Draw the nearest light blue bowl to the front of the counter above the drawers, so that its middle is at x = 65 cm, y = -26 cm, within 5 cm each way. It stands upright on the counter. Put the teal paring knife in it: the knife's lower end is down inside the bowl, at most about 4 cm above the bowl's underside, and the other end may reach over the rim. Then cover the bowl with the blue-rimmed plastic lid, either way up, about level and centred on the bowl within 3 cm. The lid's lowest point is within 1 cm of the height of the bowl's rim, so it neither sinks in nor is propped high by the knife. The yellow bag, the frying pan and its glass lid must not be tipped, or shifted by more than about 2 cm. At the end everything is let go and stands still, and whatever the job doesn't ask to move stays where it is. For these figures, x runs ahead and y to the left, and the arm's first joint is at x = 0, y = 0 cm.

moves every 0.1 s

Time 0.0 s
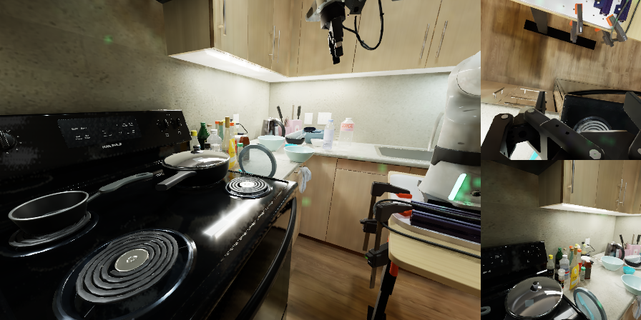C516 R584466429520597486462494407088e668400372

R498502502500500501500e499500499
R493508509501501504500e498500497
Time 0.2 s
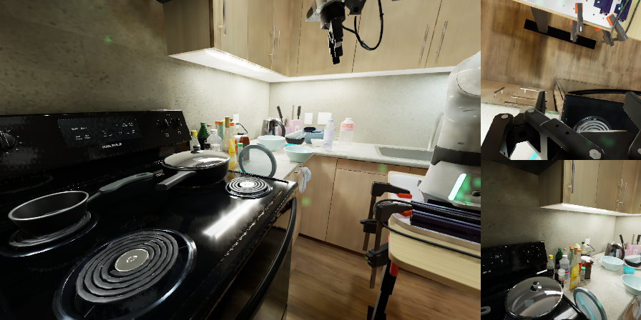C516 R584466429520597486462494407088e668400372

R486516520503503508500e495500495
R482524530505504511500e492500493
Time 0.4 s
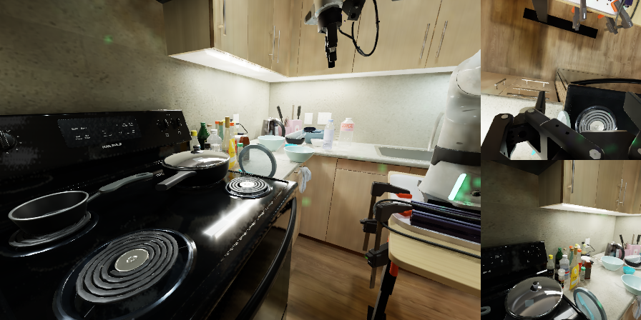C516 R580470435512599488460494408088e667400371

R481527537506504513500e489500491
R483528544508505514500e487500491
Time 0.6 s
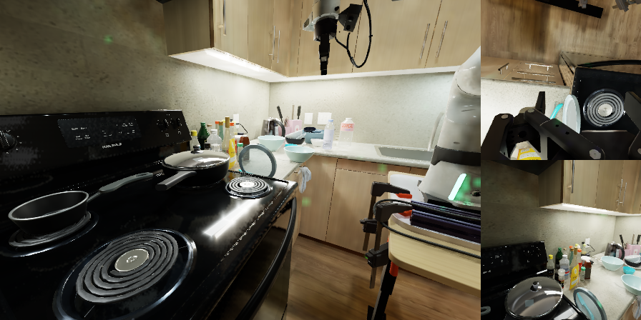C516 R576476443502600493457494410088e665400369

R488527550509507514500e486500492
R494525552510508514500e486500493
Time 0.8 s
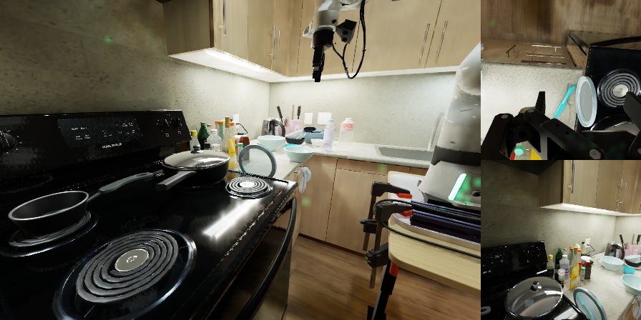C516 R574481454492600500453496412088e662400368

R501522551511508512500e487500494
R507518547512507510500e488500494
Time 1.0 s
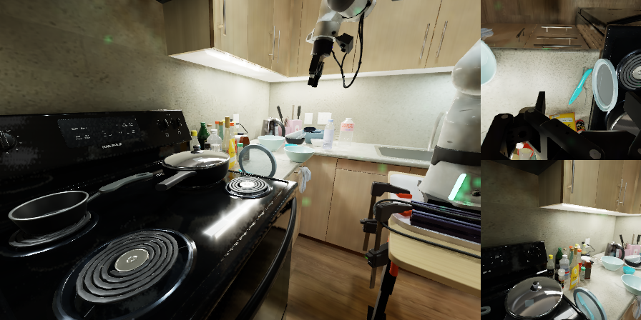C516 R575485465484598509448499415088e660400367

R509514539510506508500e489500496
R509510530508505506500e491500498
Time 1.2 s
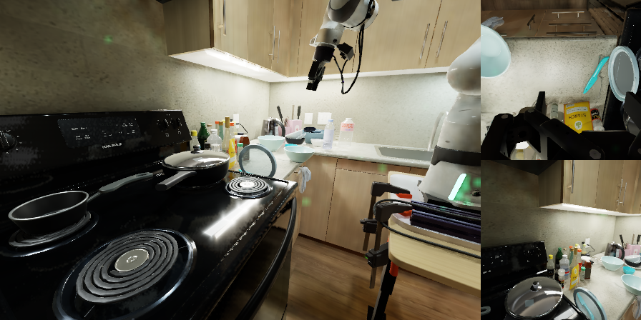C516 R577488473479596516444502417088e658400366

R506505518505503503500e494500500
R501502506e497500500
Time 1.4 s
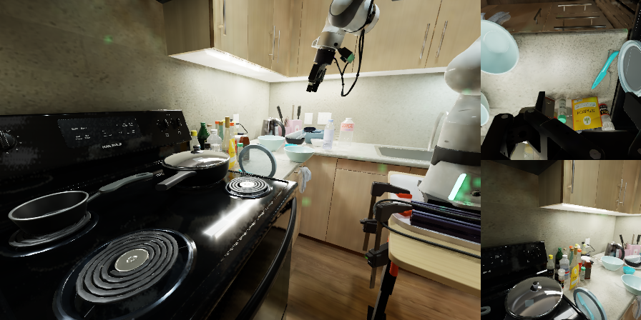C516 R578489476478596520442504418088e657400366

hold
hold
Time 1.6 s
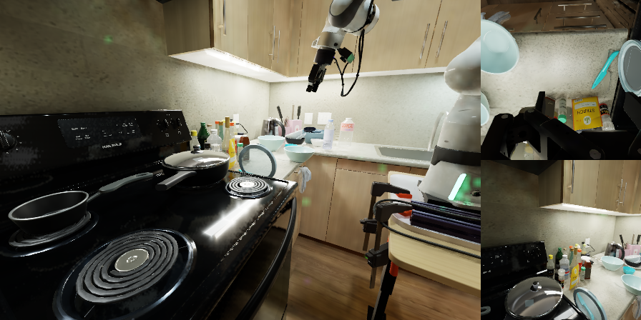C516 R578489476478596520442504418088e657400366

hold
hold
R499507506500500498462
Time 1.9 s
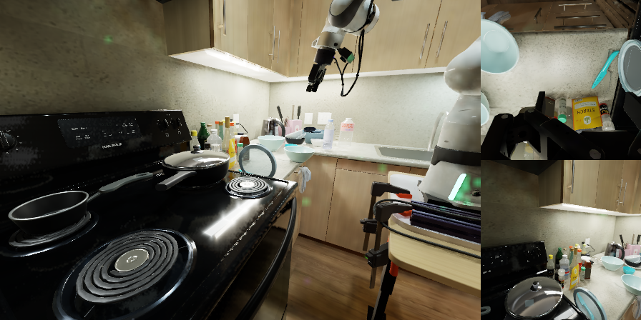C516 R578489476478596520442504418087e656399367

R499514512500501497462
R497530526501502493465
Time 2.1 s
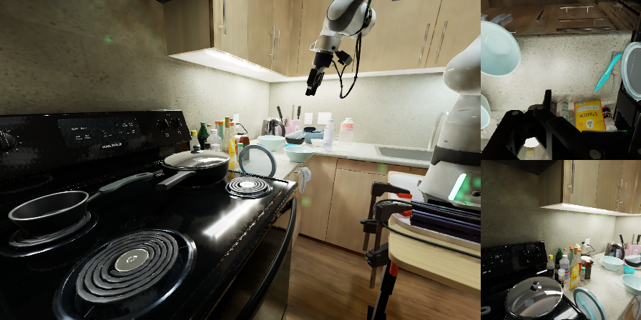C516 R578493479481596520442505419071e654399371

R496541536503503490475
R494549542503504489484
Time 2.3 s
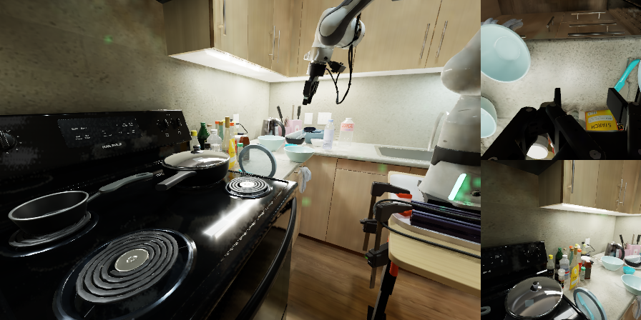C516 R577503486489597522441511420053e648399381

R494549543503504489494
R496547543503503488500
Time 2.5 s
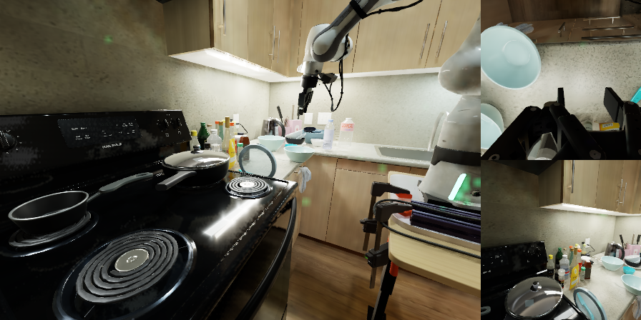C516 R577511493495597523440515421050e644400390

R495547543504503488500
R495548543503504489500
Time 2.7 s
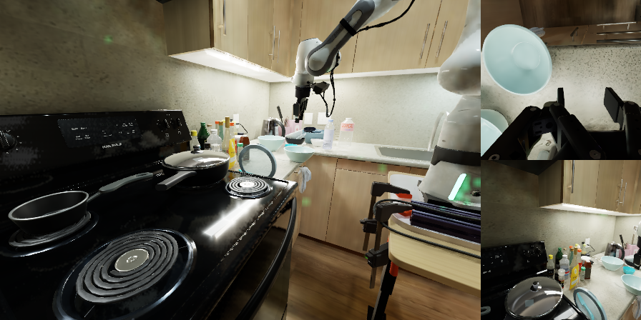C516 R576523503506597525440524423050e639405407

R496548543503504489500
R496547540503503489500
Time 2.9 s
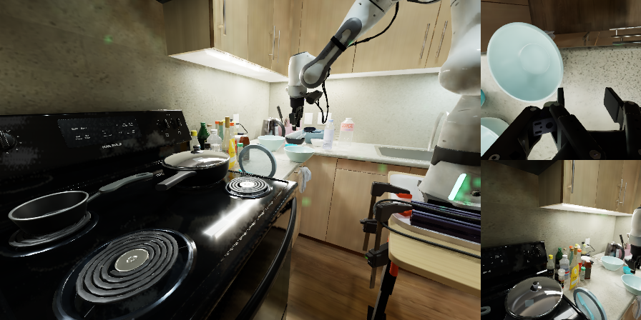C516 R576531510512596526440528425050e636410416

R497547537503503490500
R501545531503502493500
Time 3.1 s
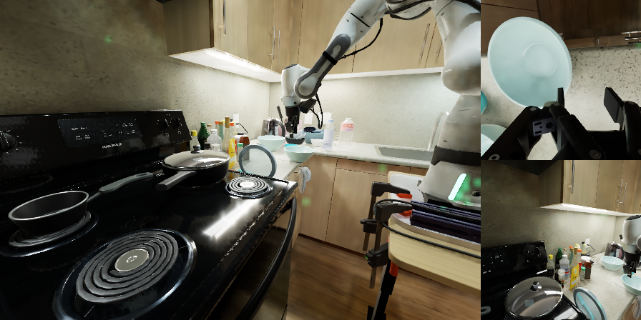C516 R575544518520594527441534427050e630419427

R504543528502501495500
R506535519502500497500
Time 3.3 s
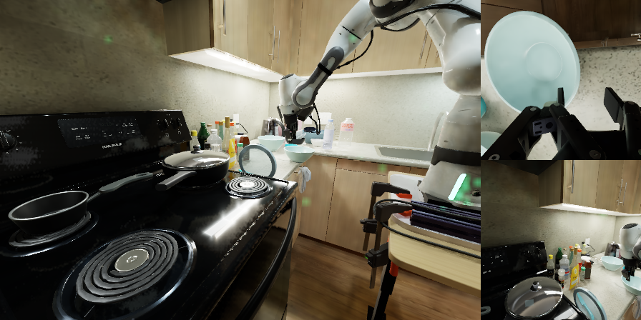C516 R576551522522593528441536427050e627423431

R505529514
R503518508
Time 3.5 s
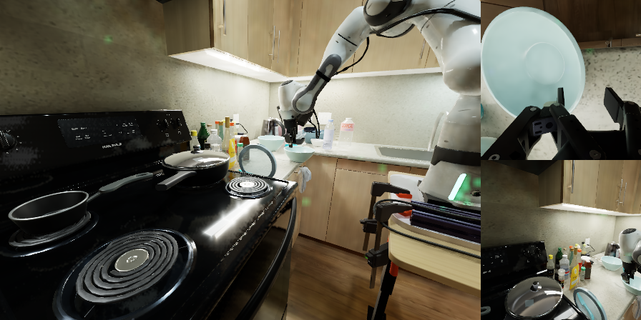C516 R577557525523593528442537428050e626428435

R502511505
R500504503
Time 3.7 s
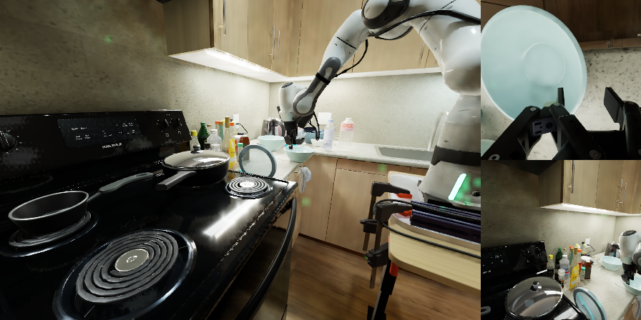C516 R578560526523593529442537428050e625429436

hold
hold
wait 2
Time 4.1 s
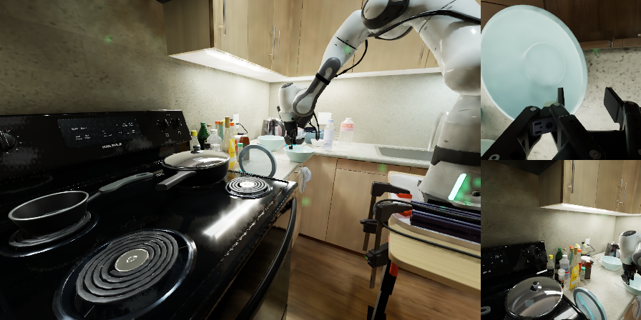C516 R578560526523593529442537428050e625429436

hold
hold
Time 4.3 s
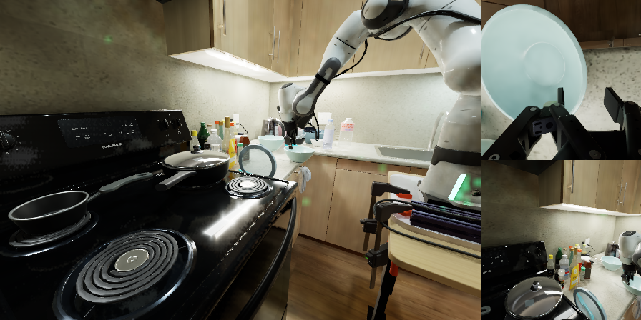C516 R578560526524593529442537428050e625430436

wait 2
R501503500
R502505501
R503512503
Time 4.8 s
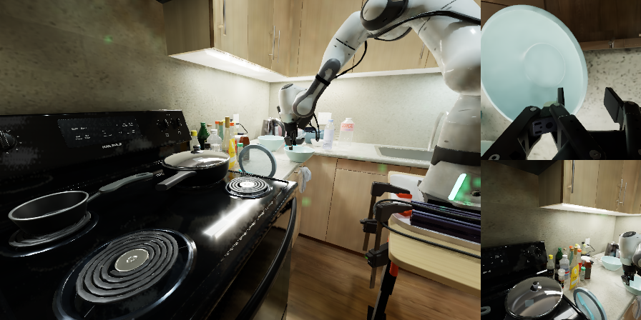C516 R578561526524593529442538428050e625430436

R504517504
R504521505
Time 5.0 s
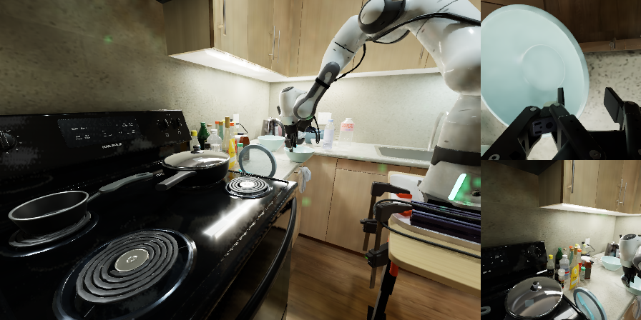C516 R579566527524593529442537428050e624432438

R504520505
R503515504
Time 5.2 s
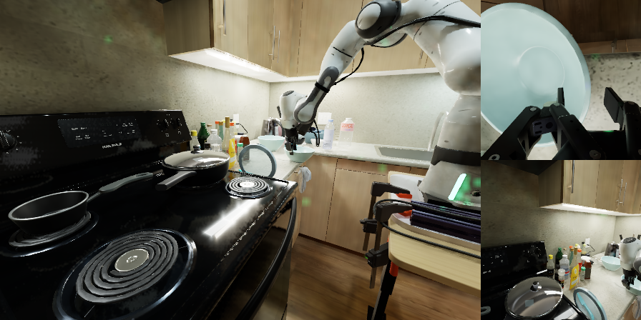C516 R580570528524593529442537428050e623435440

R502512503500501500500
R501507502
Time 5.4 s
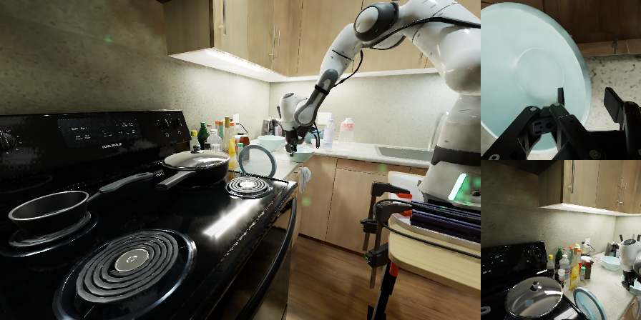C516 R580572529524593529441537428050e623436441

R501505502
hold
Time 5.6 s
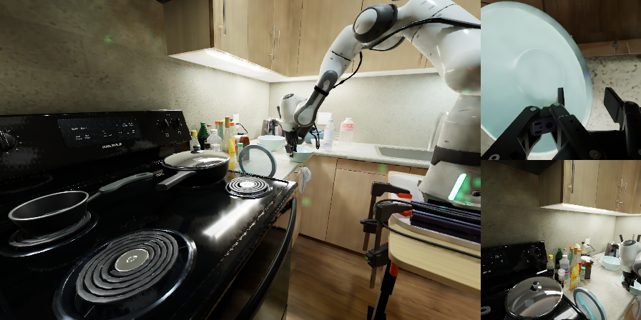C516 R581573529524593529441537428050e623437441

hold
hold
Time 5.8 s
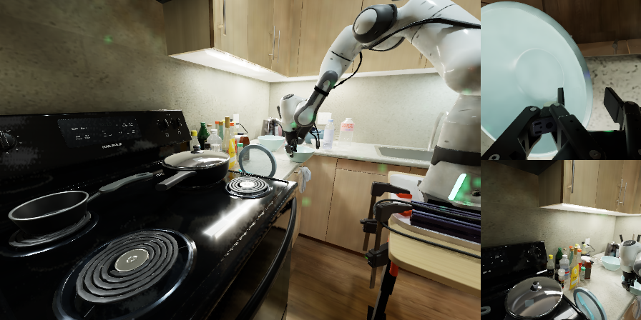C516 R581573529524593529441537428050e623437441

hold
R500500500500500500460
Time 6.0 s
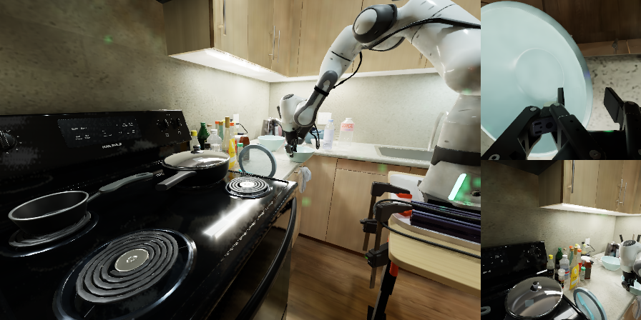C516 R581573529524593529441537428050e623437441

R500500500500500500460
R500500500500500500460
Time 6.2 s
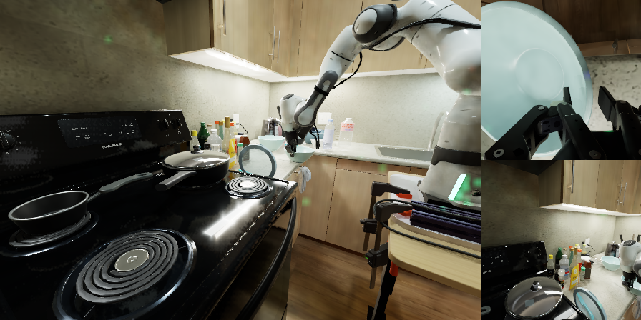C516 R581573529524593529441537428033e623437441

R500500500500500500462
R500500500500500500472
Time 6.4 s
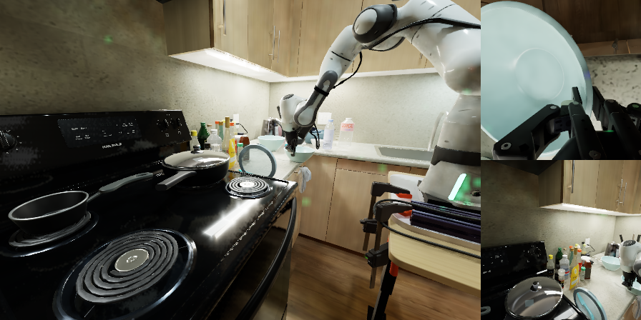C516 R581573529524593529441537428015e623437441

R500500500500500500482
R500500500500500500489
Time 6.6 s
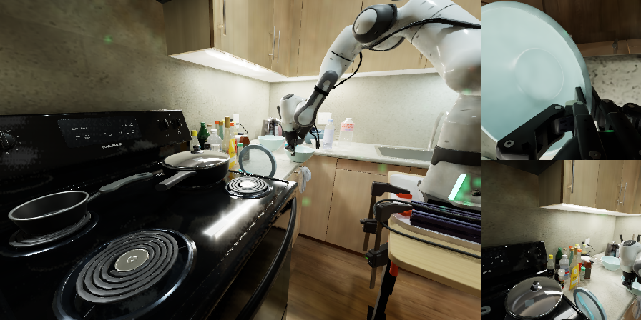C516 R581573529524593529441537428011e623437441

R500500500500500500489
R500496500500500500489
R500492500
R495486497
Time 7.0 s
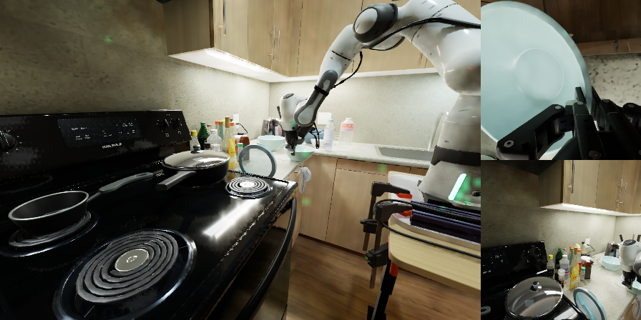C516 R580571529524593529441538428011e623436441

R490482492
R478488484
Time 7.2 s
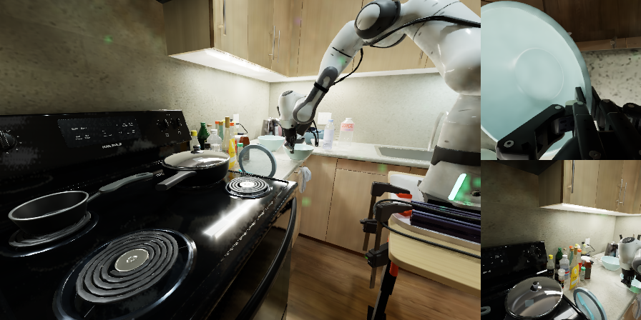C516 R577568527524593529441538428011e622435439

R470495480
R464501478
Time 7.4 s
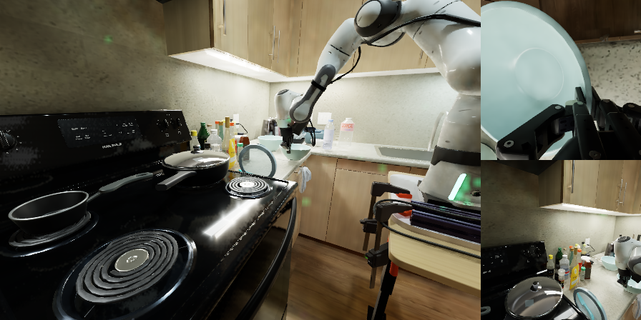C516 R572568524523593529441537428011e620434438

R465500481
R466499482
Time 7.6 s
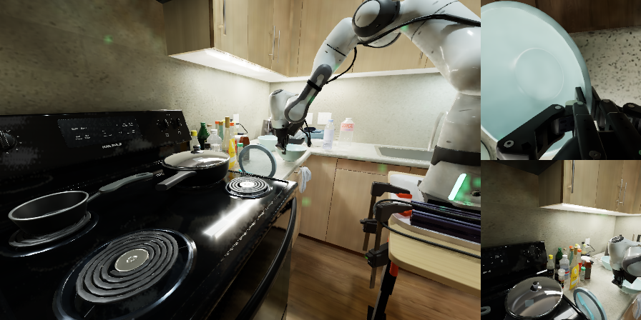C516 R565568519524593529442538428011e617435436

R466499481
R466500480
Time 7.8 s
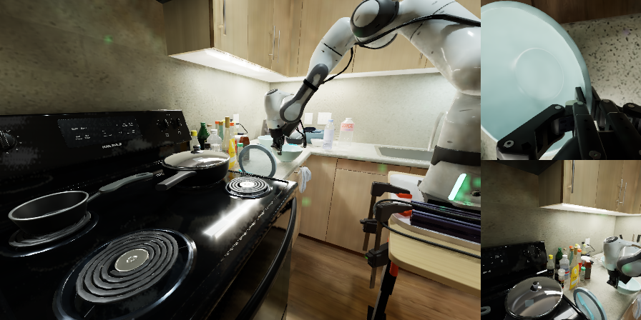C516 R556568514523593529441538428011e613437434

R467500481
R478505488
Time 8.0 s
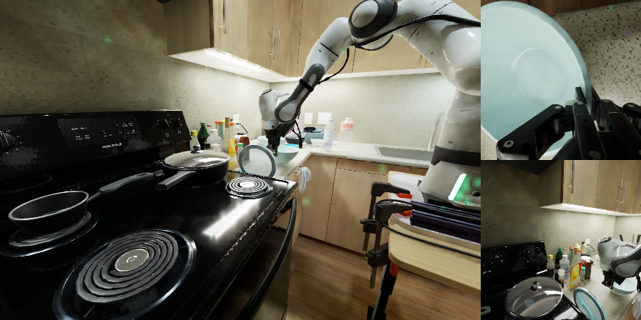C516 R549568510524593529442538428011e610438433

R488509494
R497511500
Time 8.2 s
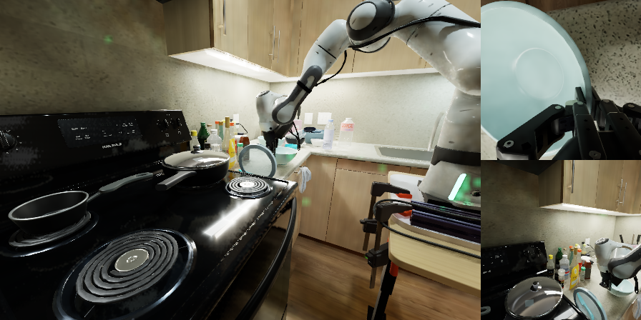C516 R548571509524593529441537428011e609440433

R499510501
R500505501
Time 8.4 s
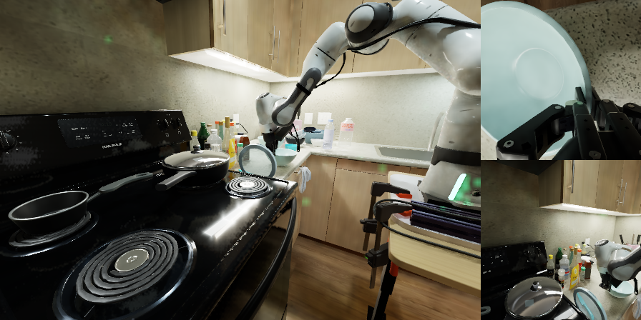C516 R547572509524593529441537428011e608441434

R500503501
hold
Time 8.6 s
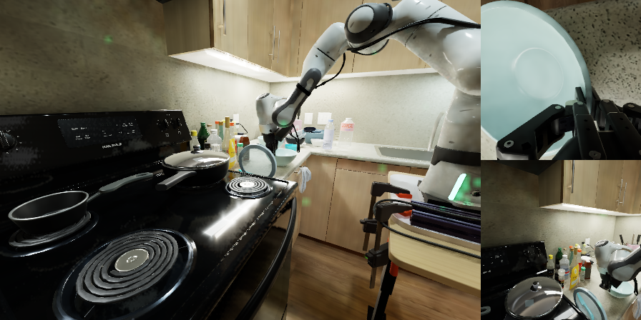C516 R548573509524593529441538428011e608441434

hold
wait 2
R499501500500500500525
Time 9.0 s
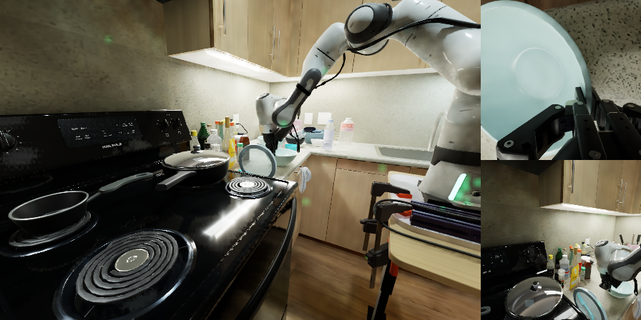C516 R547573510524593529441538428011e608441434

R499500500500500500525
R500500499500500500525
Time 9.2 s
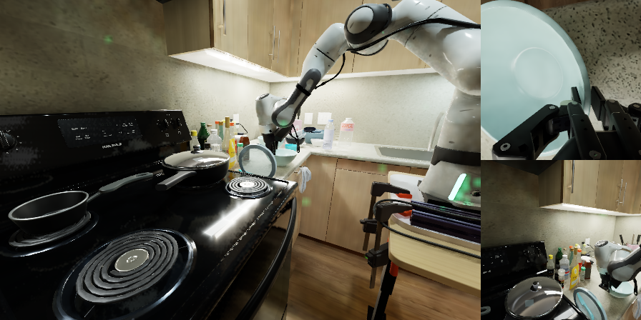C516 R547573510524593529441538428025e608442434

R500499499500500500516
R499492497500500500506
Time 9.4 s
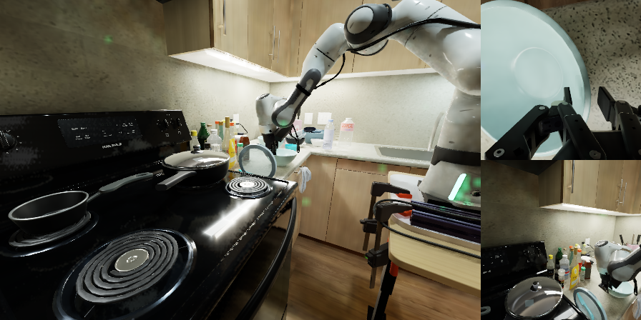C516 R547573510524593529441538428037e608442434

R497486495
R493474490497501501500
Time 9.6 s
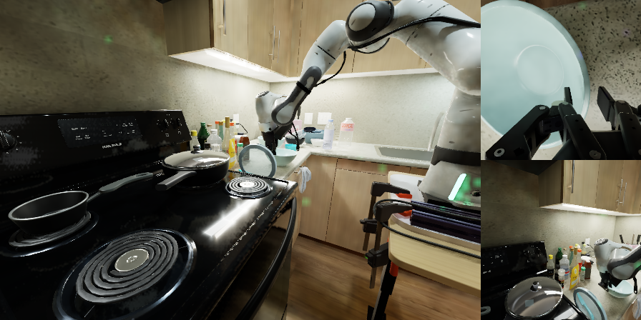C516 R546569509523593529441537428036e609439433

R489468485495502501500
R484473482490504503500
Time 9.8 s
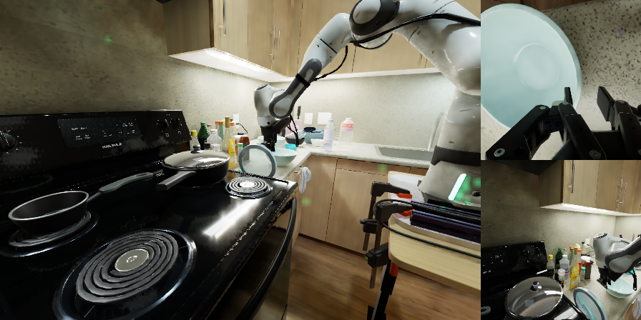C516 R543563505523594525439534428036e610436431

R480484480486506505500
R475499480481508507500
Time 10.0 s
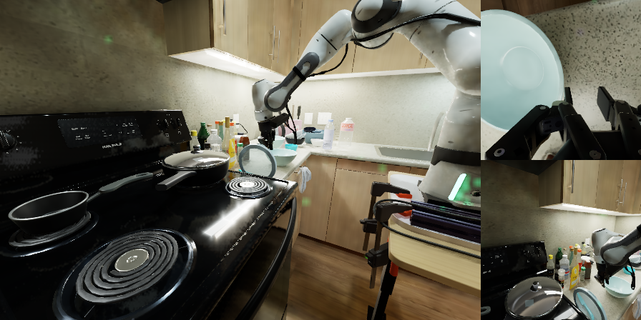C516 R539560501520597513434523429036e610437432

R473504480479509508500
R470506478478508509500
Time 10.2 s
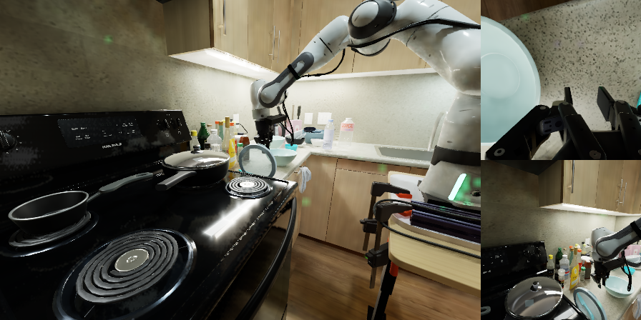C516 R533562497514599497428508431036e611441436

R471506479479508509500
R474510479482507507500
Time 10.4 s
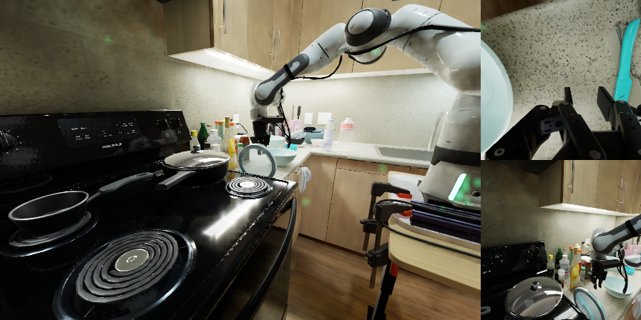C516 R528563492508598483424495435036e610447439

R476514478486505506500
R479521476491503504500
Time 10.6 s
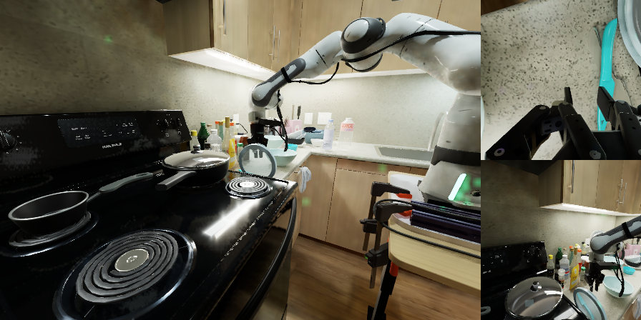C516 R523567488503597474422486439036e609452441

R483523477494502502500
R487523482
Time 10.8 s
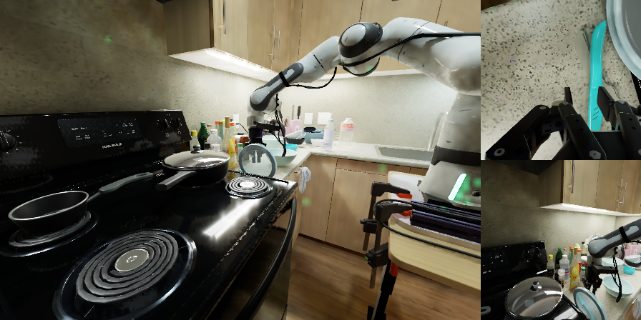C516 R521571484503596471422484440036e608455441

R489520485
R494512491
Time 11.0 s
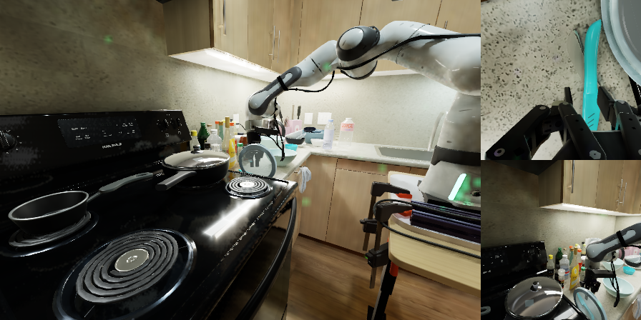C516 R519576481502596471422483440036e606458441

R497507494
R499502498
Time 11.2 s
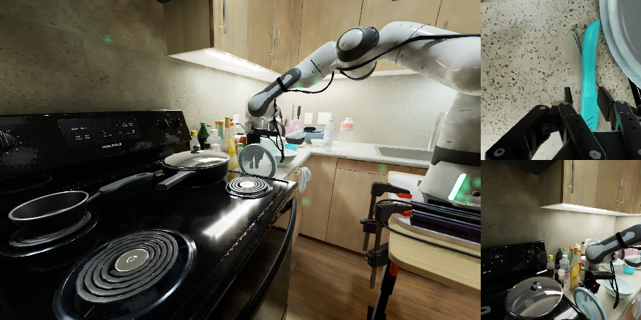C516 R518578479502596471422483440036e606458441

hold
hold
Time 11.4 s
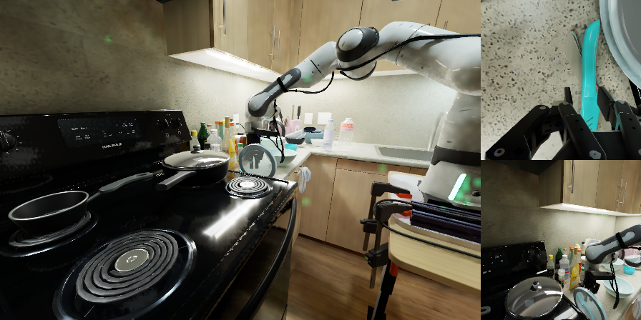C516 R518578479502596471422483440036e606458441

hold
R500501497
R499503495
R499503494
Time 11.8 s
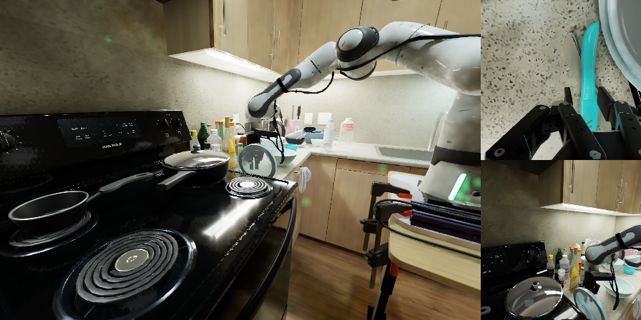C516 R518579478502596471422483440036e605458440

R499503494
R500503494500500501500
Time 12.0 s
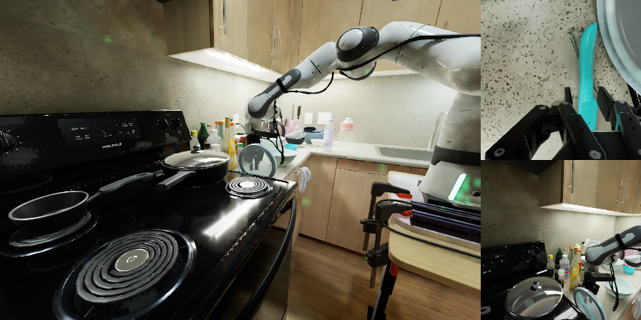C516 R518579477502596471422483440036e605458440

R500503494
R500503495
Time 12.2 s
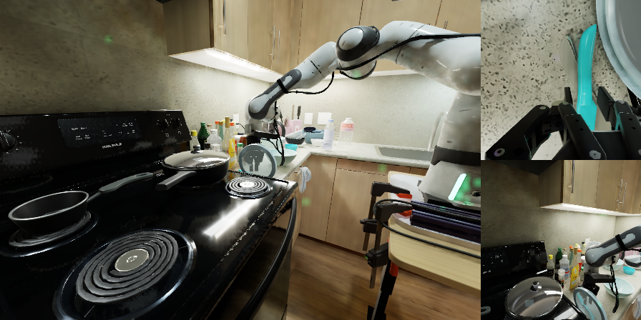C516 R518580476502596471422483440036e605458440

R500504495
R500504496
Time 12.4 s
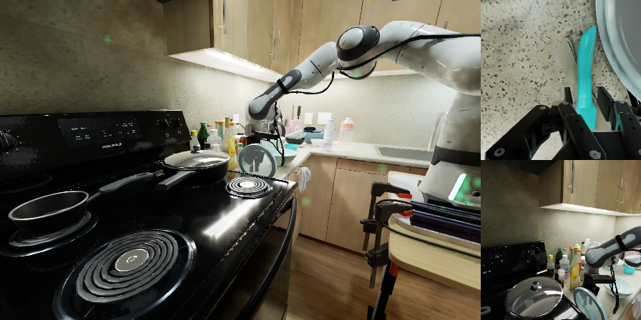C516 R518581476502596471422483440036e605458440

R500506496
R500506498
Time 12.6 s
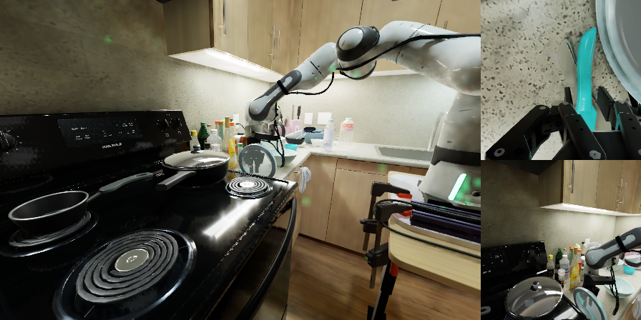C516 R518582475501596471422483440036e605458440

R500506498
R499506498
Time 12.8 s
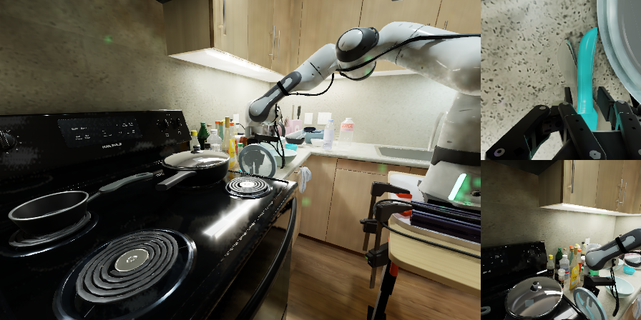C516 R518583475501596470422483440036e605459440

R499505498
R500505499
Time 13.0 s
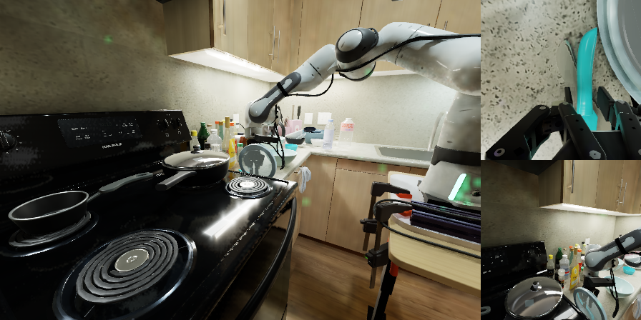C516 R518584474501596470422483440036e605459440

R500505499
R500504499
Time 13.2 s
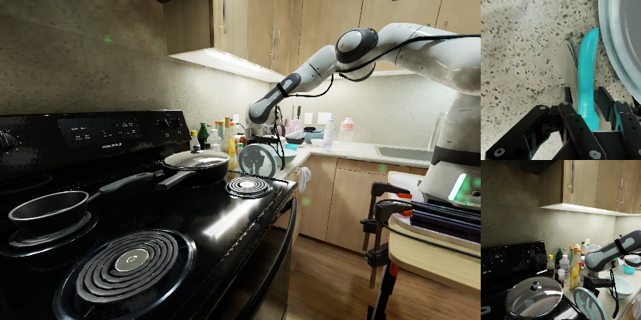C516 R518585474501596471422483440036e605459440

R500504499
R500505499
R500507498
R500507498
R500500500
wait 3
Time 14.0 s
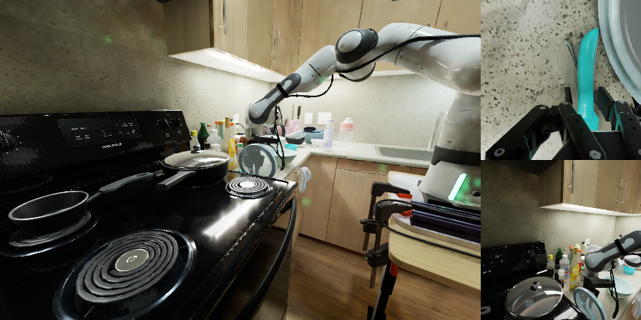C516 R518585474501596471422483440036e605460440

R500501500500500500465
R500502499500500500465
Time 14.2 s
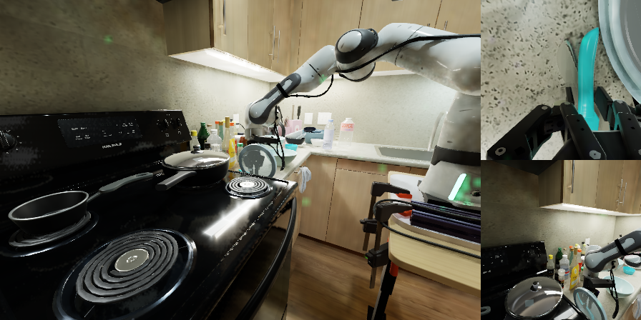C516 R518585474501596471422483440028e605460440

R500502499500500500467
R500503499500500500477
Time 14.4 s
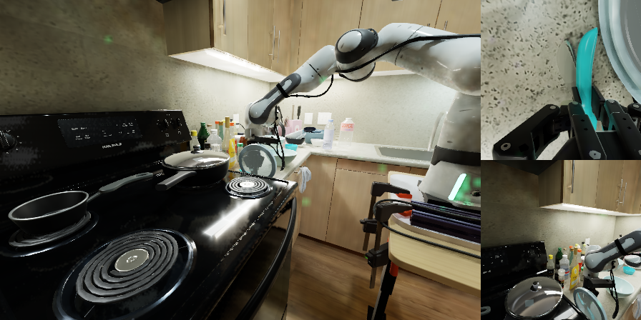C516 R518585474501596471422483440019e605460440

R500503499500500500481
R500503499500500500481
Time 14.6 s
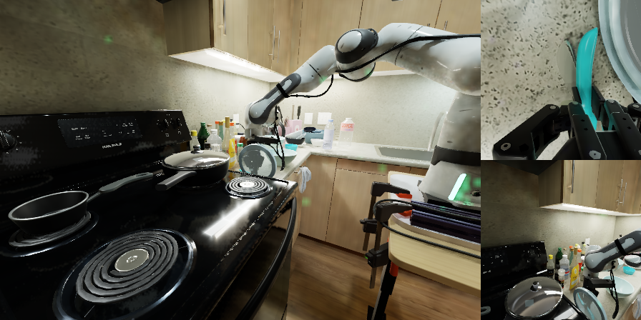C516 R518585474501596471422483440019e605459440

R500503499500500500481
R500503499
R500503499
R500503499
R500503499
R500503499
R502496500
R504490502
R510473505
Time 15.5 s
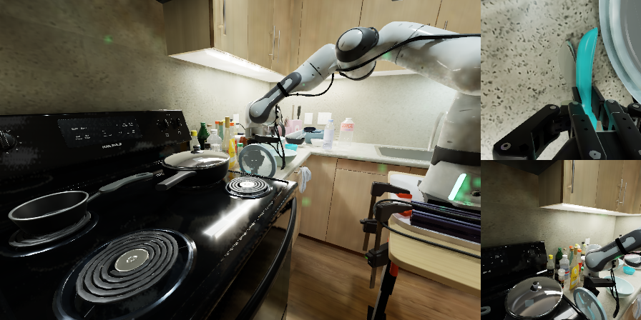C516 R518584474502596471422483440019e605458440

R515459508
R521452513501502501490
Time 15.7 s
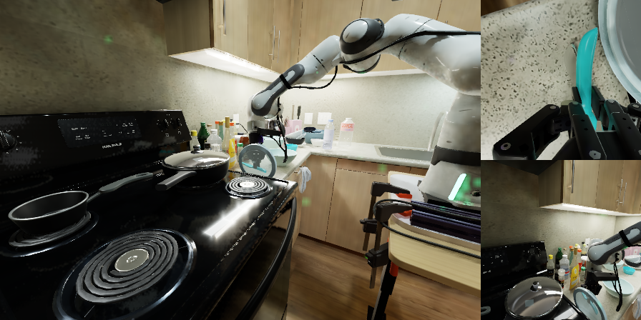C516 R522573477501596472421484441019e609450439

R524453518503504502490
R528459526505507503490
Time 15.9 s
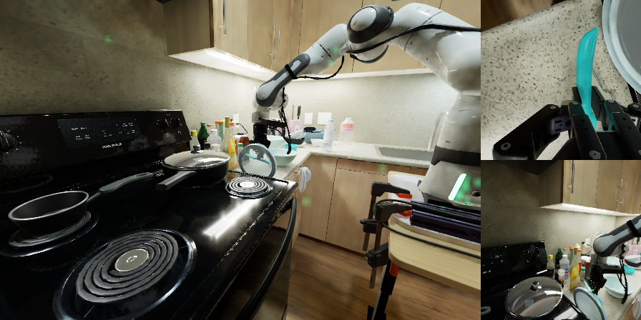C516 R527564482499597475419484443019e614442438

R530460531507508504490
R532470538509510504490
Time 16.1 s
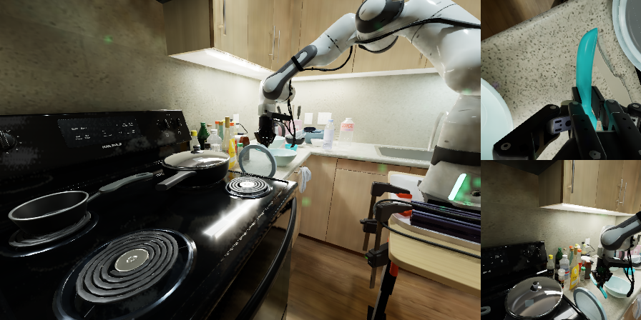C516 R533556490494598481416485448019e619435437

R533479541510511504490
R532492547511512505490
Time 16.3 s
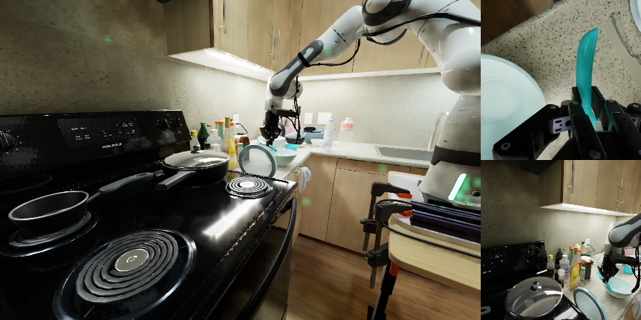C516 R538552497491599487413486453019e622431436

R533498551512513506490
R533501552513514506490
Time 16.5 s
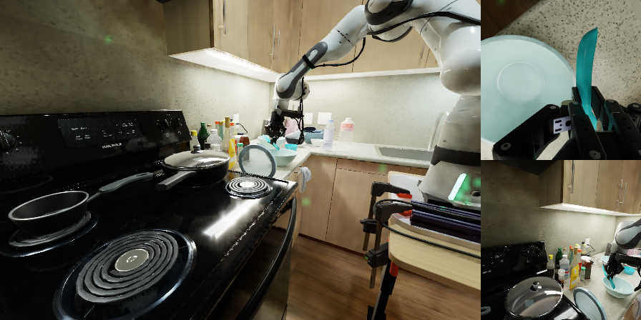C516 R547552512485599500408486462019e626429436

R533500551513514505490
R527506543511511504490
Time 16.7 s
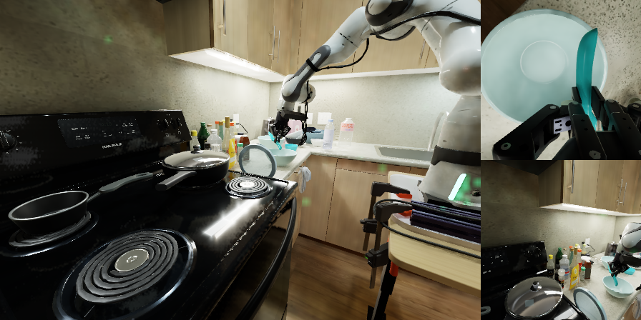C516 R554552522482598511406486470019e628429437

R523513536509509503490
R514521522505505503490
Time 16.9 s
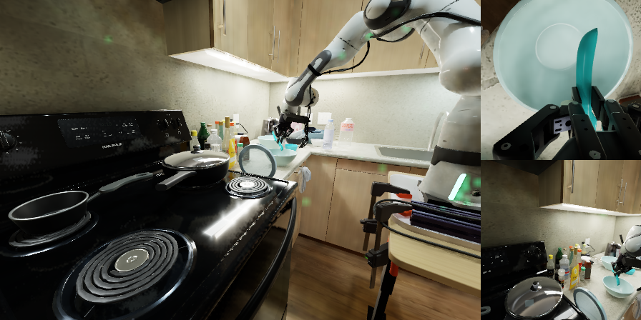C516 R557554528481597516404486474019e628430438

R508523513503503501490
R502516506
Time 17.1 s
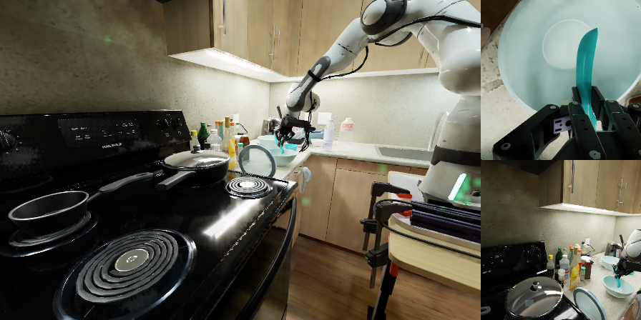C516 R560560531480596519404485476019e628433441

R500509504
R500503502
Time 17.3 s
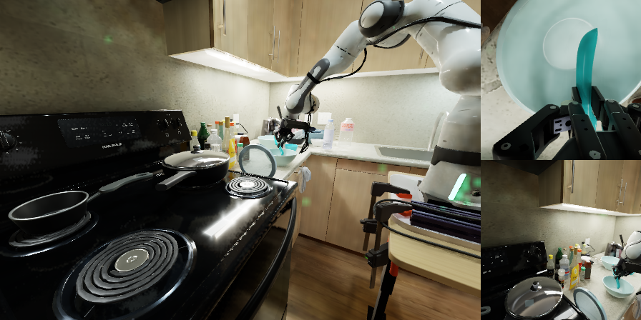C516 R560562531481596519404485477019e627434441

hold
hold
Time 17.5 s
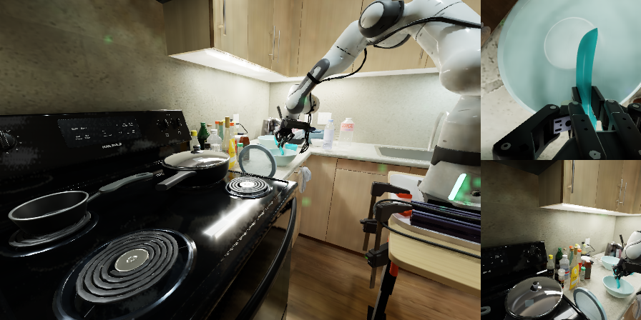C516 R560562532481596519404485477019e627434441

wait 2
R499504500
R499507500501500501490
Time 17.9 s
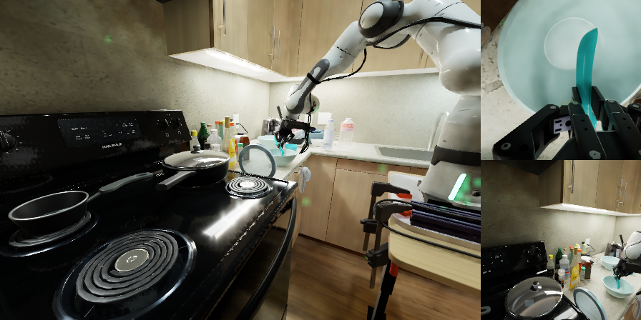C516 R560562532481596519404485477019e627435442

R499515501
R499520502
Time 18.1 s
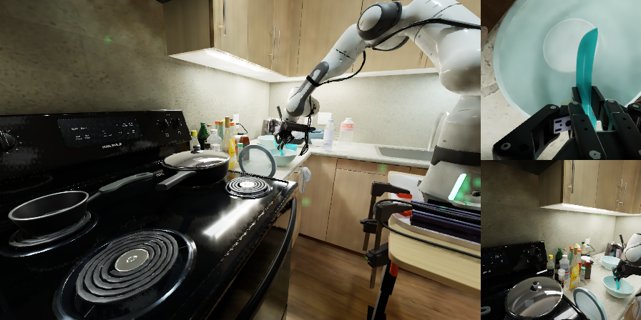C516 R560566532480596520404485477019e627437443

R499521502
R498517503
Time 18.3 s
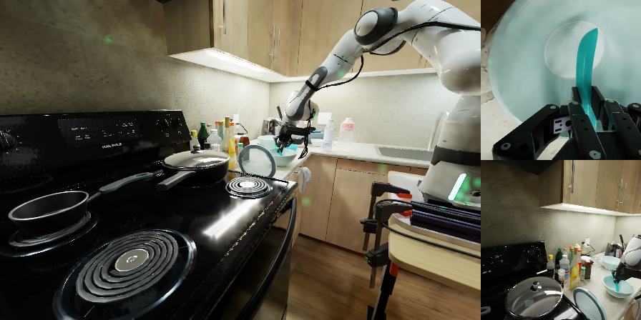C516 R559570532480596520404485476019e626440444

R499511501
R500508501
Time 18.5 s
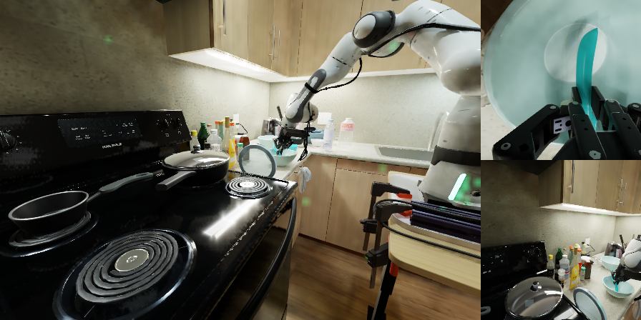C516 R559572532480596520404485476019e625441445

R501505501
R500503501
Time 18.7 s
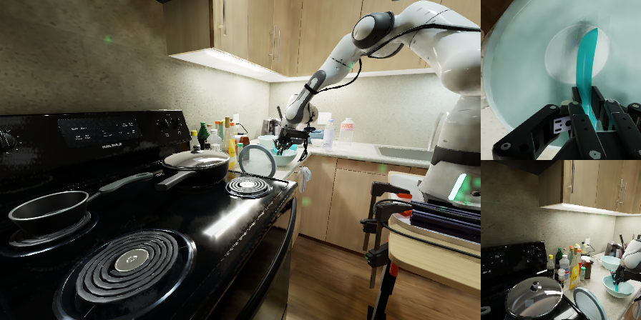C516 R559573532480596520404485477019e625442445

hold
hold
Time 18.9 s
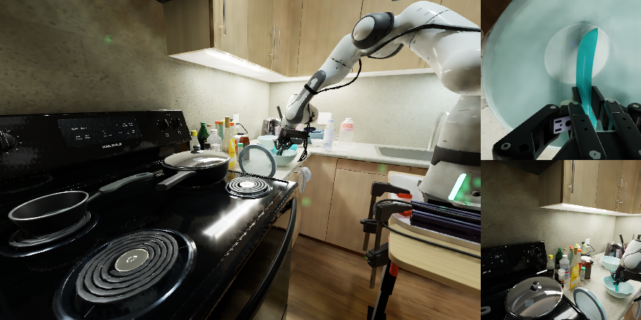C516 R559573532480596520404485476019e625442445

hold
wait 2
R500500500500500500527
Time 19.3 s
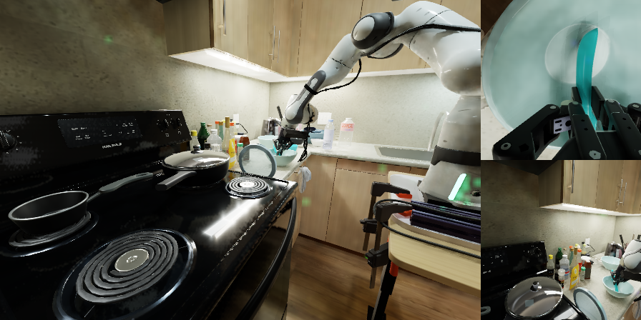C516 R559573532480596520404485476019e625442445

R501500500500500500527
R501499500500500500527
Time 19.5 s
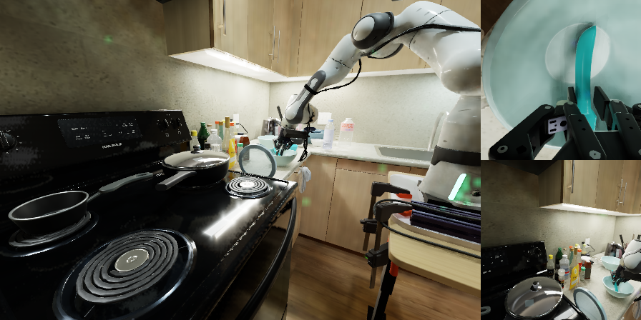C516 R559573532480596520404485476027e625442445

R500499499500500500518
R501493498500500500509
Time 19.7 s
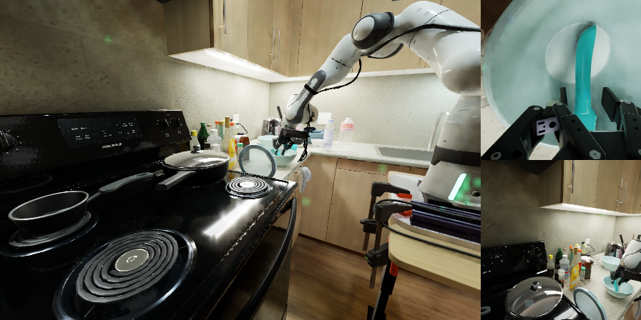C516 R559573532480596520404485476046e625442445

R503487497
R506471494
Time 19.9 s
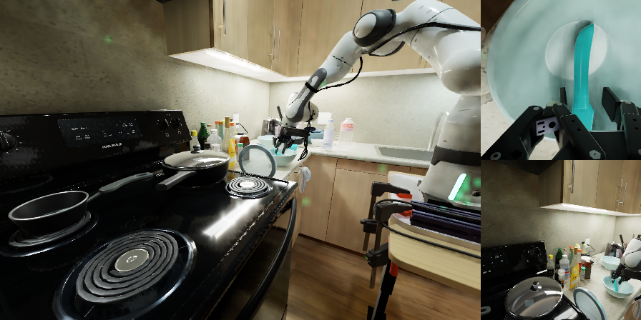C516 R560570532480596521404485476046e626439444

R508461491
R504457482500497499500
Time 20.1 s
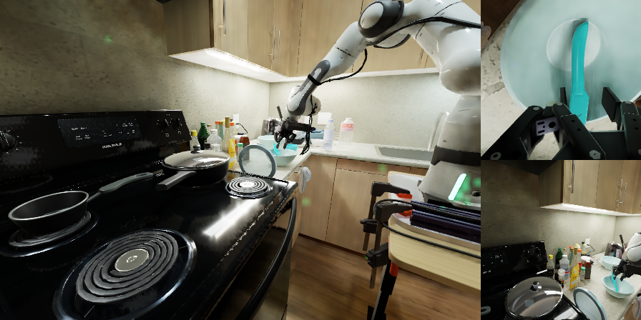C516 R561563531480596521404485477046e627434441

R500462475500495498500
R488471462501490497500
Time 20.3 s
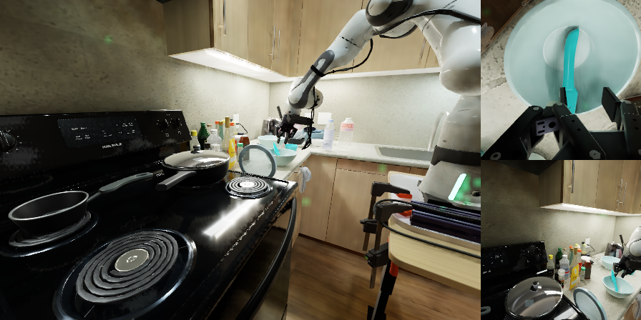C516 R560553525481596520405487470046e629426435

R481476454501486495500
R476479448501485494500
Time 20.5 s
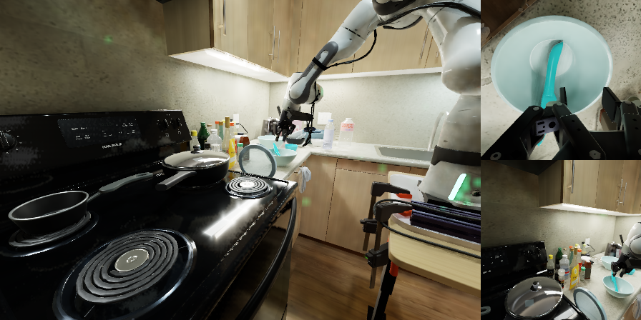C516 R555548514482597519409491460046e628421429

R477479448502484494500
R477478449502484494500
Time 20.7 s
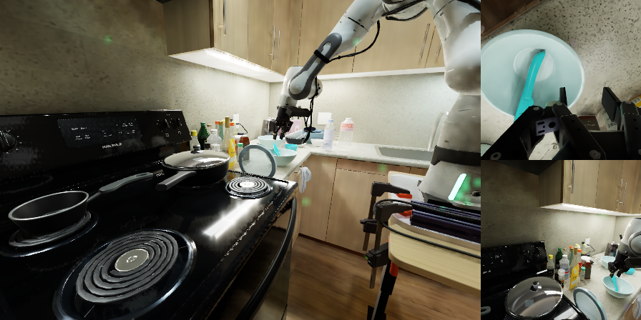C516 R550544504484597519414496449046e627417423

R477479448502484494500
R477479449502484494500
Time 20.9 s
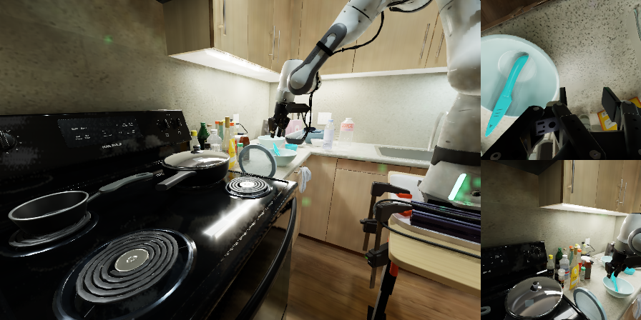C516 R544539493486597518421500439046e627413417

R477479449502484494500
R478479449502484494500
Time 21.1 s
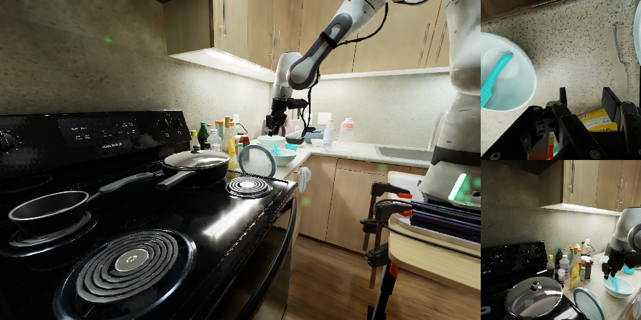C516 R539535482488598518429504430046e627410411

R477479450502484494500
R478484452502486494500
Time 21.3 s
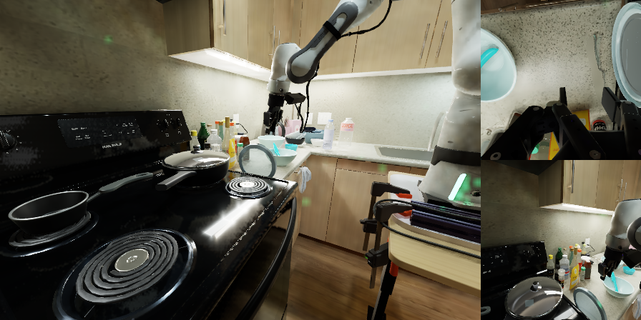C516 R534531471489598519438508422046e627408406

R478489454501488495500
R479499459501492497500
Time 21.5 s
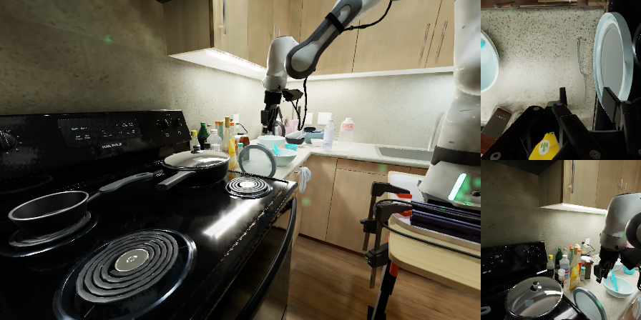C516 R529529461491598518445511417046e627407403

R481504464501495498500
R486510473
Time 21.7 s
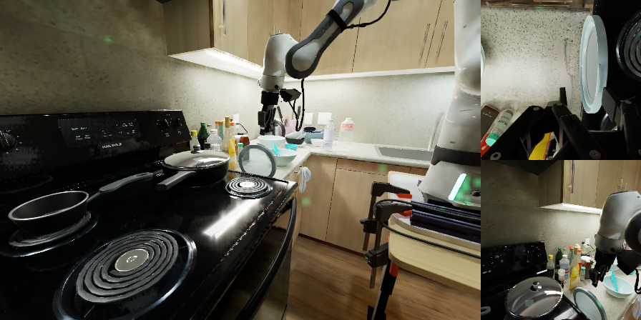C516 R525530454491598519448512415046e625408402

R488512479
R492509489
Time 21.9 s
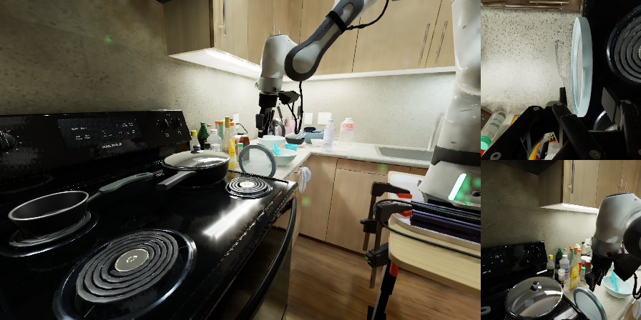C516 R523532450492598519448512415046e624408402

R494505493
R498501497
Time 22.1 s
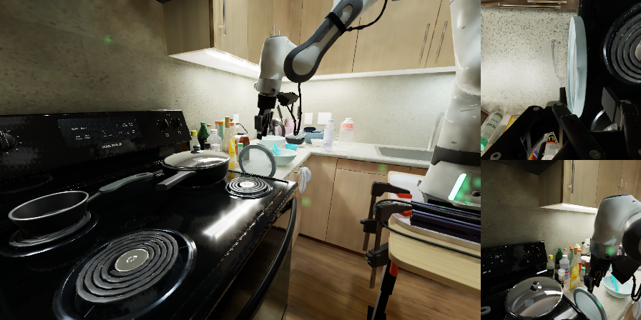C516 R522533449492598519448512415046e623409403

hold
hold
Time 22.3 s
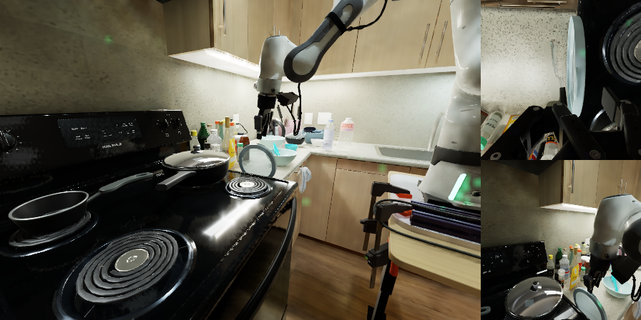C516 R522533449492598519448512415046e623409403

hold
R500504501
R499508502
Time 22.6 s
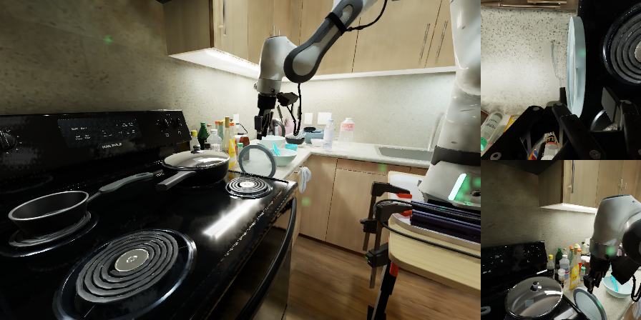C516 R522533449492598519448512415046e623409403

R498516504
R496521505500499499500
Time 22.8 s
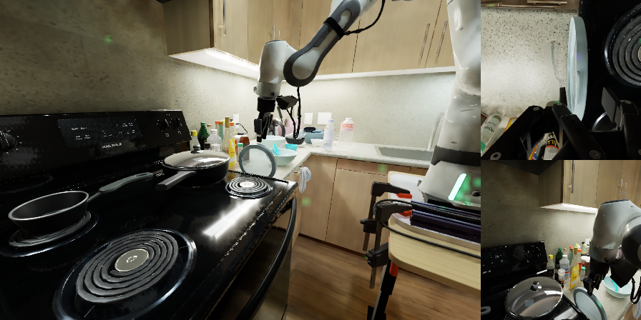C516 R522537450492598519448512415046e621411405

R496521504
R495516503
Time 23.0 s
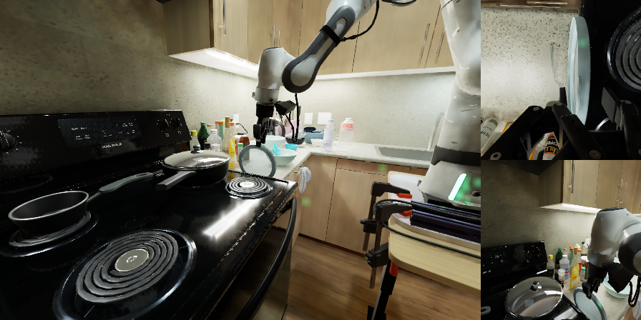C516 R521542451493598519449512415046e618413407

R497509503501499500500
R498506502
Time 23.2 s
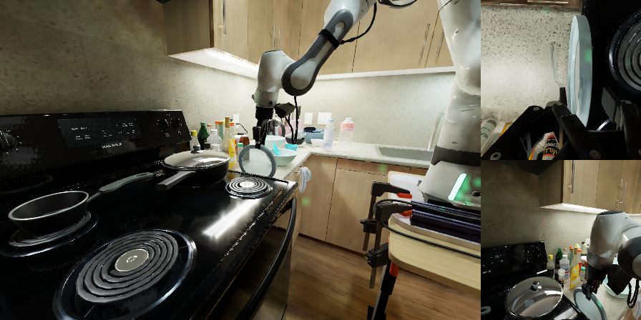C516 R521544451493598519449513415046e617413408

R498503501
hold
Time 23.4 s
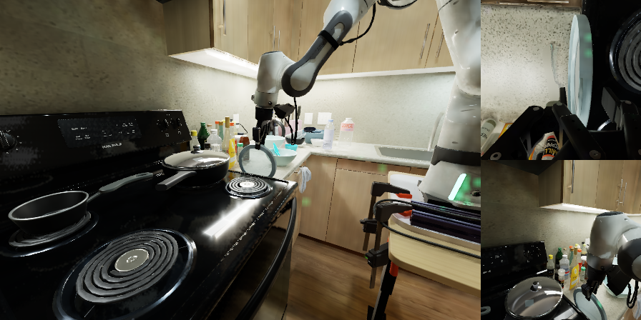C516 R521544451493598519450513415046e617414408

hold
hold
hold
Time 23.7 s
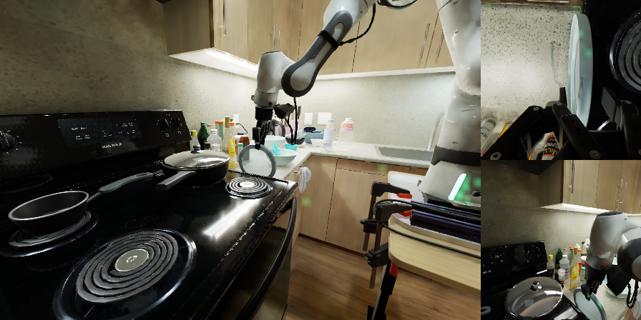C516 R521544451493598519450513415046e617414408

R500500500500500500460
R500501500500500500460
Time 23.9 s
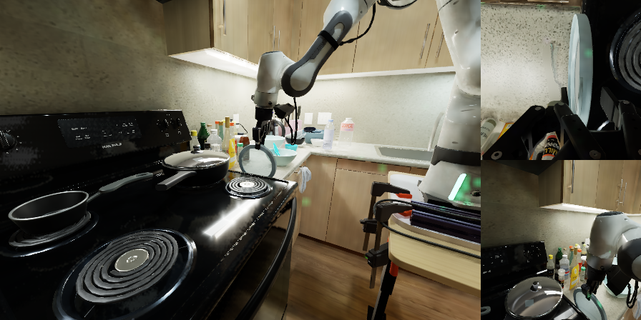C516 R521544451493598519450513415038e617414408

R500501500500500500460
R500501500500500500467
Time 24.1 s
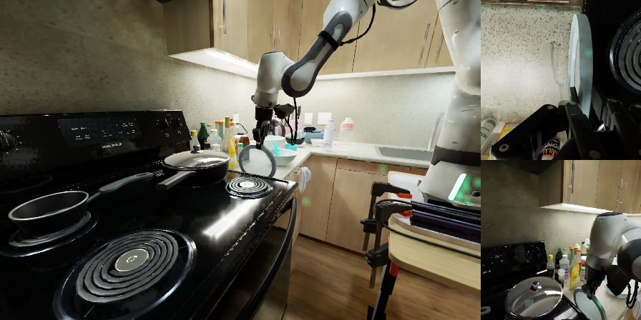C516 R521544451493598519450513415019e617414408

R500500500500500500477
R500500500500500500485
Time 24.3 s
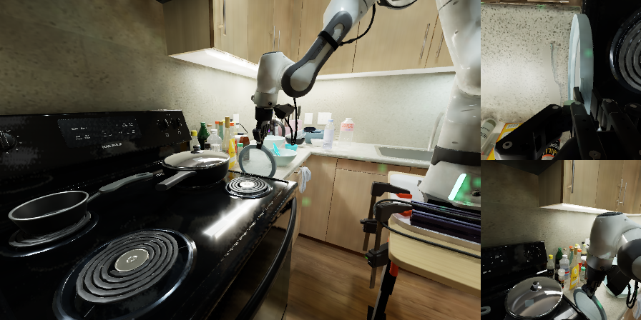C516 R521544451493598519450513415015e617414408

R500500500500500500485
R500500500500500500485
R500494499
R501488498
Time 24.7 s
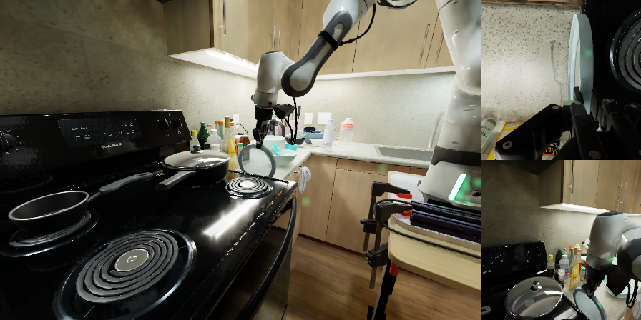C516 R521543451492598520449513415015e617413407

R504476496502500499490
R507468495503499499490
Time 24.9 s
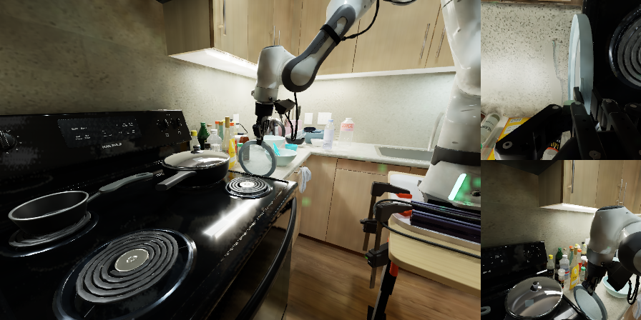C516 R521538451493597522450515415015e619411405

R509472500508498497490
R512481506512496496490
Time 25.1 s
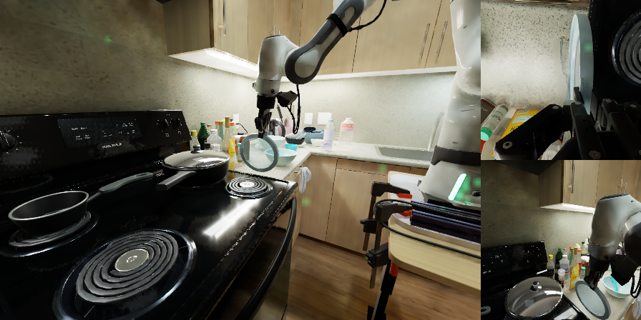C516 R523532451495596528452522415015e622409401

R513492513517495495490
R514495517520494495490
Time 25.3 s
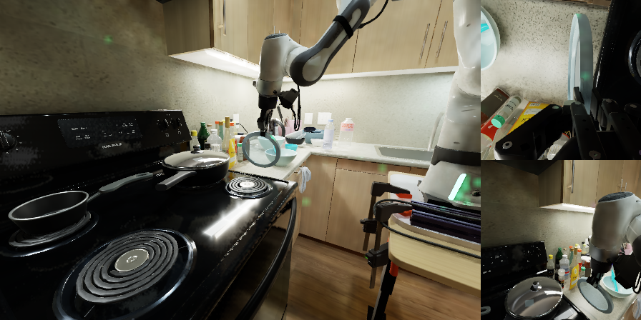C516 R525531454497592540457534416015e623408399

R515495519521494494490
R513495517521495495490
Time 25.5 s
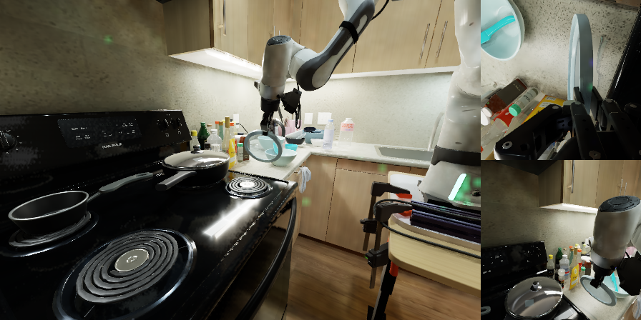C516 R528530458498585553463549421015e623408398

R515496519520495495490
R516499519521494495490
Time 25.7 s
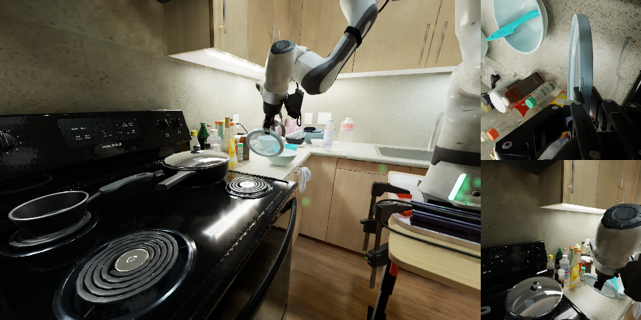C516 R531529462499576565468561428015e622408397

R519504522520494495490
R520507523520494495490
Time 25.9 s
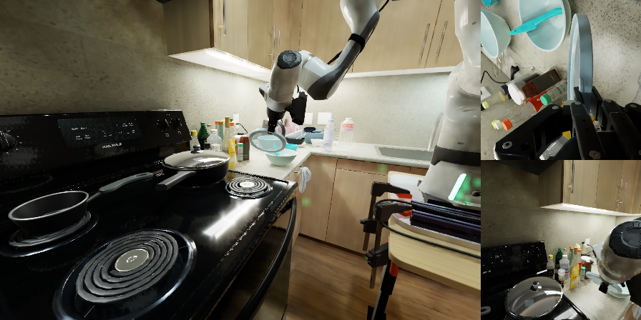C516 R534529465499568573472570434015e622408397

R522512525520494495490
R523514526520494495490
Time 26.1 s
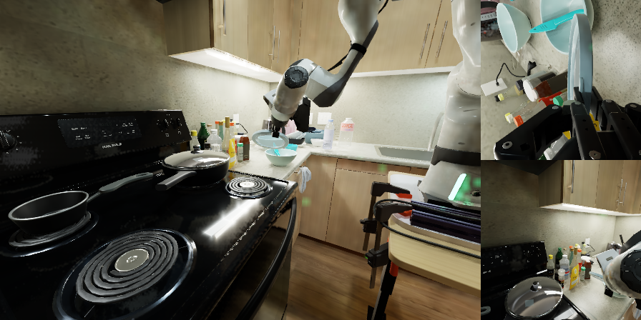C516 R540532472497554584480582447015e619410398

R526520528519494495490
R528523530519494495490
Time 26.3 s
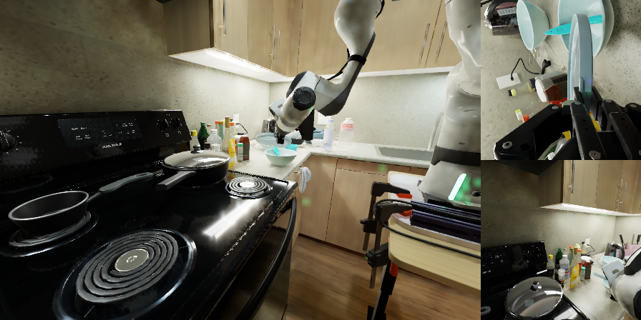C516 R545536478496542591485589458015e615413401

R529525531519494495490
R529525530520494495490
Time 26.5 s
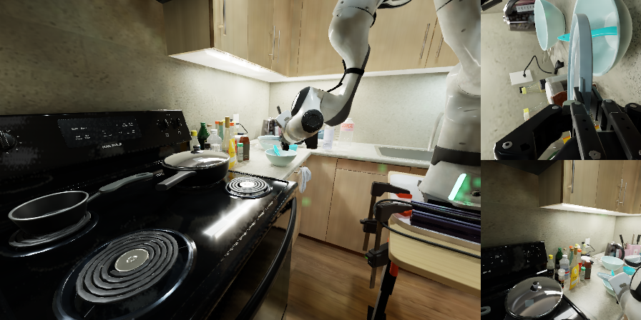C516 R550540483494533594489594467015e611416403

R528524530519494495490
R527524529518494496490
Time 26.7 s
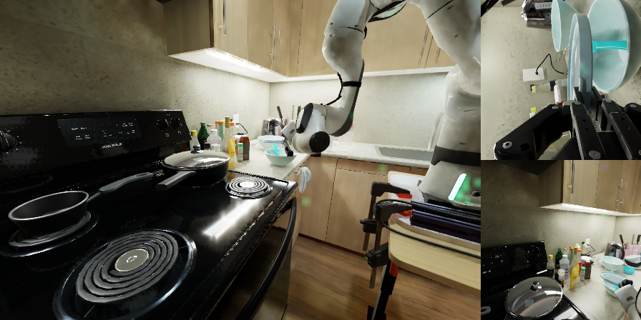C516 R556546490491519598494598480015e605422407

R523520524515495496490
R518516520513496497490
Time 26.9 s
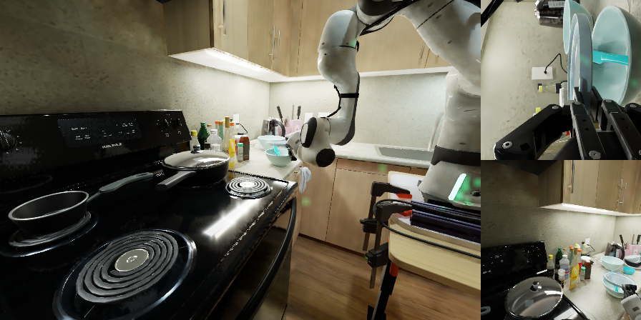C516 R562551496487506599498600494015e598431412

R511509512508498498490
R507505508505499499490
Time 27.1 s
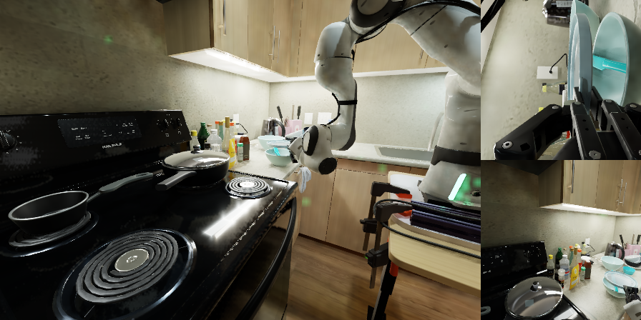C516 R565553498485501599500600499015e596436413

R502501503
hold
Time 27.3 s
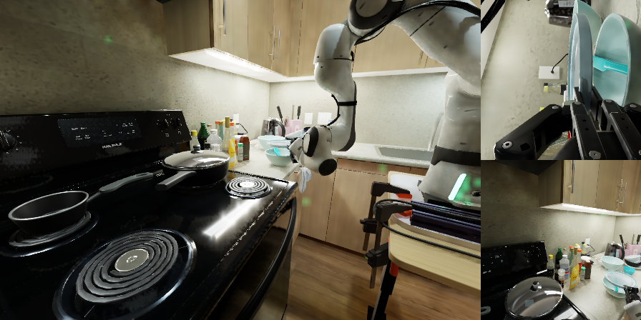C516 R565553499485500599500600500015e595436413

hold
hold
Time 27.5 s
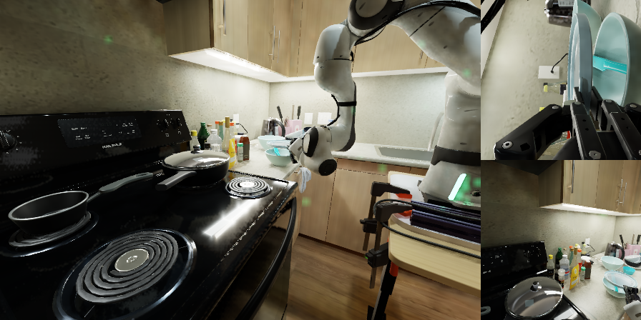C516 R565553499485500599500600500015e595437413

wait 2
R501502500
R501505500
R501512501
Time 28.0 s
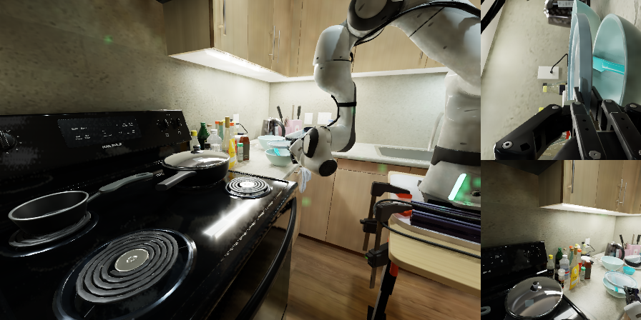C516 R565555499485500599500600500015e594438414

R500517502
R500520502
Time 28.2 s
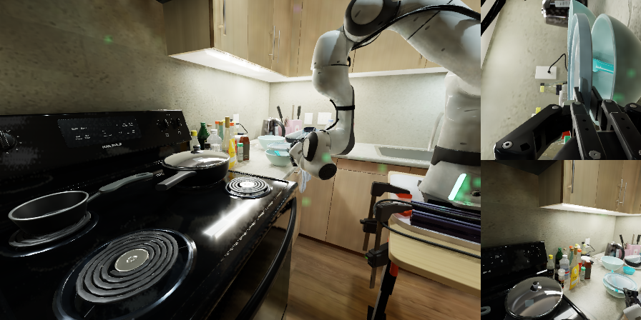C516 R565558499485500599500600500015e593441415

R500520502500500499490
R500515504
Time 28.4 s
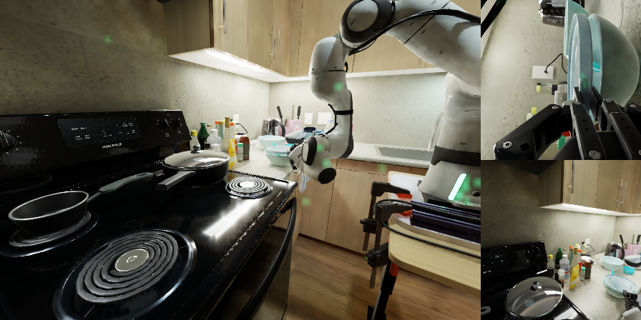C516 R565561499485500599500600500015e591444415

R499510506
R499505507
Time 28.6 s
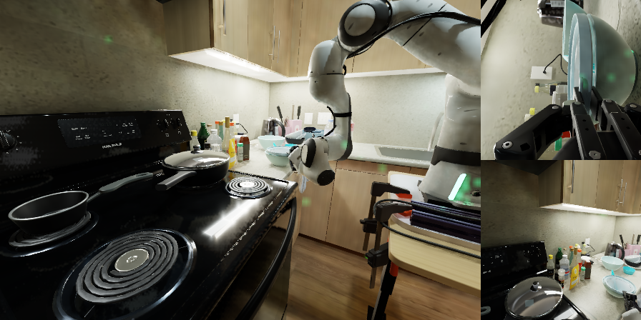C516 R565564501485500599501600500015e591446416

R499503505
R499502503
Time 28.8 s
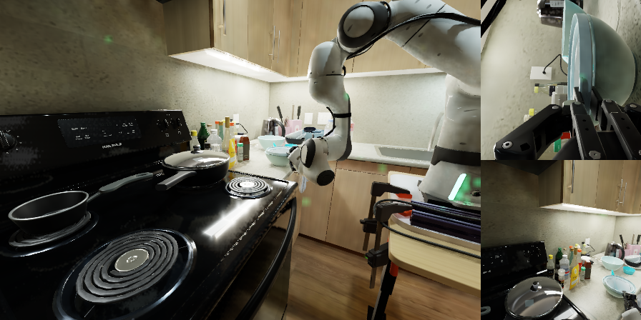C516 R565564501485500599501600500015e591447417

R499501503
R500502502
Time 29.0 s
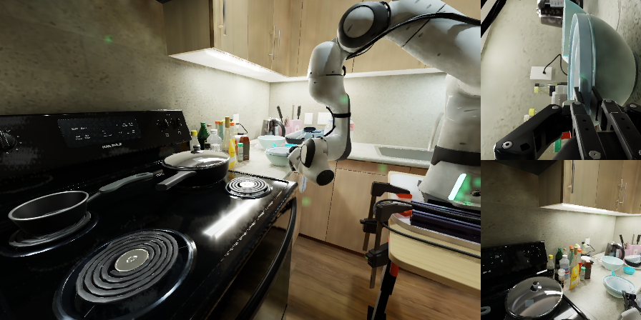C516 R565564502485500599501600500015e591447417

R500502502
R499501501
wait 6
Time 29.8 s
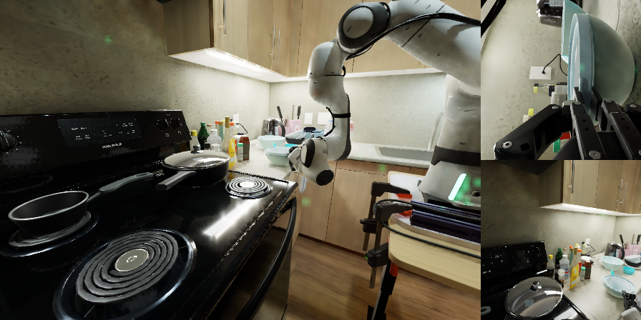C516 R565564502485500599501600500015e591447417

R500500499500500500540
R500500499500500500540
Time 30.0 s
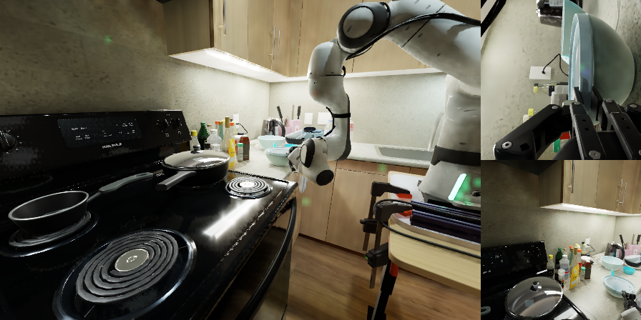C516 R565564502485500599501600500020e591447417

R500500499500500500540
R501500499500500500540
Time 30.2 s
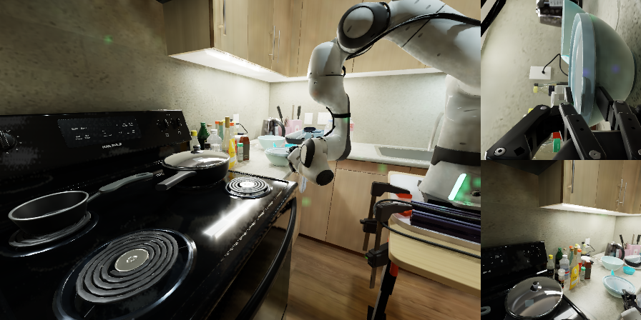C516 R565564502485500599501600500034e591447417

R501500494500500500540
R502500490500500500540
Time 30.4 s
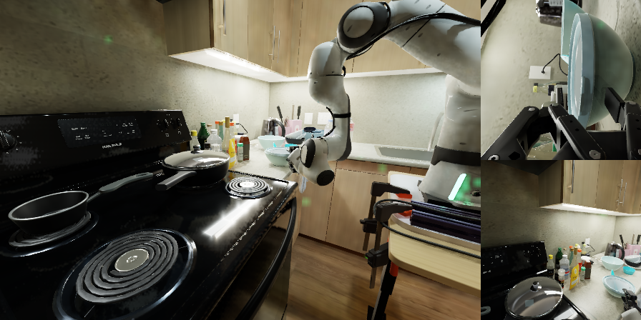C516 R565565501484500599501600500057e591447417

R503498479500500501536
R505497472500500501527
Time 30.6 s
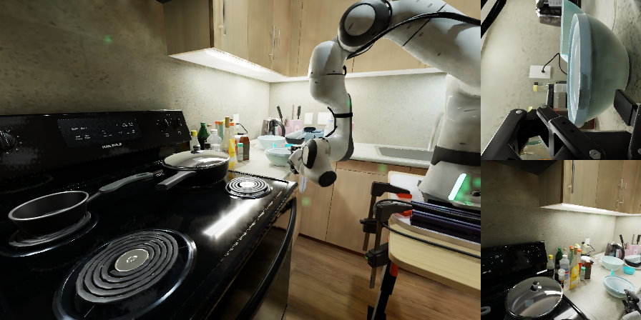C516 R565564497484500599501600500075e591446416

R505484473501500500518
R504473480501500500509
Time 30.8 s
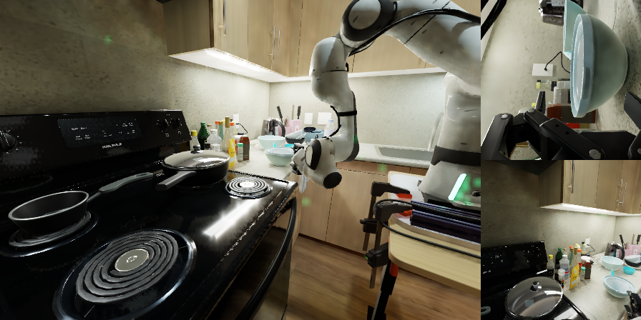C516 R566563492484500599501600500088e590444413

R503463489
R503461492
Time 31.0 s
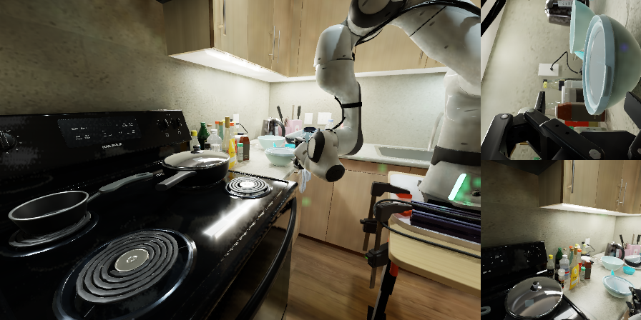C516 R567553489484499599500600501088e595435410

R502466494
R502472494
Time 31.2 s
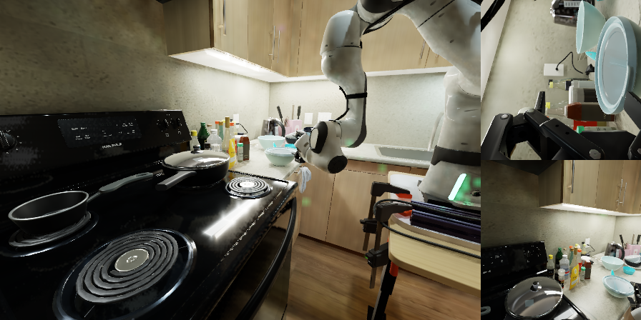C516 R567546488484499599500600501088e599429408

R501483495
R501490496
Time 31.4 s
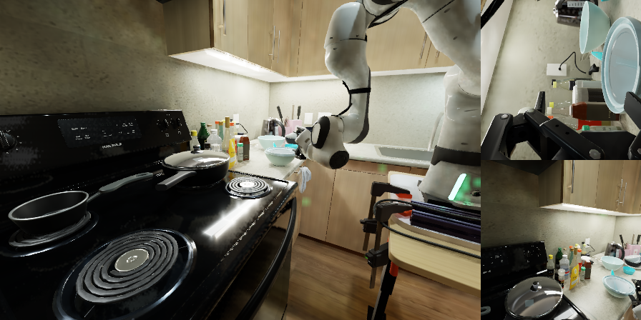C516 R567542488484500599500600501088e601426407

R501497498
hold
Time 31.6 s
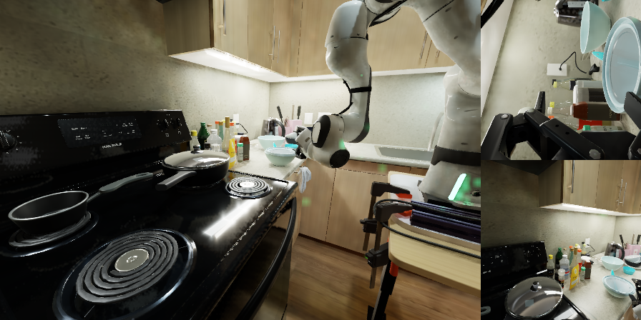C516 R567542487484500599501600500088e601425407

hold
hold
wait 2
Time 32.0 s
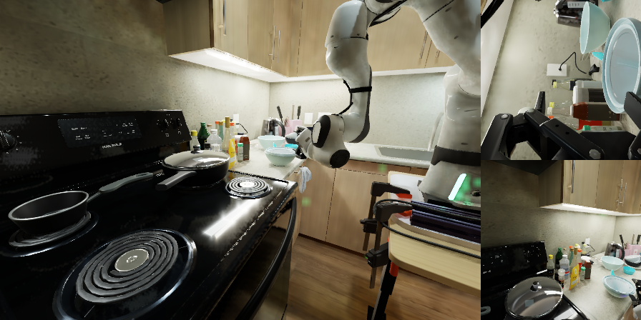C516 R567542487484500599501600500088e601425406

hold
hold
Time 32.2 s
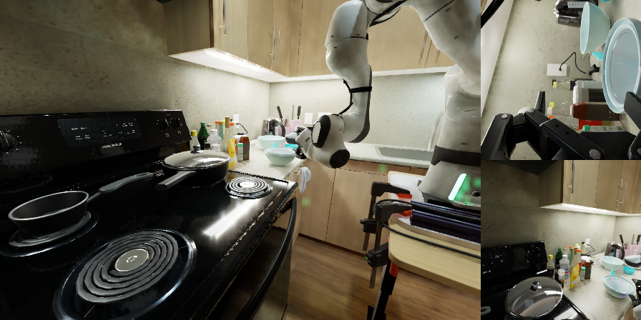C516 R567542487484500599501600500088e601425406

hold
hold
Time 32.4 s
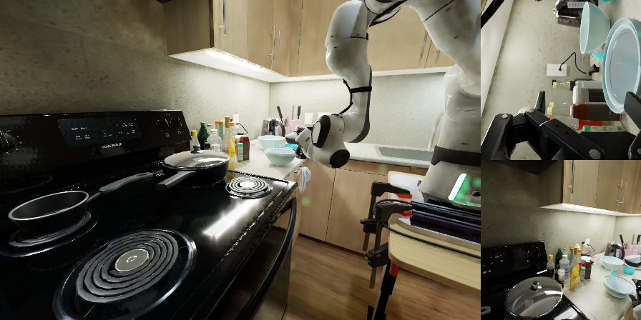C516 R567542487484500599501600500088e601425406

hold
hold
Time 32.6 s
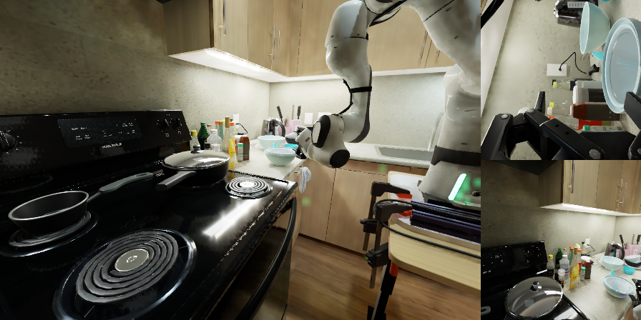C516 R567542487484500599500600500088e601425406

hold
hold
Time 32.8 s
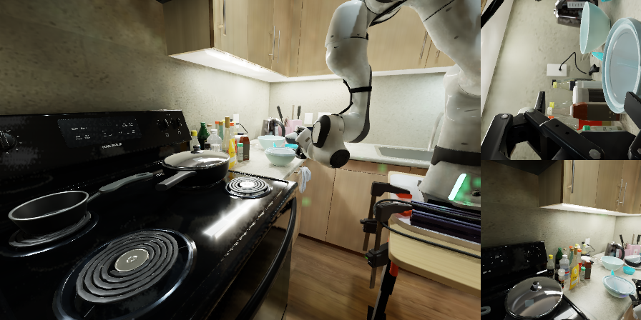C516 R567542487484500599500600500088e601425406

hold
hold
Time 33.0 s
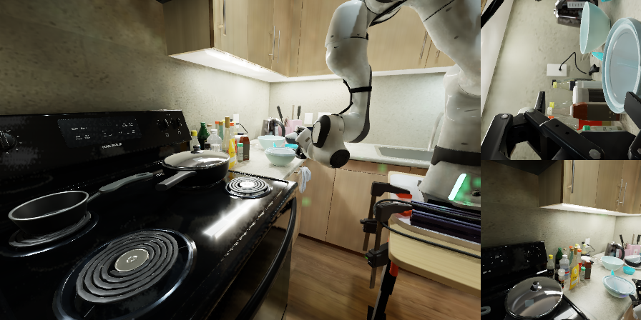C516 R567542487484500599500600500088e601425406

done
